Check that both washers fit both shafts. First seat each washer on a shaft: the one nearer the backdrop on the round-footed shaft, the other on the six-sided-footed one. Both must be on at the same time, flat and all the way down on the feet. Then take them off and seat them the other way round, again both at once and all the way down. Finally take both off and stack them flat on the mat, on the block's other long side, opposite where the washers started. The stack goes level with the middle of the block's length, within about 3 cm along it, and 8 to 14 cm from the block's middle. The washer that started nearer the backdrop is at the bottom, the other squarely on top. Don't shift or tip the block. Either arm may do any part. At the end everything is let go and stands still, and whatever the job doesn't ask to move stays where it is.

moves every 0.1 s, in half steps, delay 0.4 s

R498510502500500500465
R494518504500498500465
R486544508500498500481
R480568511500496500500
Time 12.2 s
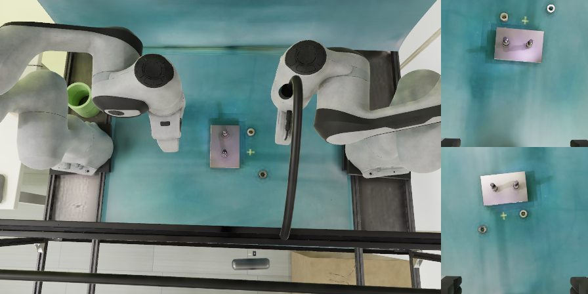C577 R541713323502600499513501599079e654625311 L468719320497600500505500400078e355632315

R471606519500494500508
R467632525500492500500
R461658531502490500500
R455674533502490498500
R455678533502488498500
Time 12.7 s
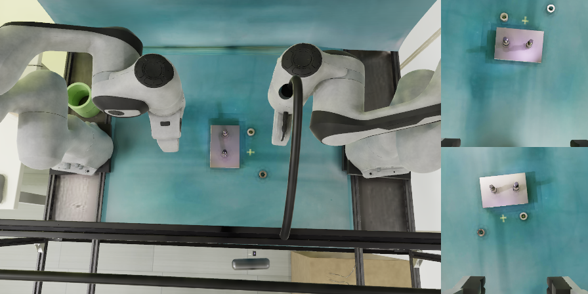C577 R539716323501600499513501599045e651624311 L468719320497600500505500400078e355632315

R457678533502488496500
R459664531502490496500
R459650527500490498500
R459630523500490498500
R463616519500492500500
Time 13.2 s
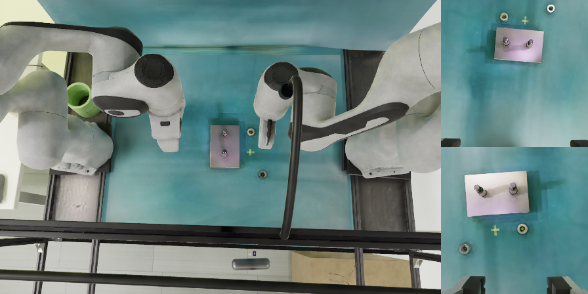C577 R532744327499600499509501600045e623620315 L468719320497600500505500400078e355632315

R472600515
R478588511
R486576508
R490566504
R496552500
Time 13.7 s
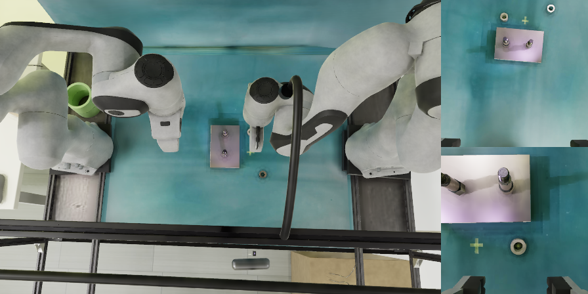C577 R527768331500600500504500600045e593625318 L468719320497600500505500400078e355632315

R500542500
R502530498
R502520500
R500512500
R498508500
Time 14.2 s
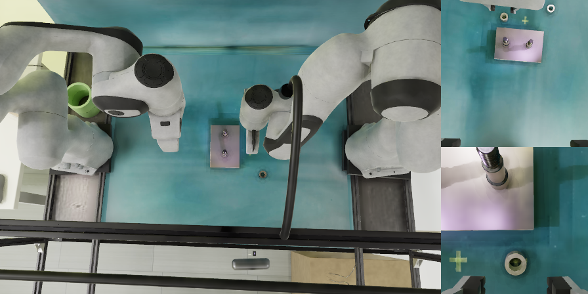C577 R525780332500600501504499600045e579632320 L468719320497600500505500400078e355632315

R498506500
R498506500
R500506500
R500504502
hold
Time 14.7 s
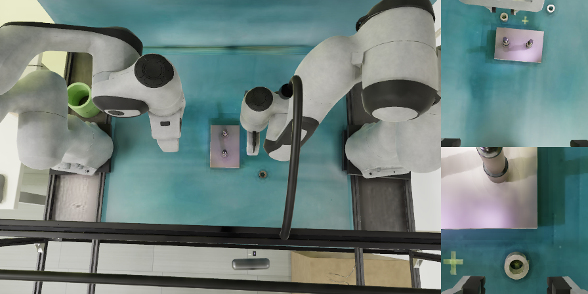C577 R526782332500600501504499600045e577634320 L468719320497600500505500400078e355632315

hold
hold
hold
hold
R496510500
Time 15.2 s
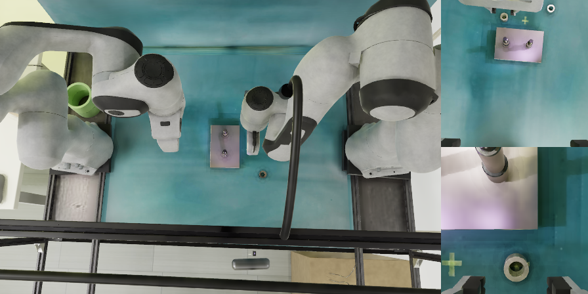C577 R526783332500600500503500600045e576634321 L468719320497600500505500400078e355632315

R492520502
R492536504
R494548504
R500548502
R506544500
R506532500500500498494
R504520500500500498494
R502510500
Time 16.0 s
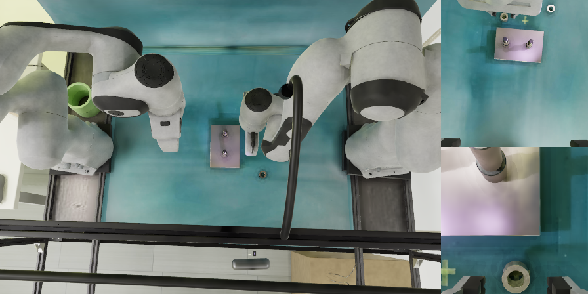C577 R525787332499600500503500600045e572637322 L468719320497600500505500400078e355632315

hold
hold
hold
hold
R498500500500500502483
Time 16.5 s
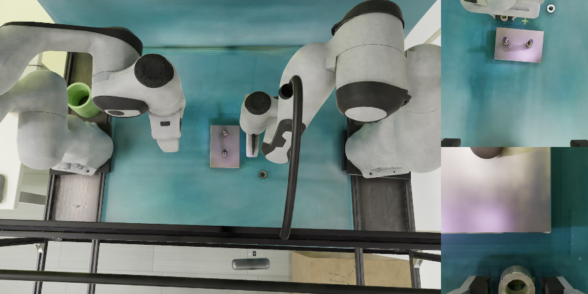C577 R526792332500600500503500600037e568641323 L468719320497600500505500400078e355632315

R500500500500500500483
R500500500500500500492
hold
R500500500500500500495
R500500500500500500495
R500492500500500500490
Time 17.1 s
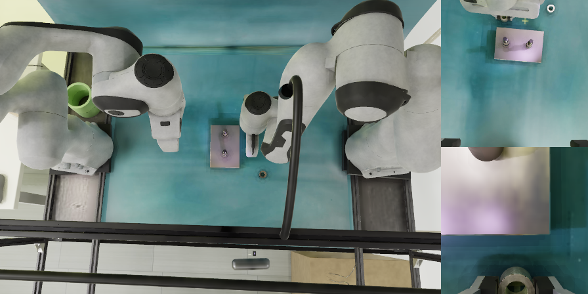C577 R526792332500600500503500600025e568641323 L468719320497600500505500400078e355632315

R500486500
R500466500
R500448500
R502418500
R508394498
R502370496
R496354494
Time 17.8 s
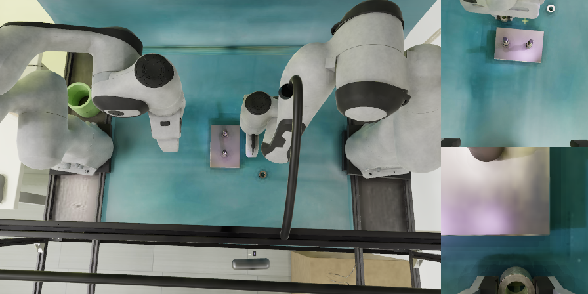C577 R526792332500600500503500600025e568641323 L468719320497600500505500400078e355632315

R468372489
R446396485
R432436484
R422470486
R428498490504502494490
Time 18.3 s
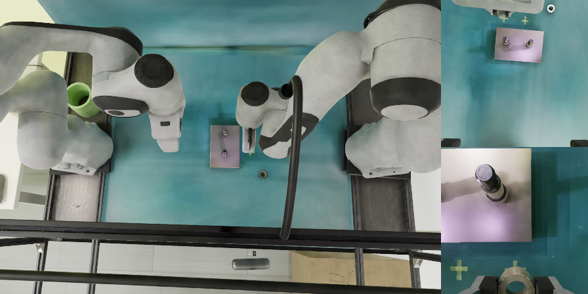C577 R521776332499600499503501600025e580631320 L468719320497600500505500400078e355632315

R434514492504504494490
R448530495504504494490
R460536497504504494490
R478536497504504494490
R490530498504504494490
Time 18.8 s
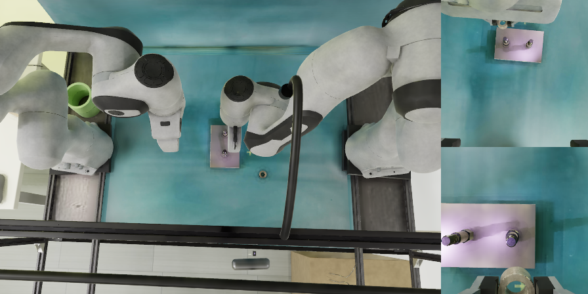C577 R509765329497600498501502600025e585628318 L468719320497600500505500400078e355632315

R498520498504504496490
R500512498
R498504498
hold
R496498498
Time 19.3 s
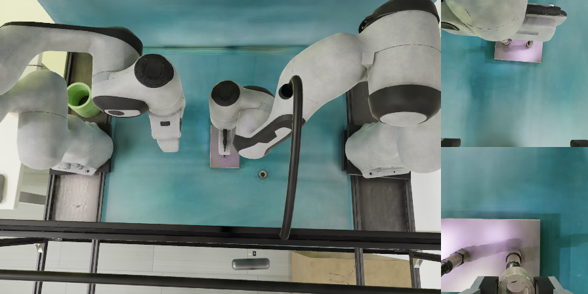C577 R503770329499600498501502600025e578633318 L468719320497600500505500400078e355632315

R498498498
hold
hold
hold
hold
R500500504
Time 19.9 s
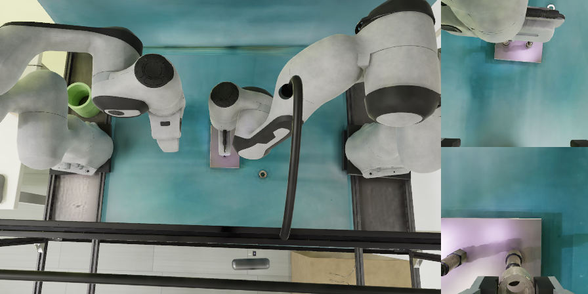C577 R503772329500600499502501600025e577633318 L468719320497600500505500400078e355632315

R500500504
R500502502
R500502498
R500506496
R500508496
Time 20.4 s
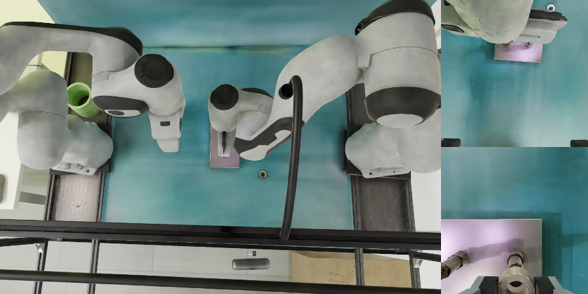C577 R503771328500600500503500600025e577633318 L468719320497600500505500400078e355632315

R498512498
R496516500
R496518500
R498518500
R500516500
R500514500
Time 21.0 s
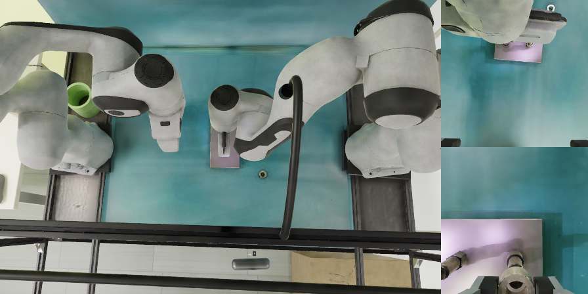C577 R503772328500600500503500600025e576634317 L468719320497600500505500400078e355632315

R500512498
R500510498
R500506498
R500506498
hold
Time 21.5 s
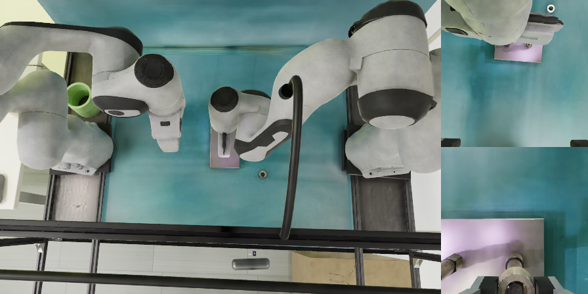C577 R503775328500600501503499600025e574635318 L468719320497600500505500400078e355632315

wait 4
R500504498
R500504498
R500504498
R500504498
R500504498
R498504498
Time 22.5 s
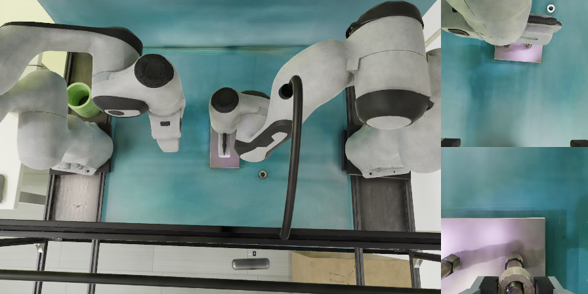C577 R504776328500600501503499600025e573636318 L468719320497600500505500400078e355632315

R498506500
R498508500
R496510502
R496512502
R494512502
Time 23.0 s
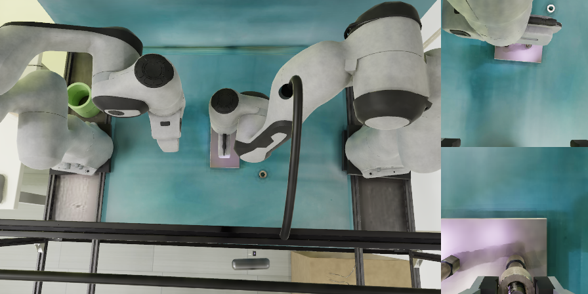C577 R503777328500600501503499600025e573636318 L468719320497600500505500400078e355632315

R496516502
R496518500
R498518500
R498516500
R500514500
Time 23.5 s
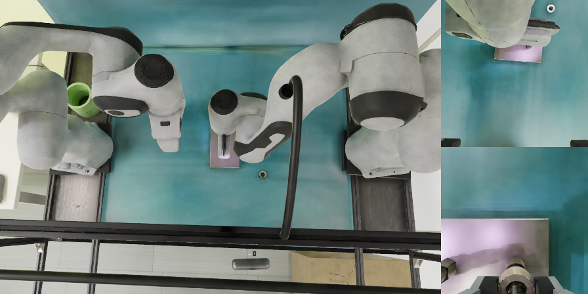C577 R503779328500600501503499600025e571637318 L468719320497600500505500400078e355632315

R500512500
R500506500
hold
hold
hold
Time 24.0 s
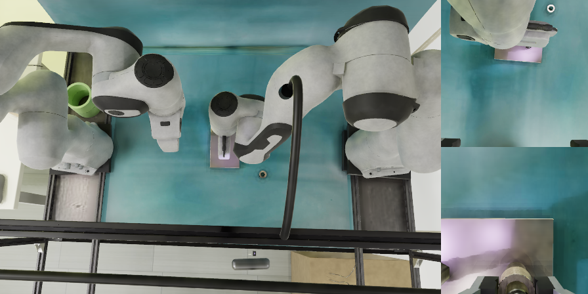C577 R503782328500600501503499600025e569639318 L468719320497600500505500400078e355632315

R500500500498500500530
R500500500498500500530
R500498500498500500523
R502496502
R502488504500500500488
R502478504500498500489
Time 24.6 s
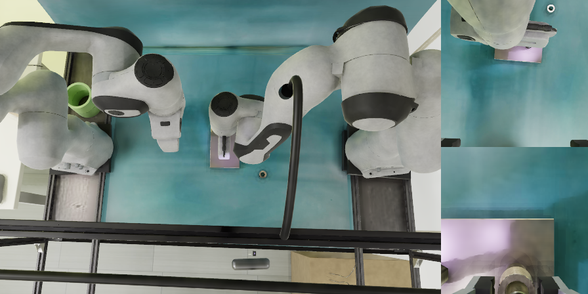C577 R503782328500600501503499600041e569640318 L468719320497600500505500400078e355632315

R502454502
R504428502
R516412492
R533402481
R565418452
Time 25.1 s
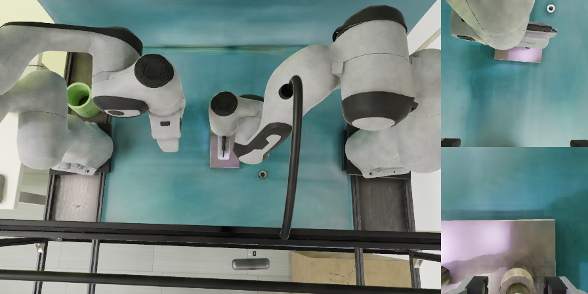C577 R503782328500600500504500600041e570639318 L468719320497600500505500400078e355632315

R592438424
R621460397
R635472381
R635480381
R629480389
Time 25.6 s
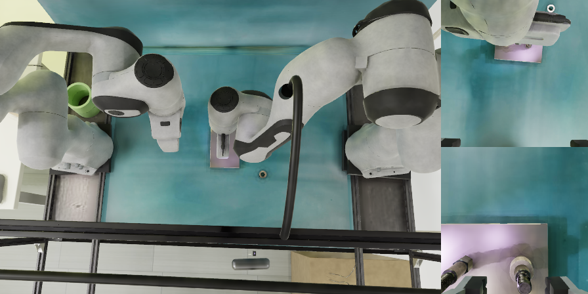C577 R503771325498600500503501600042e577633317 L468719320497600500505500400078e355632315

R612496409
R594508424
R569530448
R549546465
R531556481
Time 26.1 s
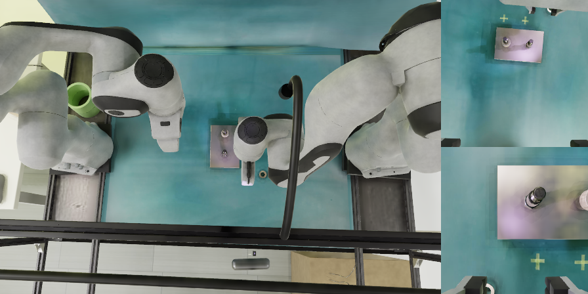C577 R522770304501600499503501600042e587627310 L468719320497600500505500400078e355632315

R518564490
R512562496
R508558498
R506544500
R506534500
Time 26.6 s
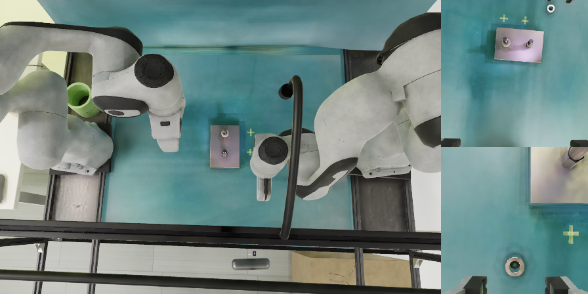C577 R532776294500600499503501600042e586628307 L468719320497600500505500400078e355632315

R506522502
R504514502
R504506500
hold
hold
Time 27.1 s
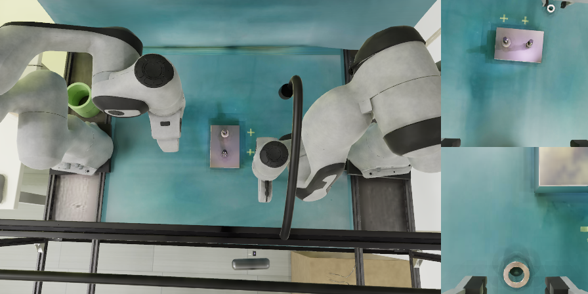C577 R534785294500600499503501600042e577634305 L468719320497600500505500400078e355632315

hold
hold
R498506500
R494514498
R496524498
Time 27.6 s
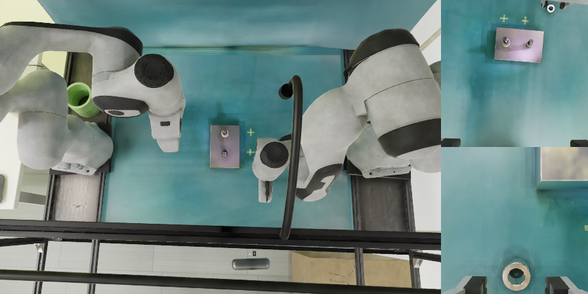C577 R535786294500600499503501600042e575635304 L468719320497600500505500400078e355632315

R498534500
R504534502
R506530502
R506522502500500500496
R504514502
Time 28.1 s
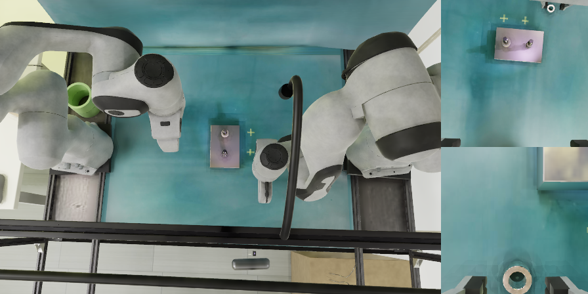C577 R534787294500600500503500600042e574636303 L468719320497600500505500400078e355632315

R500508500
R500504500500500500505
hold
hold
hold
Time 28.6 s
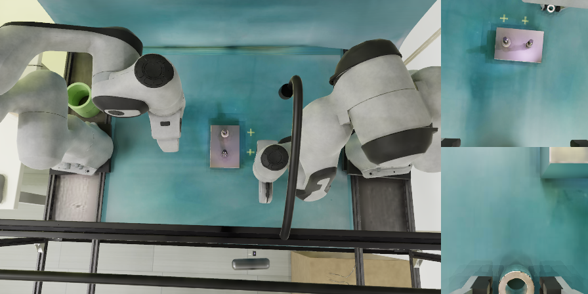C577 R536792294500600500503500600035e570639302 L468719320497600500505500400078e355632315

R500500500500500500483
R500500500500500500483
R500500500500500500491
hold
hold
hold
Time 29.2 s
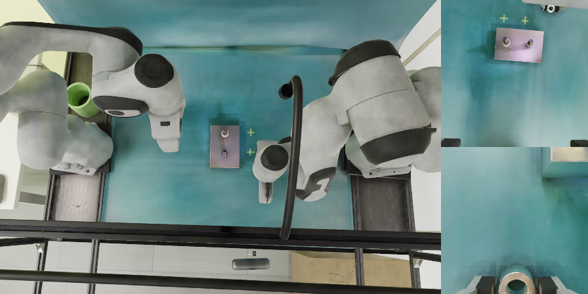C577 R535792294500600500503500600027e570640302 L468719320497600500505500400078e355632315

R500492498500500500490
R500486498
R500466498
R500444498
R502412500
R506386502
R500364510
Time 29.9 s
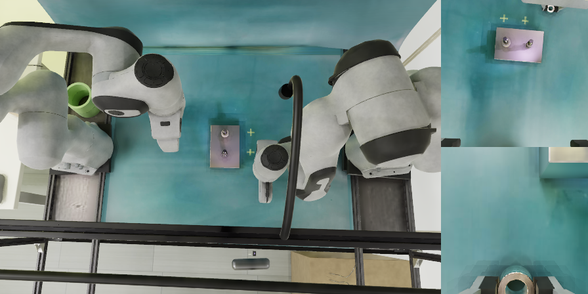C577 R535792294500600500503500600025e571639302 L468719320497600500505500400078e355632315

R492350518
R463372535
R441400552
R418440564
R402472567
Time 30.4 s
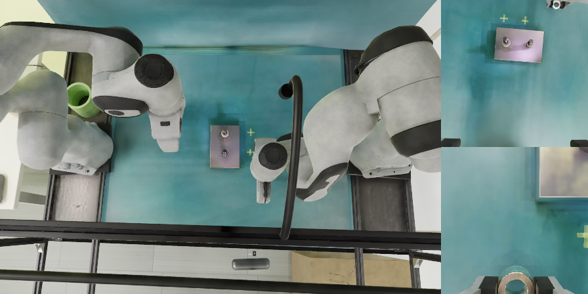C577 R532780294499600500503500600025e581631305 L468719320497600500505500400078e355632315

R400492563498498494490
R405504556498498494490
R417516546496496492490
R427520540496496494490
R443528533496496494490
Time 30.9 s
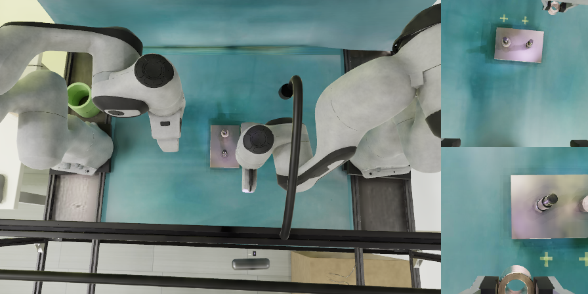C577 R519764301497600501504499600025e591626310 L468719320497600500505500400078e355632315

R455532529496496494490
R475530519496498494490
R490528516496498494490
R500518510496498496490
R502510510
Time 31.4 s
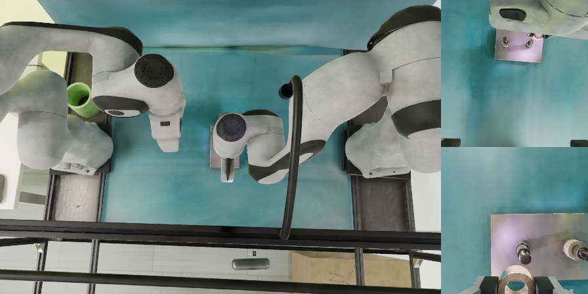C577 R504767309497600502504499600025e582630311 L468719320497600500505500400078e355632315

R502502510
R500498510
R498496510
R498496510
R498496510
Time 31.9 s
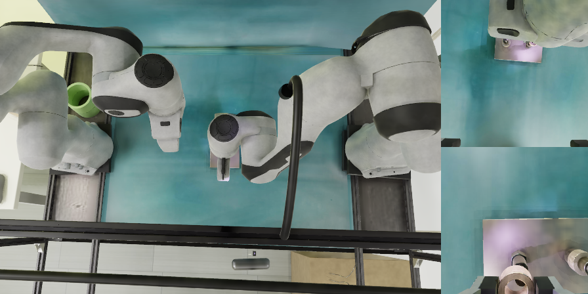C577 R503772310500600502504498600025e577633311 L468719320497600500505500400078e355632315

R500498508
R500498506
hold
hold
R500498494
R500498494
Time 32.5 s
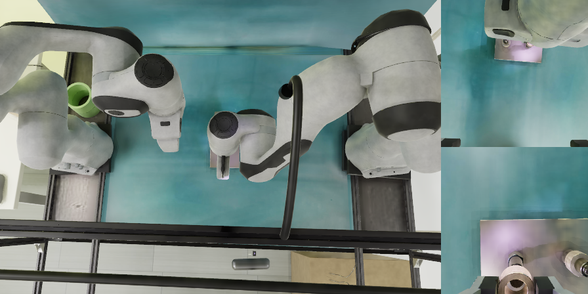C577 R503771311500600500504500600025e577633312 L468719320497600500505500400078e355632315

R500498496
hold
hold
hold
R502500500
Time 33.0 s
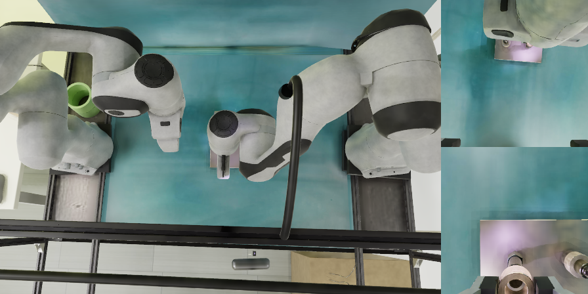C577 R503771311500600500503500600025e577633312 L468719320497600500505500400078e355632315

R504502500
R504504500
R504508500
R502512500
R498516500
R500520500
R500524500
R500524500
R500522500
R500518500
R500516500
R500514500
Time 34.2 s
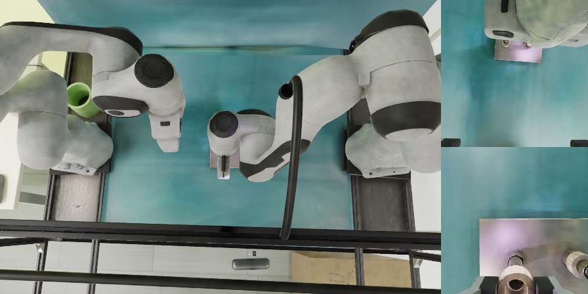C577 R503773311500600500503500600025e576634312 L468719320497600500505500400078e355632315

R500512500
R500510500
R500510500
R500510500
R500508498
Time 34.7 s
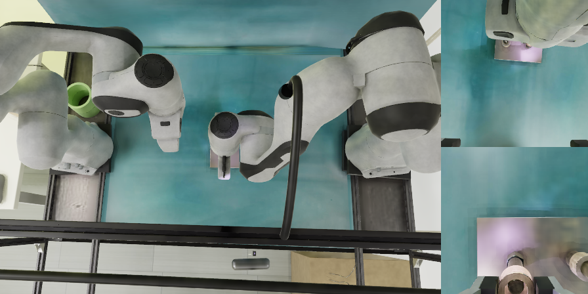C577 R503774311500600500503500600025e575635312 L468719320497600500505500400078e355632315

R500506498
hold
hold
hold
R498500500
hold
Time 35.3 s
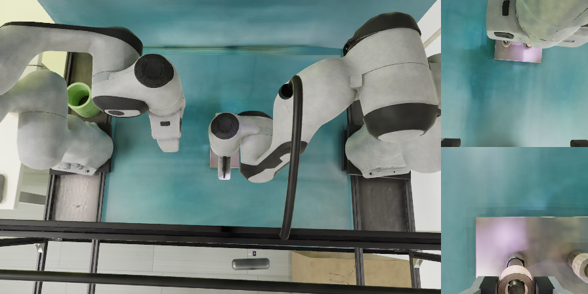C577 R503776311500600500503500600025e574635312 L468719320497600500505500400078e355632315

R498502500
R500504500
R500506500
R500506500
R498508500
R498508500
R496510500
R494512500
R494514500
R494516500
R496518500
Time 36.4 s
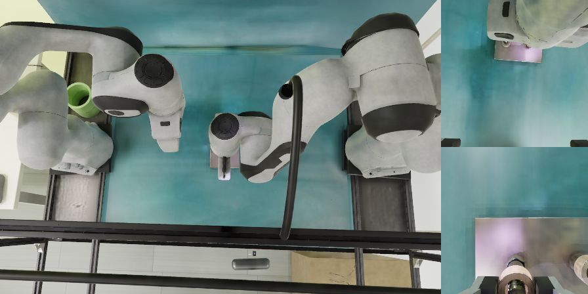C577 R503776311500600500503500600025e573636312 L468719320497600500505500400078e355632315

R496520500
R498520500
R500520500
R500518500
R502514500
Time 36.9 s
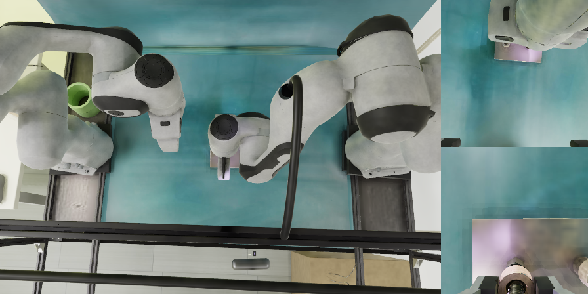C577 R503779311500600500503500600025e571637312 L468719320497600500505500400078e355632315

R500510500
R500506500
hold
hold
hold
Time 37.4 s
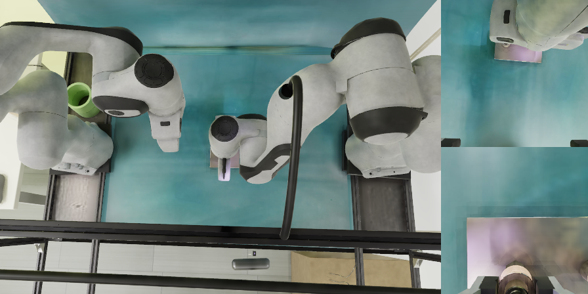C577 R503782311500600500503500600025e569639312 L468719320497600500505500400078e355632315

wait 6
R500502500500500500530
R500500500500500500530
R500498500500500500524
R498492500
R498478500
R498468500
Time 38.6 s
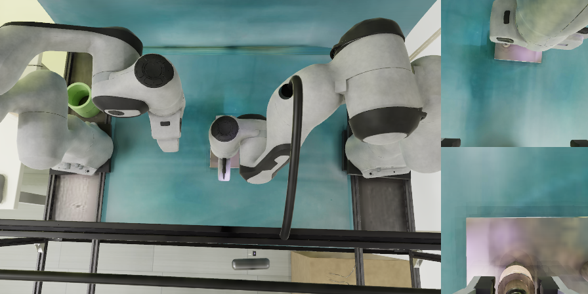C577 R503782311500600500503500600041e569639312 L468719320497600500505500400078e355632315

R500442500
R502416500
R508398518
R513390536
R518412570
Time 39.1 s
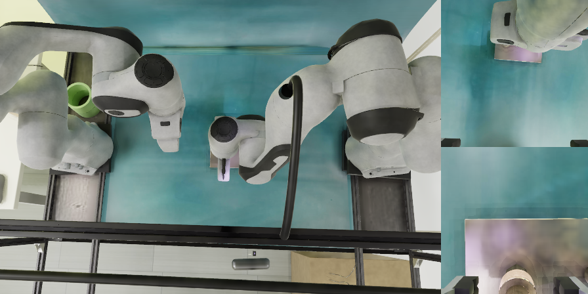C577 R503783311500600500503500600054e568640312 L468719320497600500505500400078e355632315

R521438599
R523480599
R522512587
R521534551
R515550522
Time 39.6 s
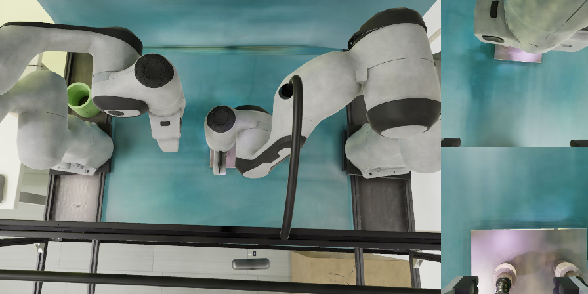C577 R500771316498600500504501600054e575634314 L468719320497600500505500400078e355632315

R508552506
R502550500
R502536500
R502524498
R502510498
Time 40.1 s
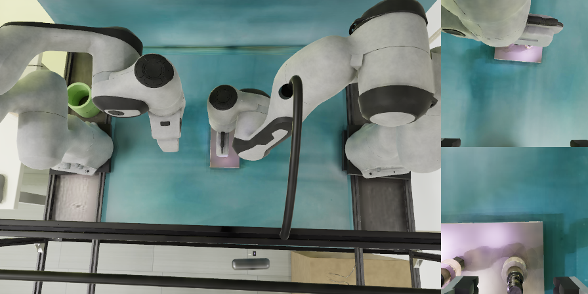C577 R502774328500600500505500600054e575635319 L468719320497600500505500400078e355632315

R502502500
R502494500
R500490500
R500488500
R500488500
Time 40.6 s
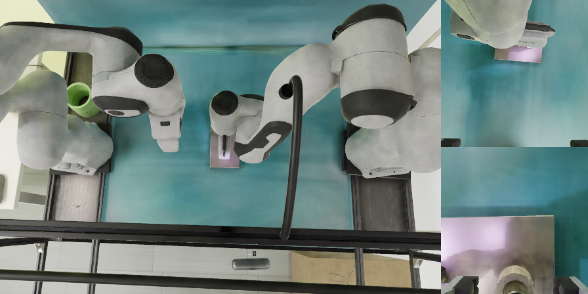C577 R504783328500600500504500600054e569640319 L468719320497600500505500400078e355632315

R500488500
R500488500
R500488500
R500488500
R502488500
R502490500
R504492500
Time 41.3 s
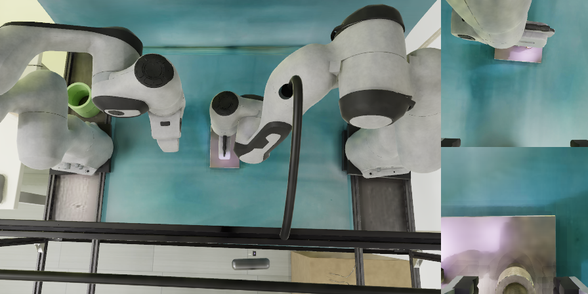C577 R504784328500600500504500600054e568640319 L468719320497600500505500400078e355632315

R506496500
R508498498
R508500498
R506500500
R504500500
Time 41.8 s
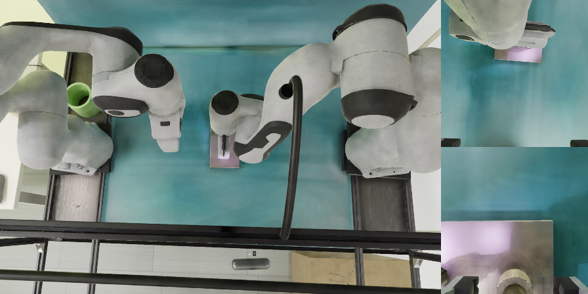C577 R503782328499600500503500600054e569640319 L468719320497600500505500400078e355632315

hold
R502500502500500498482
R500500502500500498482
R500500502500500500487
hold
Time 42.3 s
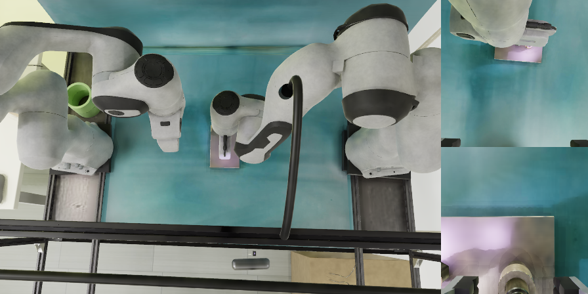C577 R504782328499600500503500600054e569639319 L468719320497600500505500400078e355632315

R498500500500500500492
hold
R498500500500500500494
R498500500500500500495
R502500500500500498492
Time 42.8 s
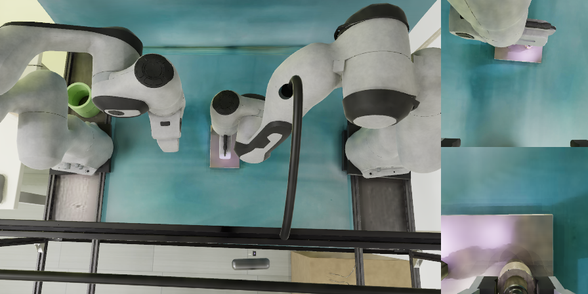C577 R504782328500600500503500600026e569639319 L468719320497600500505500400078e355632315

R508498498500500498492
R508494498500500496493
R510492498
R510486500
R508482500
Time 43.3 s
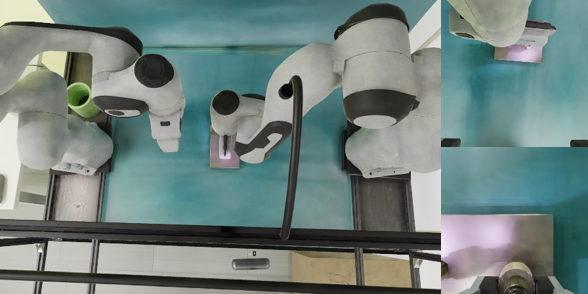C577 R504782328500600500503500600025e569639319 L468719320497600500505500400078e355632315

R508480500
R508478500
R508476498
R508476498
R510474500
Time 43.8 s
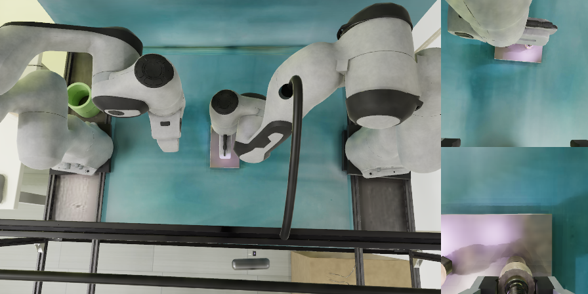C577 R504781328501600500503500600025e570638319 L468719320497600500505500400078e355632315

R510472500
R510468500
R508466500
R504462500 L506508498500500500476
R500460500 L510516496500502500476
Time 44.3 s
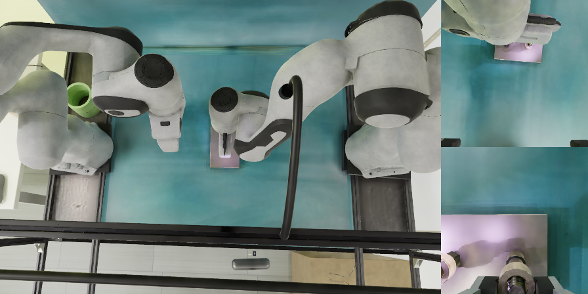C577 R504776328502600499503501600025e574636318 L468719320497600500505500400078e355632315

R512456498502500502490 L526536493500502500489
R524454495 L542554489500504498510
R558464486 L564584482500506498500
R589472478502500502490 L579606476500508498500
R621482469 L595628470500508498500
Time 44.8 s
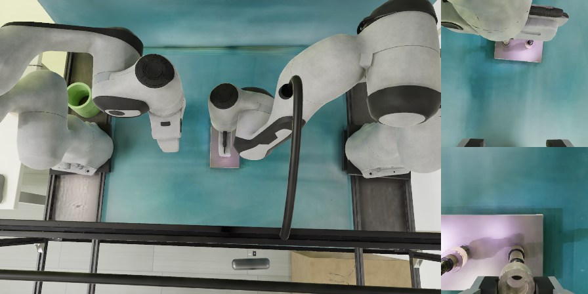C577 R504770328502600499503501600025e578632318 L469719320497600500505500400048e357631315

R639486464 L605642469500508500500
R639488464504502506490 L611644469500508502500
R631488463504504506490 L613642469500506502500
R609488469504504508490 L609632471500506502500
R591486472504502508490 L601622475
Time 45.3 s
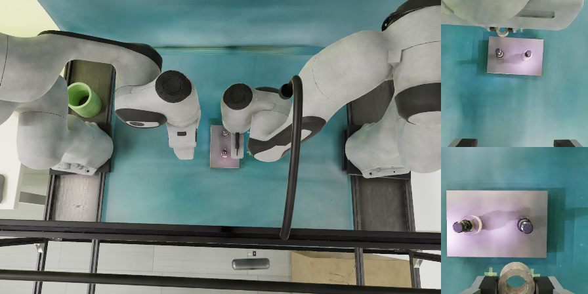C577 R516766325503600499502501600025e588627316 L479734318500600500502500400054e374626316

R565488480504502508490 L589608478
R546488483504502508490 L579598480500502498500
R524490487504502508490 L562586484
R510492490502502506490 L550578487
R500494492502504506490 L536568489
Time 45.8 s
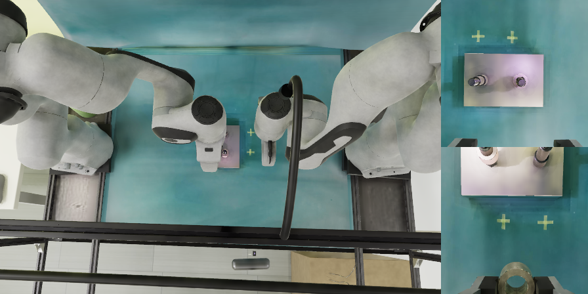C577 R537765319503600499502501600025e601622315 L494757313499600500497500400054e407627317

R496496494502504506490 L526560493
R494496494502504506490 L516548492
R494496494502504506490 L510538494
R496498494 L510526496
R498498496 L510518496
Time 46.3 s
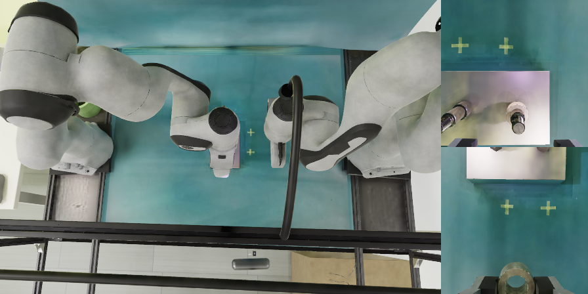C577 R542765318502600499501501600025e606621315 L501770312499600499496499400054e425633317

L512510496
L512508496
L512506496
L512506496
L512506496
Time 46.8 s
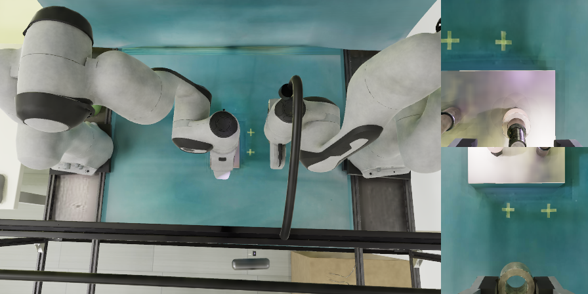C577 R542764317500600499503501600025e607621314 L501776311499600499496499400054e430636317

L512506496
L510506498
L508504500
L504502502
hold
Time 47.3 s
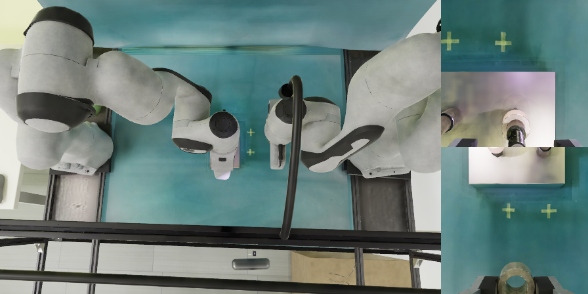C577 R542764317500600500503500600025e607621314 L502776311499600499496499400054e431636317

hold
hold
hold
L504508500
L510518500
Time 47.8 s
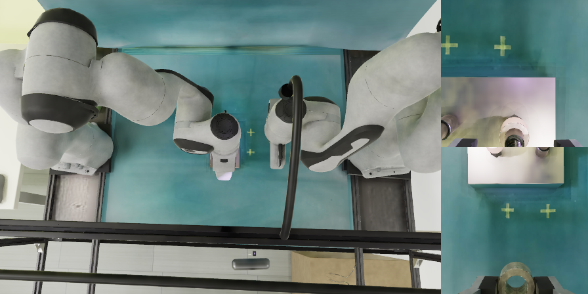C577 R542764317500600500503500600025e607621314 L503777311500600500497500400054e432637317

L506524500
L500528500
L496526500500500502485
L496520500500500502485
L498510500
L502504500500500500507
hold
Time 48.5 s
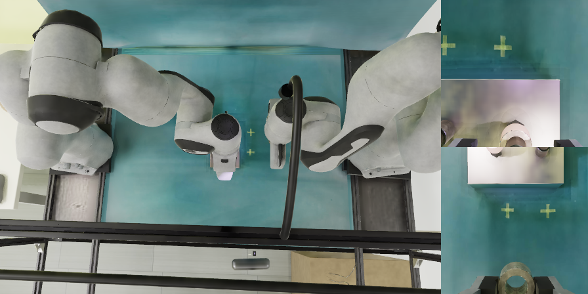C577 R542764317500600500503500600025e607621314 L503780311500600500497500400048e434639316

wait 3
L500502500500500500490
L500502500500500500490
hold
hold
L500500500500500500493
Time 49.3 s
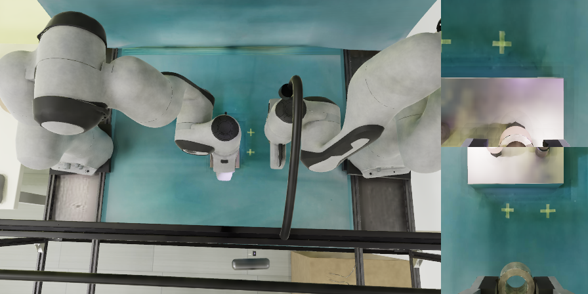C577 R542764317500600500503500600025e607621314 L503782311500600500497500400034e435640316

L500500500500500500493
L494498500500500500492
L490498500500500502493
L488494500500500504493
L488490502
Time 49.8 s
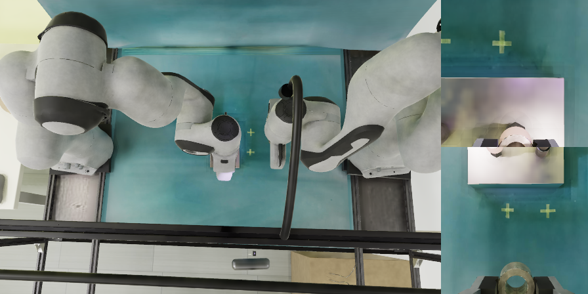C577 R542764317500600500503500600025e607621314 L503782311500600500497500400025e436640316

L488484502
L488478502
L488472502
L488466500
L488460500
L488456500
L486452500
L486450500
L486446500
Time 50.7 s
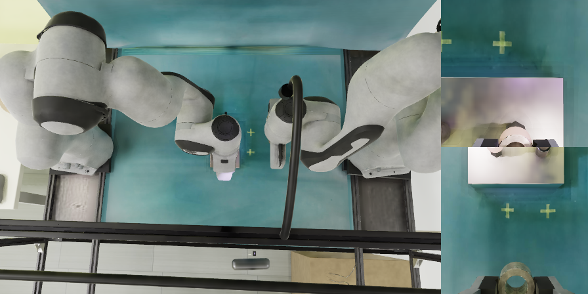C577 R542764317500600500503500600025e607621314 L503781311499600500497500400024e435639316

L484444500
L488440500
L490438500498498502490
L488436514
L489434526498498500490
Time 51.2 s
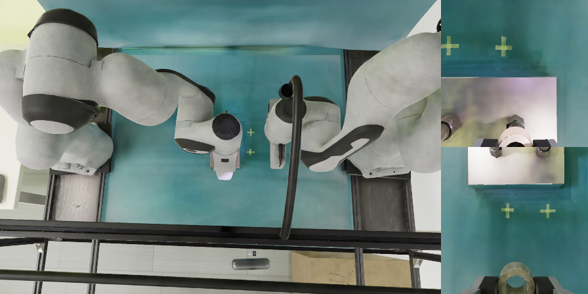C577 R542764317500600500503500600025e607621314 L503777311499600500496500400024e431637316

L493446552
L494460576
L490480584
L488494582496504504490
L488508562496504504490
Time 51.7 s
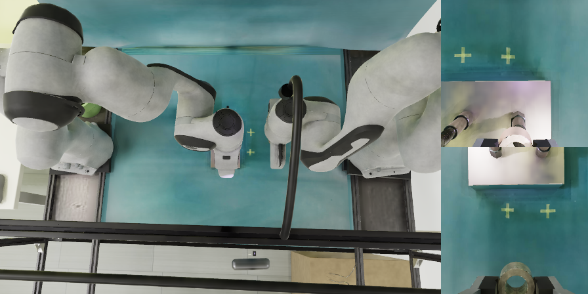C577 R542764317500600500503500600025e607621314 L505769313501600501497501400024e426634317

L489518544496504504490
L487524524496504504490
L490526510496504504490
L492520504496504502490
L494514504496504500490
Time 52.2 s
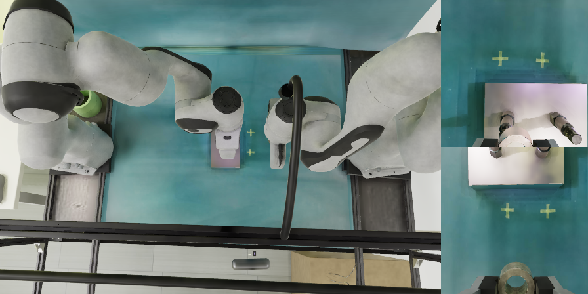C577 R542764317500600500503500600025e607621314 L505767326501600502499502400024e424633320

L496506504496504500490
L498502504496504500490
L498498504496504500490
L498498504496504500490
L498498504496504500490
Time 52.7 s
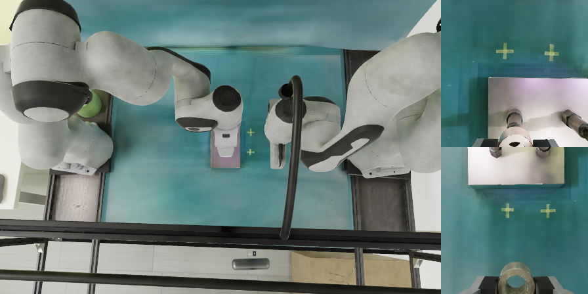C577 R542764317500600500503500600025e607621314 L504771328500600502499502400024e427635321

L498498504
hold
hold
L498498496
L498498494
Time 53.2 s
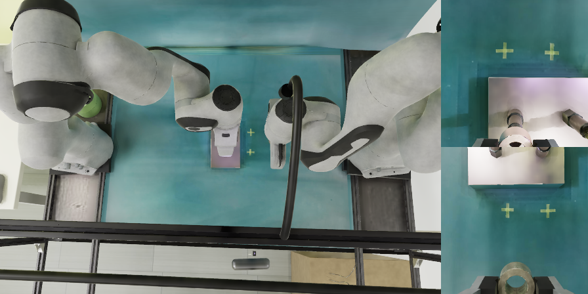C577 R542764317500600500503500600025e607621314 L504771329500600501498501400024e427635321

L498498496
hold
hold
hold
hold
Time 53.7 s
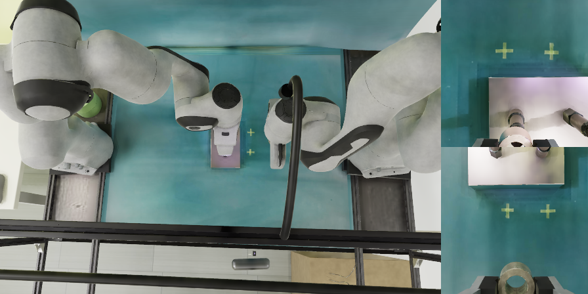C577 R542764317500600500503500600025e607621314 L504771329500600500497500400024e427635321

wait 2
L498500500
L498504500
L498506500
L498508500
L500514500
L504518500
L502522500
L502526500
L502526500
L502524500
L502522500
L502520500
L502516500
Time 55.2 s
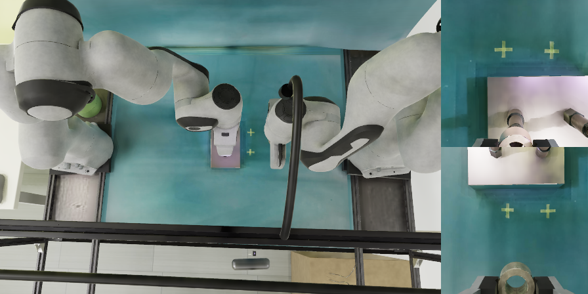C577 R542764317500600500503500600025e607621314 L503772329499600500497500400024e428635322

L502516500
L502514500
L502512500
L502512500
L502512500
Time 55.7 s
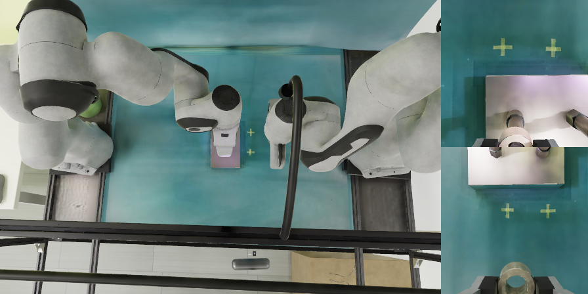C577 R542764317500600500503500600025e607621314 L503774329499600500497500400024e429636322

L502510500
L500508500
L502504500
hold
hold
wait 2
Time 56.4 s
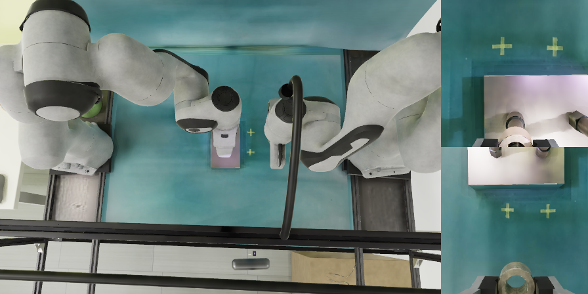C577 R542764317500600500503500600025e607621314 L503776329500600500497500400024e431637322

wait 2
L502500500
hold
L500504500
L500504500
L500506500
L500508500
L500508500
L502510500
L504510500
L506512500
L506516500
L506518500
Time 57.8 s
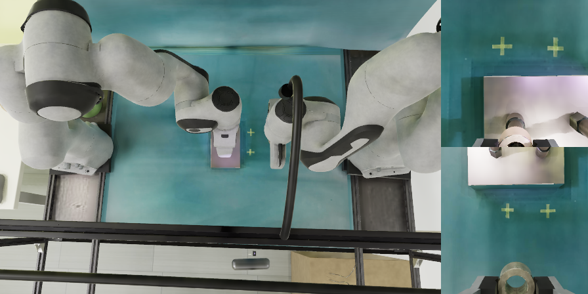C577 R542764317500600500503500600025e607621314 L503776329500600500497500400024e431637322

L506522500
L506524500
L504524500
L502522500
L502518500
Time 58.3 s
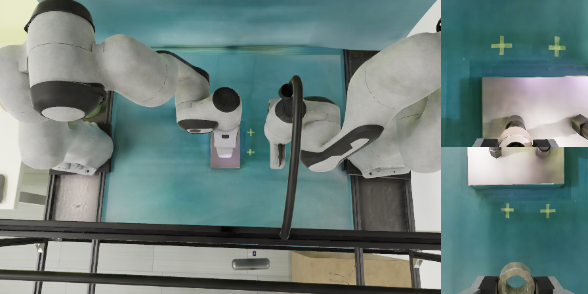C577 R542764317500600500503500600025e607621314 L503778328499600500497500400024e433638322

L500516502
L500512502
L500508502
L502506502
L502504502
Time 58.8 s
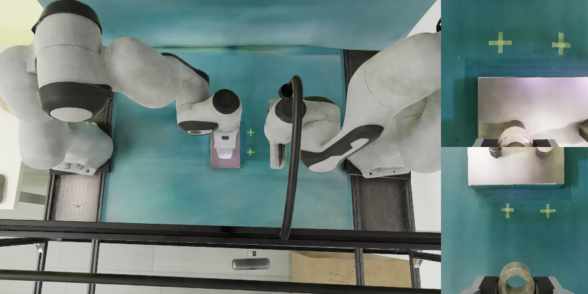C577 R542764317500600500503500600025e607621314 L503781328499600500497500400024e435640322

L502504502
L502504502
L502504502
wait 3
L500502500500500500530
L500500500500500500530
L500498500500500500524
L500496500
L500484498
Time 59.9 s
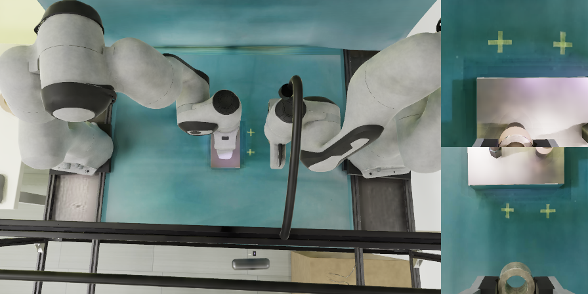C577 R542764317500600500503500600025e607621314 L503782328500600500497500400027e436640322

L498474498
R492500498 L492450496
R482500498 L484426496
R458502493 L446408491
R438504488 L404398488
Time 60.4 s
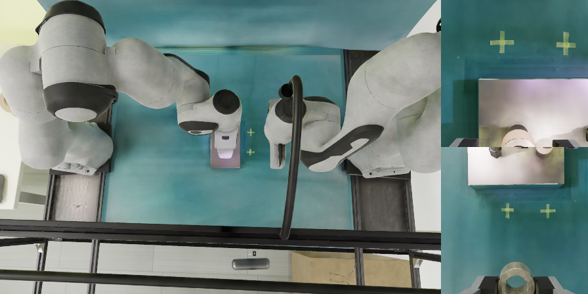C577 R542764317500600500503500600025e607621314 L504782329500600500497500400052e436641323

R408508482 L356412482
R389510477 L325428477
R377514473 L319446477
R375518473 L325456477
R385524473 L350464480
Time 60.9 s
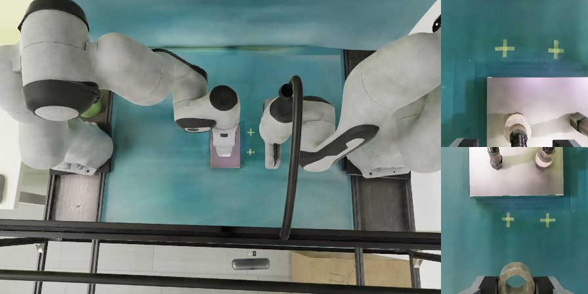C577 R536763317499600500503500600025e604621314 L502774329501600500497500400052e428635322

R397526475 L374468481
R413530478502506496490 L402472483
R424530480502506498490 L422476486
R440534484 L446480489
R452538487 L462484489
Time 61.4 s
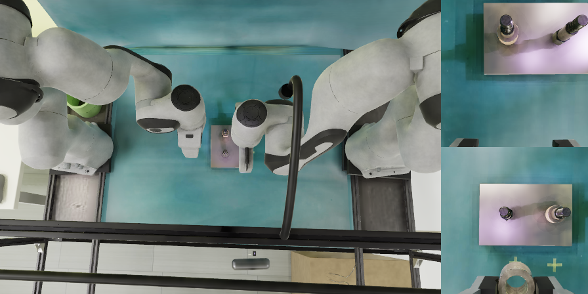C577 R518763314499600499501501600025e593625314 L478768327498600500497500400052e409627319

R472536491 L474488491
R486534494 L478490491
R494526494 L480492491
R498518494 L480492491
R496512494 L482492492
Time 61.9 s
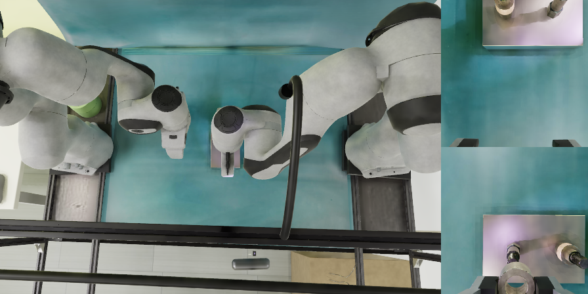C577 R505767311499600499501501600025e582630313 L467766326499600501497500400052e397625318

R494508494 L488494494
R494506494 L494494498
R494506494 L498498500
R494506494
R496506496
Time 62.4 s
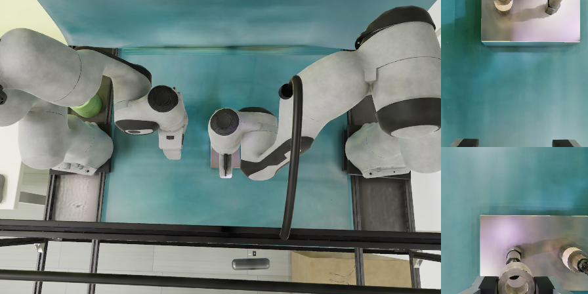C577 R504771311501600499501501600025e578632313 L465765325499600500498500400052e395625318

R498506498 L502502502
R500504502 L502502502
R500500504 L502502502
R500498504 L502502502
R500498504 L502502502
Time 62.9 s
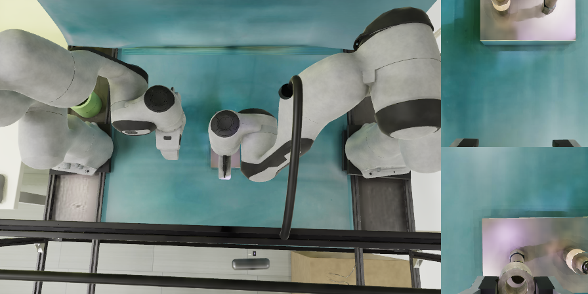C577 R504771310500600499503501600025e578633312 L464764324500600500497500400052e392625317

R500498504 L502502502
R500498504 L502502502
L502502502
L502502502
hold
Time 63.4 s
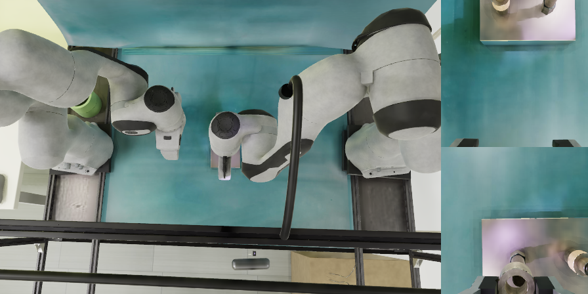C577 R504772310500600500503500600025e577633312 L464764324500600500497500400052e392625317

hold
L504500502
hold
hold
hold
hold
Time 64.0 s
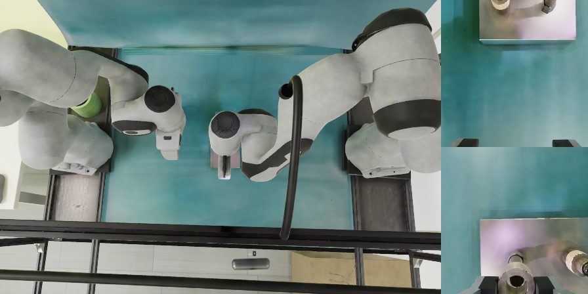C577 R503772311500600500503500600025e577633312 L464764324500600500497500400052e393625317

hold
hold
R502498500
R504500500
R506500500
R506500500
R506500500
R506500500
R506500500
R506500500
R506500500
R504500500
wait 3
R500498502
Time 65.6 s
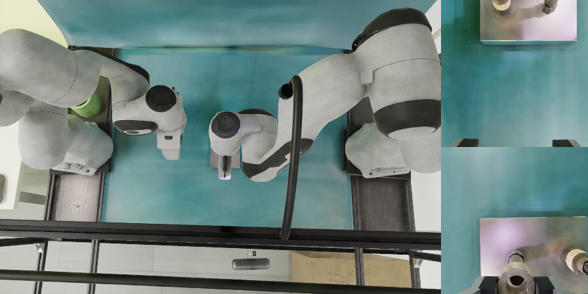C577 R504772311500600500503500600025e577633312 L465765324500600500497500400052e393625317

R502500502
R502504502
R502506502
R498512502
R494514502
R494518500
R494522500
R496526500
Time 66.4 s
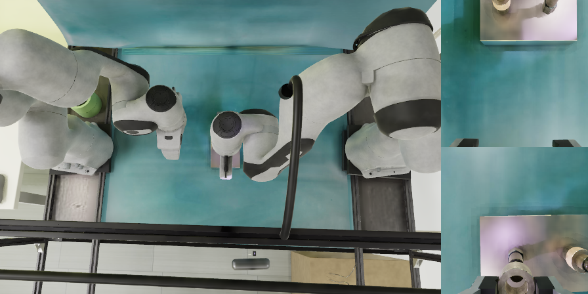C577 R505772311500600500503500600025e577633312 L465765324500600500497500400052e393625317

R498526500
R498526500
R498522500
R496520500
R496518502
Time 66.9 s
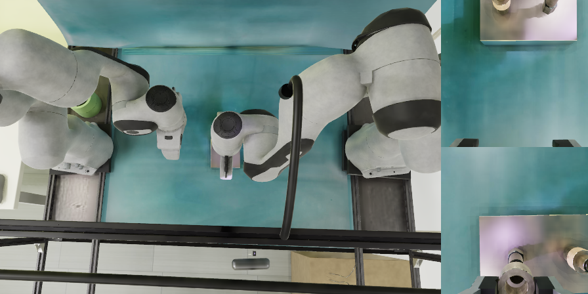C577 R505773311499600500503500600025e577633312 L465765324500600500497500400052e393625317

R496516502
R496516502
R496516500
R496514500
R496512500
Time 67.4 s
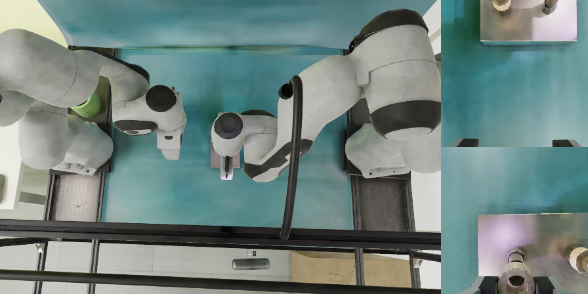C577 R505774311499600500503500600025e576634312 L465764324500600500497500400052e393625317

R496508500
R496504500
hold
R498498500
R498496500
R498496500
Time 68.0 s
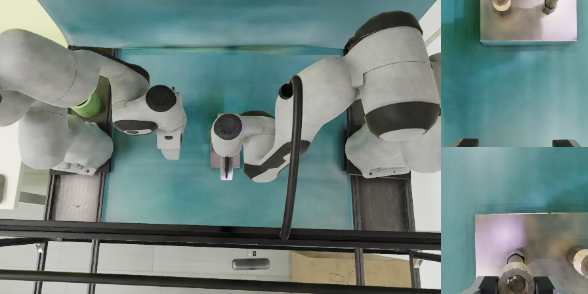C577 R505776311500600500503500600025e574635312 L465764324500600500497500400052e393625317

R498496500
hold
hold
hold
hold
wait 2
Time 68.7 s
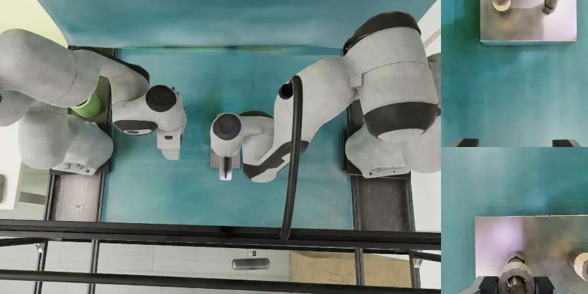C577 R504776311499600500503500600025e574635312 L465764324500600500497500400052e393625317

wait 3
R502498500
R502500500
R502502500
hold
R502504500
R502506500
R502506500
R500508500
R498512500
R496514500
R496518500
R494522500
R494528500
R494532500
R496532500
R498532500
R498530500
R500528500
R500522500
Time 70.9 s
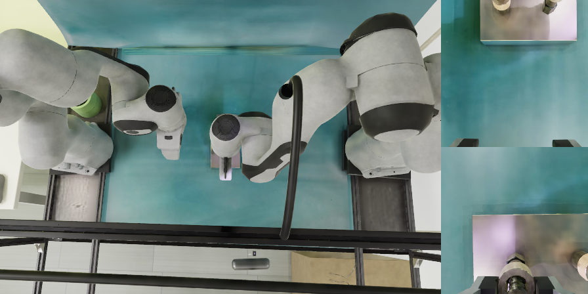C577 R504778311501600500503500600025e573636312 L465764324500600500497500400052e393625317

R500520500
R500516500
R500516500
R500516500
R500516500
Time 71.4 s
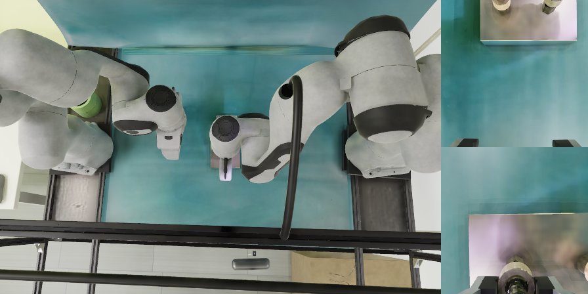C577 R504780311501600500503500600025e571638312 L465764324500600500497500400052e393625317

R500514500
R500510500
R500504500
hold
R500502500500500500530
R500500500500500500530
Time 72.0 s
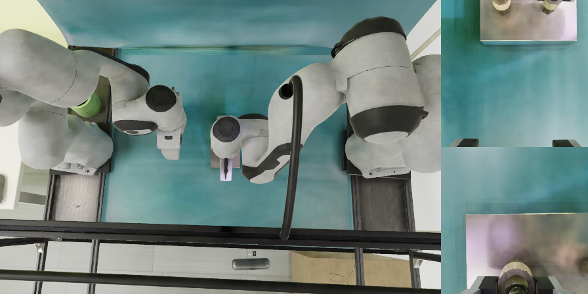C577 R504782311500600500503500600025e570639312 L465764324500600500497500400052e393625317

R500498500500500500524
R498492500
R498480500
R496470500
R502444500 L508500496
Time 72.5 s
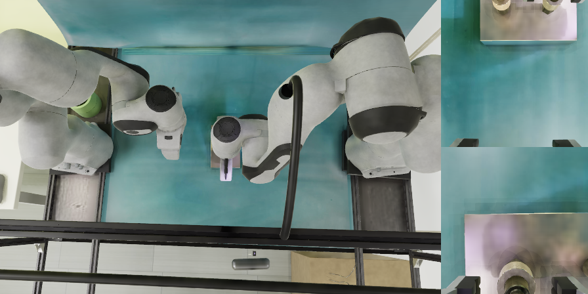C577 R505783311500600500503500600053e569639312 L465764324500600500497500400052e393625317

R506420500 L516502494
R544402503 L540502485
R582392506 L565502478
R628404511 L599504465
R658420514 L623512455
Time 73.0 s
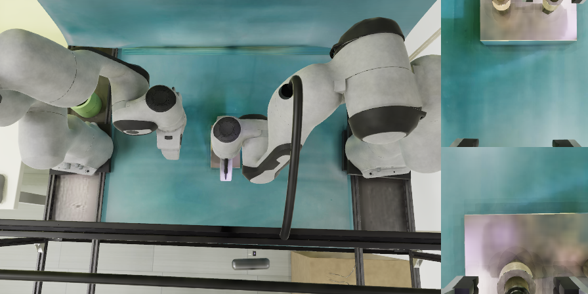C577 R504782311499600500503500600054e570638312 L465764324500600500497500400052e394625317

R666438514 L641522446
R658450514 L652530440498496506500
R632458511 L646542440498496508500
R610462511 L638550444498496508500
R582466510 L611566453500496508500
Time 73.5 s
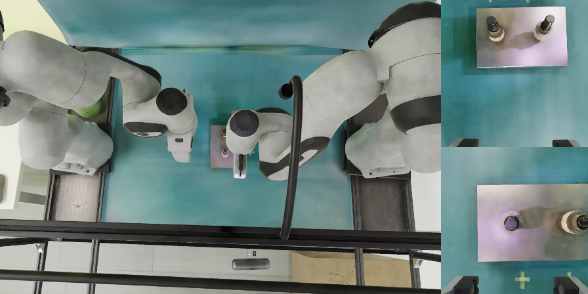C577 R518771312500600500503500600054e584629313 L476762322503600501495501400052e399626317

R562470510 L591578462500496506500
R538474507 L559586472500496506500
R522478507 L539588479500494504500
R512480506 L526584483
R508482506 L520576487
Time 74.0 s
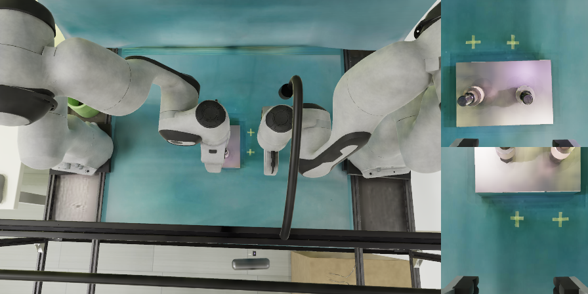C577 R539767313501600500503500600054e600623313 L498765314502600500495500400052e418630318

R506482506 L514564488
R506484506 L512552488
R504488504 L512540488
R504494502 L512532488
L514526488
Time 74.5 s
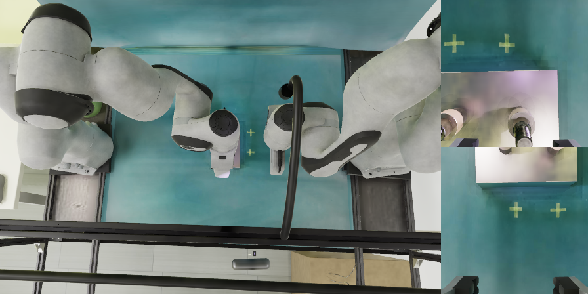C577 R542766313500600500503500600054e604621314 L502775312499600500495500400052e430636318

L514524490
L514522490
L514522490
L514522488
L514522488
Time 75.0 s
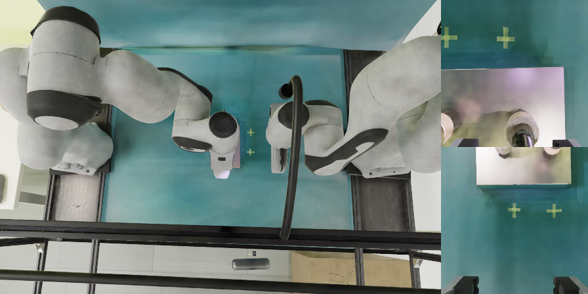C577 R542764314498600500503500600054e608621314 L501780312499600500495500400052e433638318

R496500500 L512520488
R496500500 L508516492
R496500500 L506508498
R496500500
L500496504
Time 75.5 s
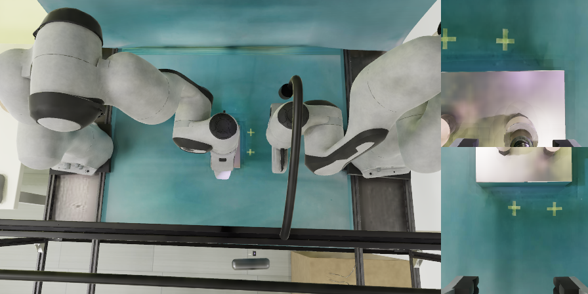C577 R543764314499600500503500600054e608621314 L502781312500600500497500400052e434639318

L498494502
L496494500
L496496500
L496496500
L496496500
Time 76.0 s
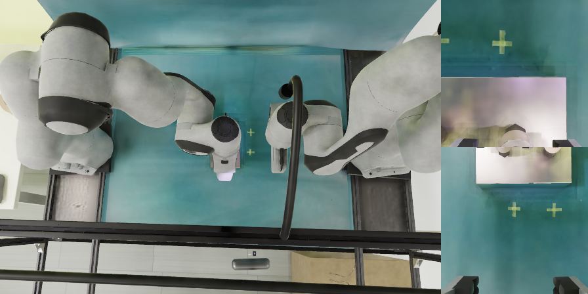C577 R542764314499600500503500600054e608621314 L503783311500600500498500400052e437641317

L496496500
L496496500
L496496500
L496496500
L496496500
L496498500
L494498500
L496500500
hold
L500500500500502502483
L500500500500502502483
L500500500500500502486
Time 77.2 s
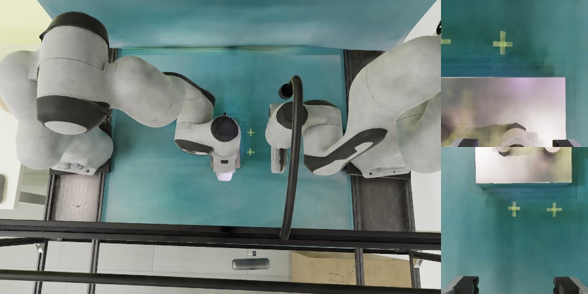C577 R542764314500600500503500600054e607621314 L503783311500600500497500400052e436640317

hold
L500500500498500502492
hold
L500500500500500502494
L500500502500500502495
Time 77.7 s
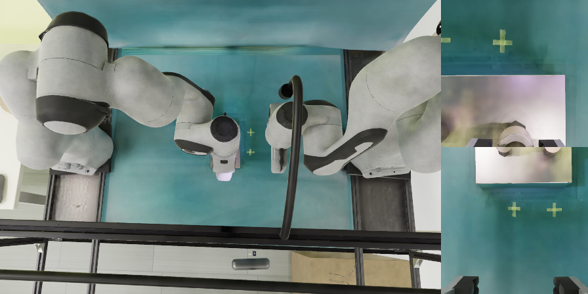C577 R542764314500600500503500600054e607621314 L503783311500600500497500400030e436640317

L496498502500500502492
L492498502500500504492
L490494502500500504493
L488490502
L488486502
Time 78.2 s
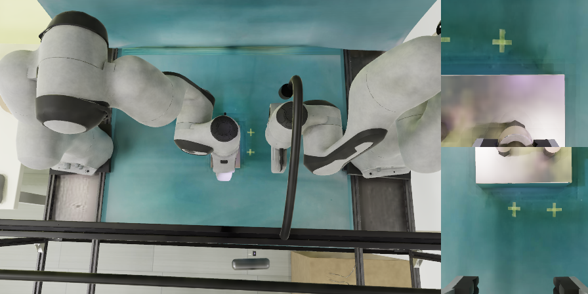C577 R542764314500600500503500600054e607621314 L503782311500600500497500400025e436640317

L490482502
L490480502
L490478502
L490476502
L490476500
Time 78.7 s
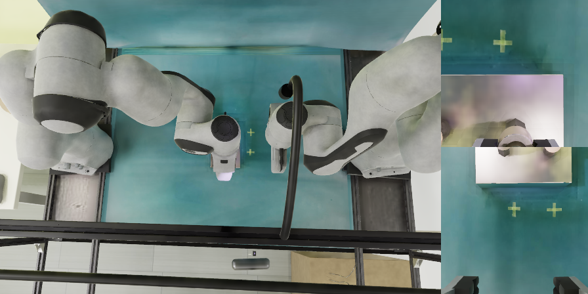C577 R542764314500600500503500600054e607621314 L503781311499600500497500400025e435639317

L490474500
L488472502
L488468502
L490466500
L496460500
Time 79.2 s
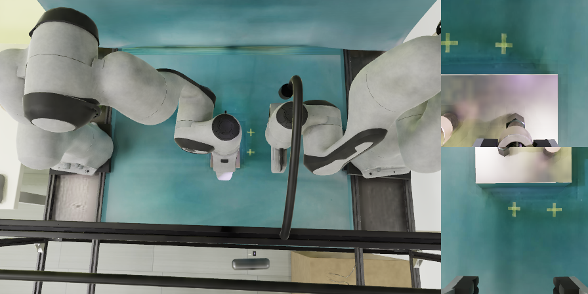C577 R542764314500600500503500600054e607621314 L503778311499600501497501400025e432637317

L500458500
L486456504
L472454507
L434468518498502498490
L401480527
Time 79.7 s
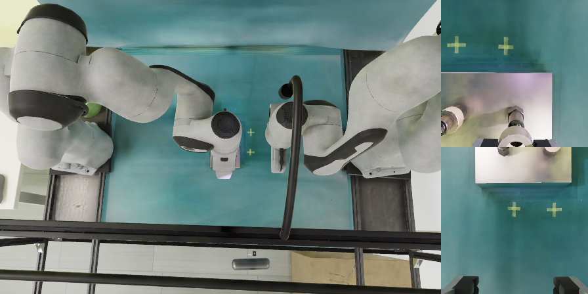C577 R542764314500600500503500600054e607621314 L502772311498600501498501400025e427635317

L377508535
L369530539498500494490
L397558531498500492490
L427578524498500492490
L464584517498500492490
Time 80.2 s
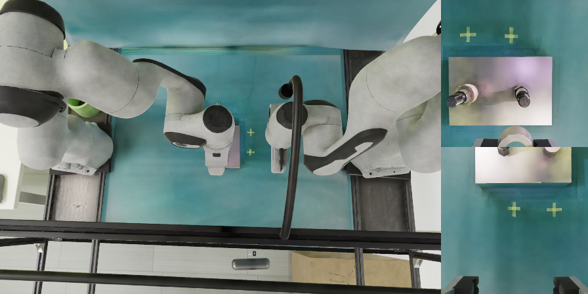C577 R542764314500600500503500600054e607621314 L494767314497600501497501400025e419631317

L490590512498500494490
L504586508
L510582508
L516568506
L520558507
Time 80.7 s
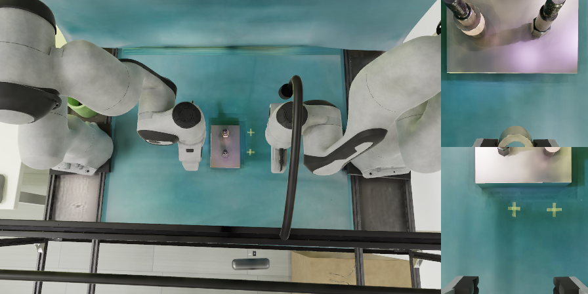C577 R542764314500600500503500600054e607621314 L477777318498600500498500400025e418631319

L518546504502502494490
L514538502502502494490
L512530502502502494490
L510524502502502494490
L512520502502502494490
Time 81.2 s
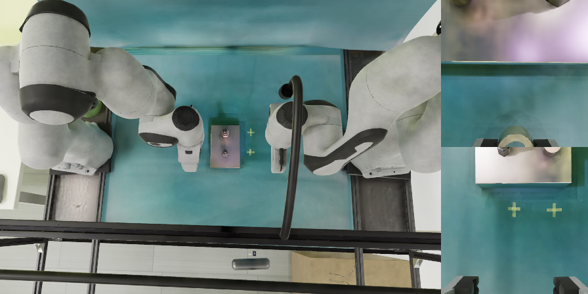C577 R542764314500600500503500600054e607621314 L475787319497600499498499400025e430636320

L512518502502502494490
L514516502502502494490
L514514504502502494490
L514514504502502494490
L514512504502502494490
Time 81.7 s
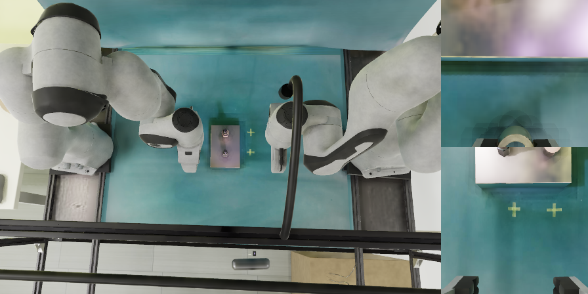C577 R542764314500600500503500600054e607621314 L475790319498600499498499400025e434639320

L514512504
L512512502
L508510500
L506506500
hold
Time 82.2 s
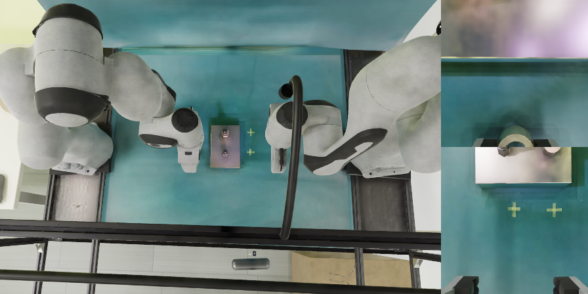C577 R542764314500600500503500600054e607621314 L475791319499600499497499400025e435639320

hold
hold
L502500500500498500530
L502500500500498500530
L502498500500498500524
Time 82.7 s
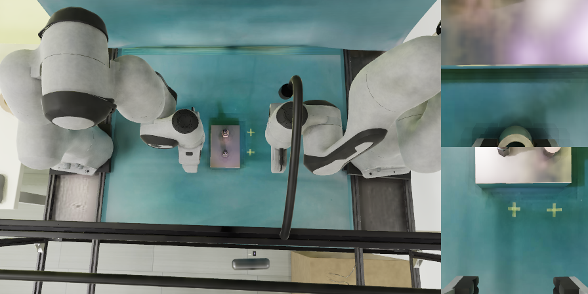C577 R542764314500600500503500600054e607621314 L476792319500600500496500400025e437641319

L498496498
L496486498
L494476498
L494446498
L494418498
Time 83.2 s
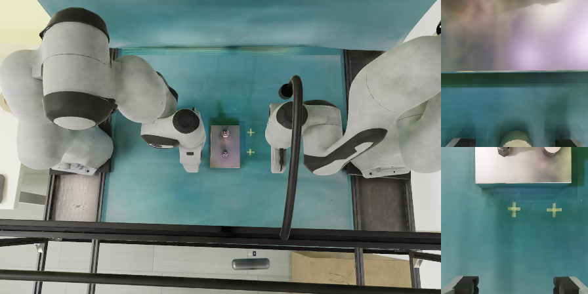C577 R542764314500600500503500600054e607621314 L477793319500600500496500400055e437641319

L500380502
L504352504
L530356519
L551372531
L575418542
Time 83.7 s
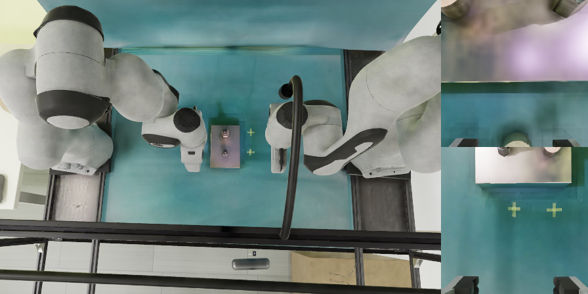C577 R542764314500600500503500600054e607621314 L479789319501600500496500400053e433639319

L595458544498502506500
L591504538498504508500
L585534534496504508500
L559560524496504510500
L538572519496504510500
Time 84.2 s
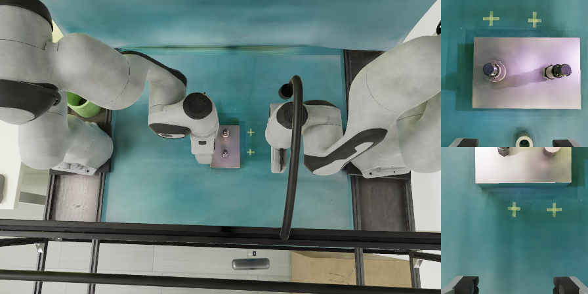C577 R542764314500600500503500600054e607621314 L491768323503600501498501400053e417630319

L520570511498504508500
L510564508498504504500
L502548506
L494534504
L494520502
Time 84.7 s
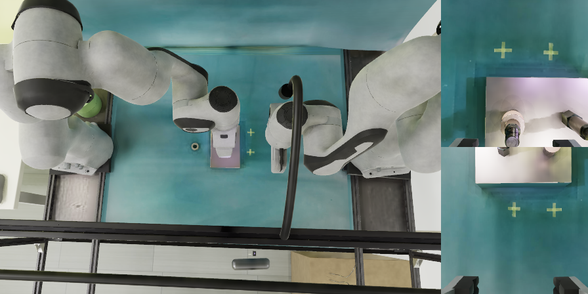C577 R542764314500600500503500600054e607621314 L504774328501600501499501400053e428635322

L494508502
L496500502
L496496502
L498496502
L496496502
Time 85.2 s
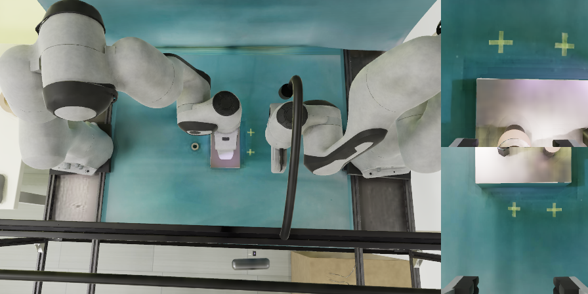C577 R542764314500600500503500600054e607621314 L504783328500600500499500400053e436640323

L496496502
L496496502
L496496502
L496496502
L496496502
L496496502
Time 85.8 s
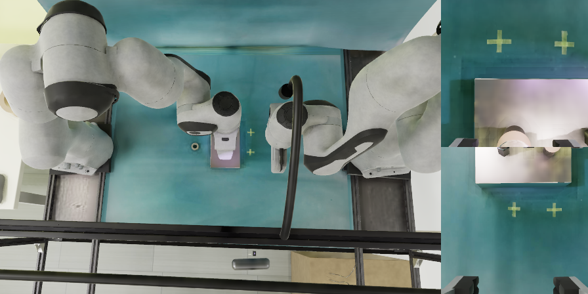C577 R542764314500600500503500600054e607621314 L504783328500600500497500400053e437641323

L496496500
L498496498
L498496498
L496496496
L496498496
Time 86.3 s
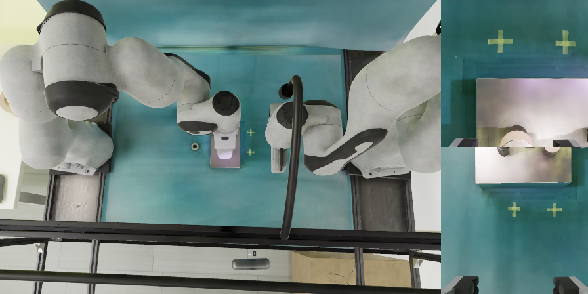C577 R542764314500600500503500600054e607621314 L504783329500600500497500400053e437641323

L496498496
hold
hold
hold
L500500500500498500483
L500500500500498500483
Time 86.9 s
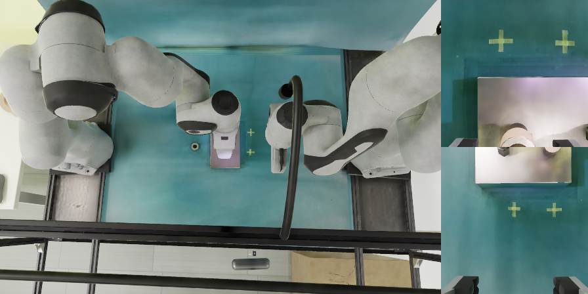C577 R542764314500600500503500600054e607621314 L503783329500600500497500400053e436640323

L500500500500498500486
hold
L500500500500500500492
hold
L500500500500500500494
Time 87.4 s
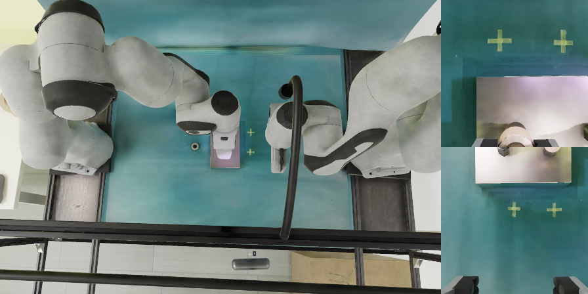C577 R542764314500600500503500600054e607621314 L503782329500600500497500400029e436640323

L500500500500500500495
L496500500500500502492
L492498500500500504492
L490494500500500504493
L488490500
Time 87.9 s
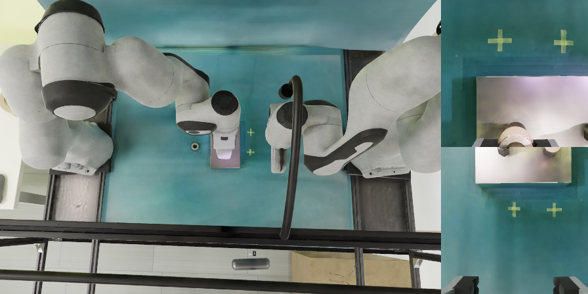C577 R542764314500600500503500600054e607621314 L503782329500600500497500400025e436640323

L490486500
L490482500
L490478500
L490476500498500506490
L490474500498500506490
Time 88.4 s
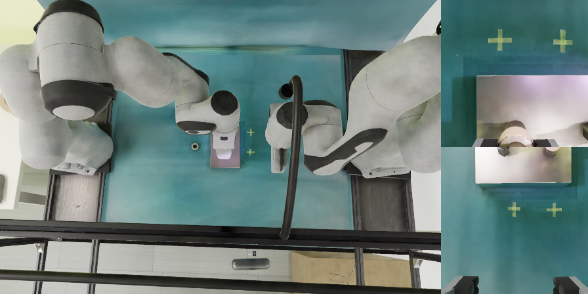C577 R542764314500600500503500600054e607621314 L503782328500600500497500400025e435640323

L490474500500500506490
L490472500
L490470500500502506490
L490468500500502506490
L492464500
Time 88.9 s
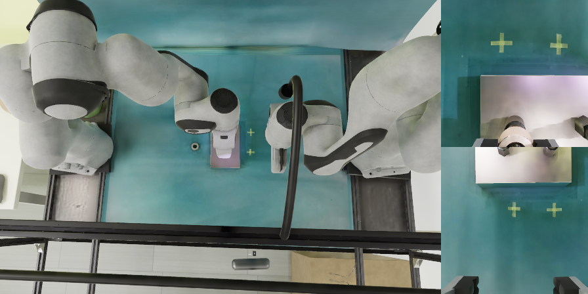C577 R542764314500600500503500600054e607621314 L503779328500600500498500400025e433638323

L496460500
L500458500500502502490
L488454496
L474452491
L439464478500502502490
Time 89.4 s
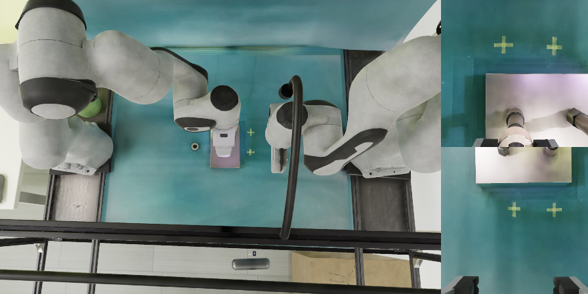C577 R542764314500600500503500600054e607621314 L502774329499600500498500400025e428635322

L409474470
L391490461
L387500459
L405516462
L423528466
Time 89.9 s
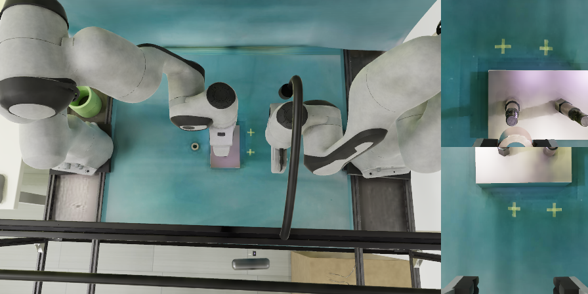C577 R542764314500600500503500600054e607621314 L499767327500600500498500400025e421632321

L447542473
L467550477
L484554484
L498558486
L502552490
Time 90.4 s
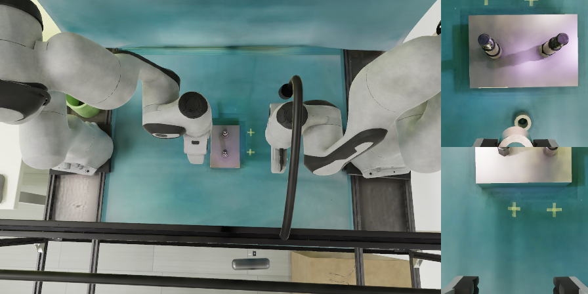C577 R542764314500600500503500600054e607621314 L481770322498600500496500400025e413628319

L502546492
L504534494
L506526496
L508518496
L510514498
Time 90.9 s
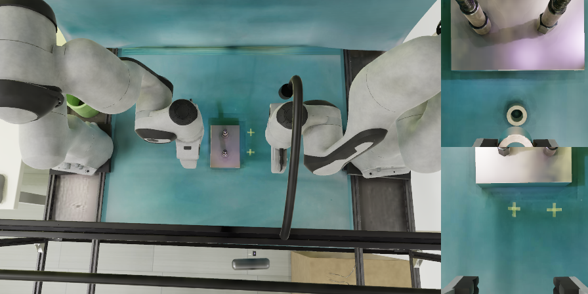C577 R542764314500600500503500600054e607621314 L476777320499600500497500400025e418630319

L510510498
L510510498
L510510496
L510510496
L510510496
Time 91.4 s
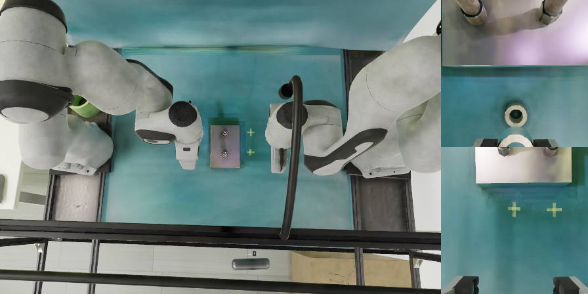C577 R542764314500600500503500600054e607621314 L475780320499600499497499400025e421632320

L510508498
L508504500
L506502500
hold
hold
hold
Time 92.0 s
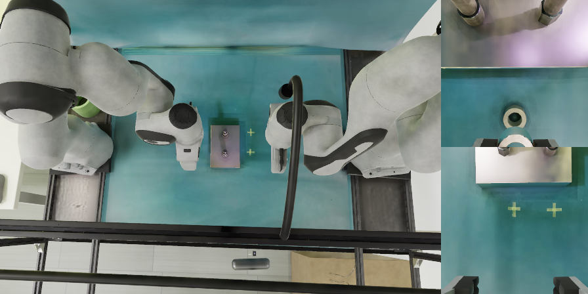C577 R542764314500600500503500600054e607621314 L476781319499600500497500400025e423632319

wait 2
L504506500
L510514500
L510526500
L508538500
L502542500
L498542500
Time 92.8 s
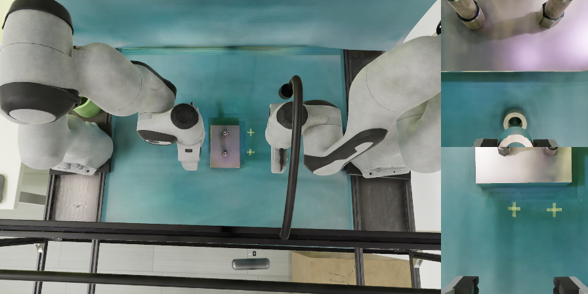C577 R542764314500600500503500600054e607621314 L477781319499600500497500400025e424633320

L496532500
L498524500
L498516500
L500510500
L500506500
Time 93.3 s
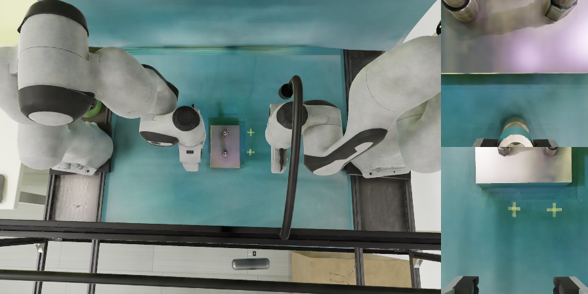C577 R542764314500600500503500600054e607621314 L477786319499600500497500400025e430636320

L502504500
hold
hold
L502504500
L500504500
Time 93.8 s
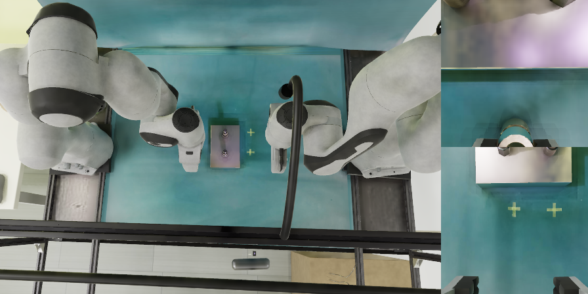C577 R542764314500600500503500600054e607621314 L476789319499600500497500400025e433638319

L500504500500500498530
L500502500500500498530
L498502500500500500524
hold
hold
hold
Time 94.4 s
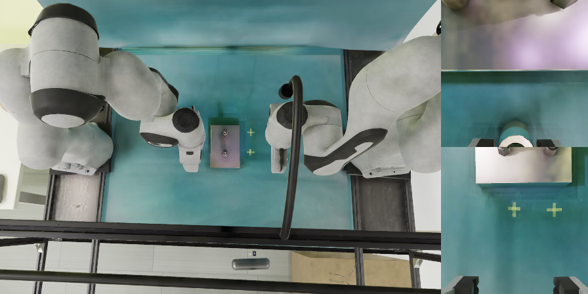C577 R542764314500600500503500600054e607621314 L477789319500600500497500400040e433638319

hold
hold
hold
L500492500
L500484500
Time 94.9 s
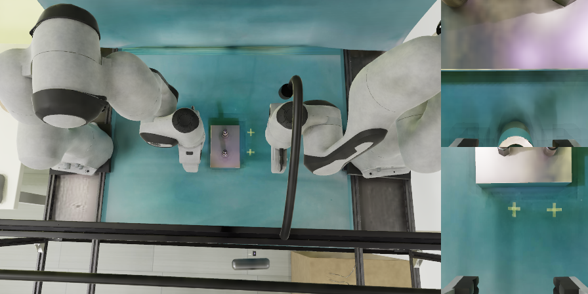C577 R542764314500600500503500600054e607621314 L477790319500600500497500400052e433638319

L500466500
L500448500
L496422500
L492400500
L482378502
L474364505
L466370507
L462380507
L460406507
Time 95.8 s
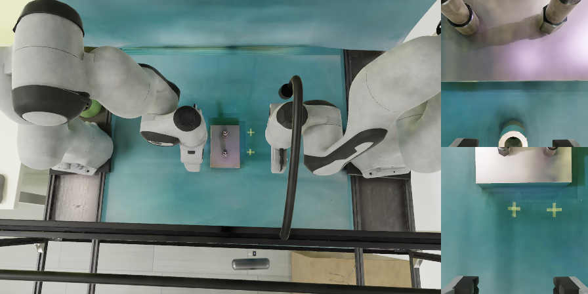C577 R542764314500600500503500600054e607621314 L479782319500600501497501400052e425634319

L462430507
L468456505
L472476503
L476488501
L478494501496504502500
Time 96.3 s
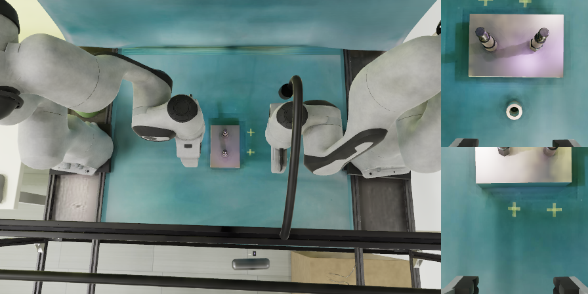C577 R542764314500600500503500600054e607621314 L478762319501600501499501400052e402626317

L482494502496504502500
L482494502
L486492502
L490492504
L494494504
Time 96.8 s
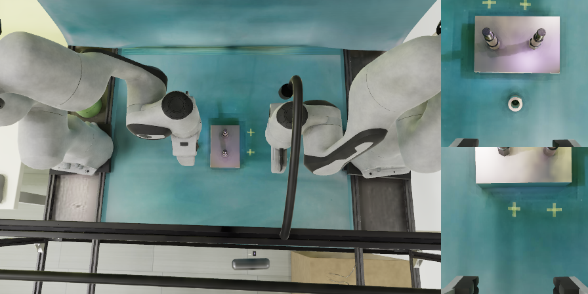C577 R542764314500600500503500600054e607621314 L476759319501600501499501400052e395625316

L498498502
hold
hold
hold
hold
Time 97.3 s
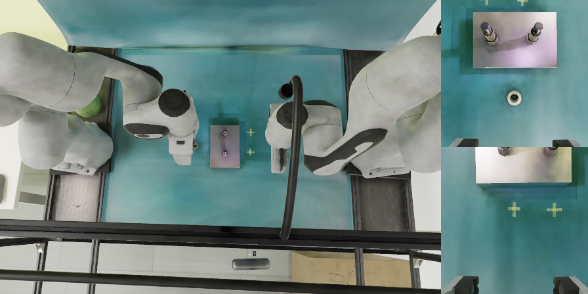C577 R542764314500600500503500600054e607621314 L474758319500600500497500400052e393625316

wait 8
L504500500
L504500500
L504498500
L504498500
L504500500
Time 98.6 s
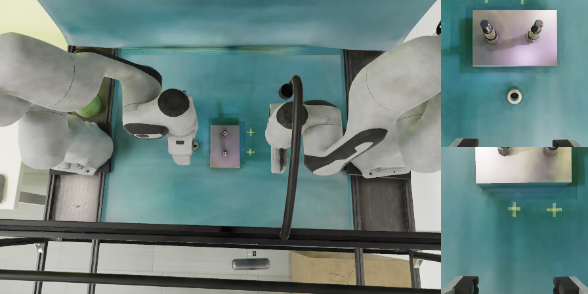C577 R542764314500600500503500600054e607621314 L474758319500600500497500400052e393625316

hold
hold
hold
hold
hold
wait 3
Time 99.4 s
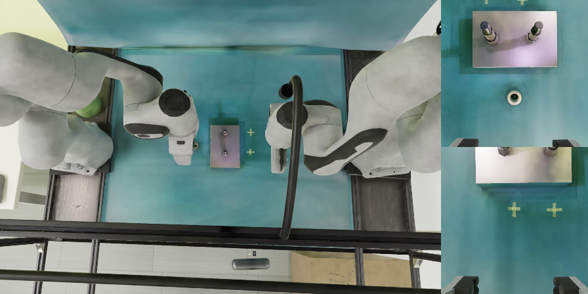C577 R542764314500600500503500600054e607621314 L474758319500600500497500400052e393625316

done
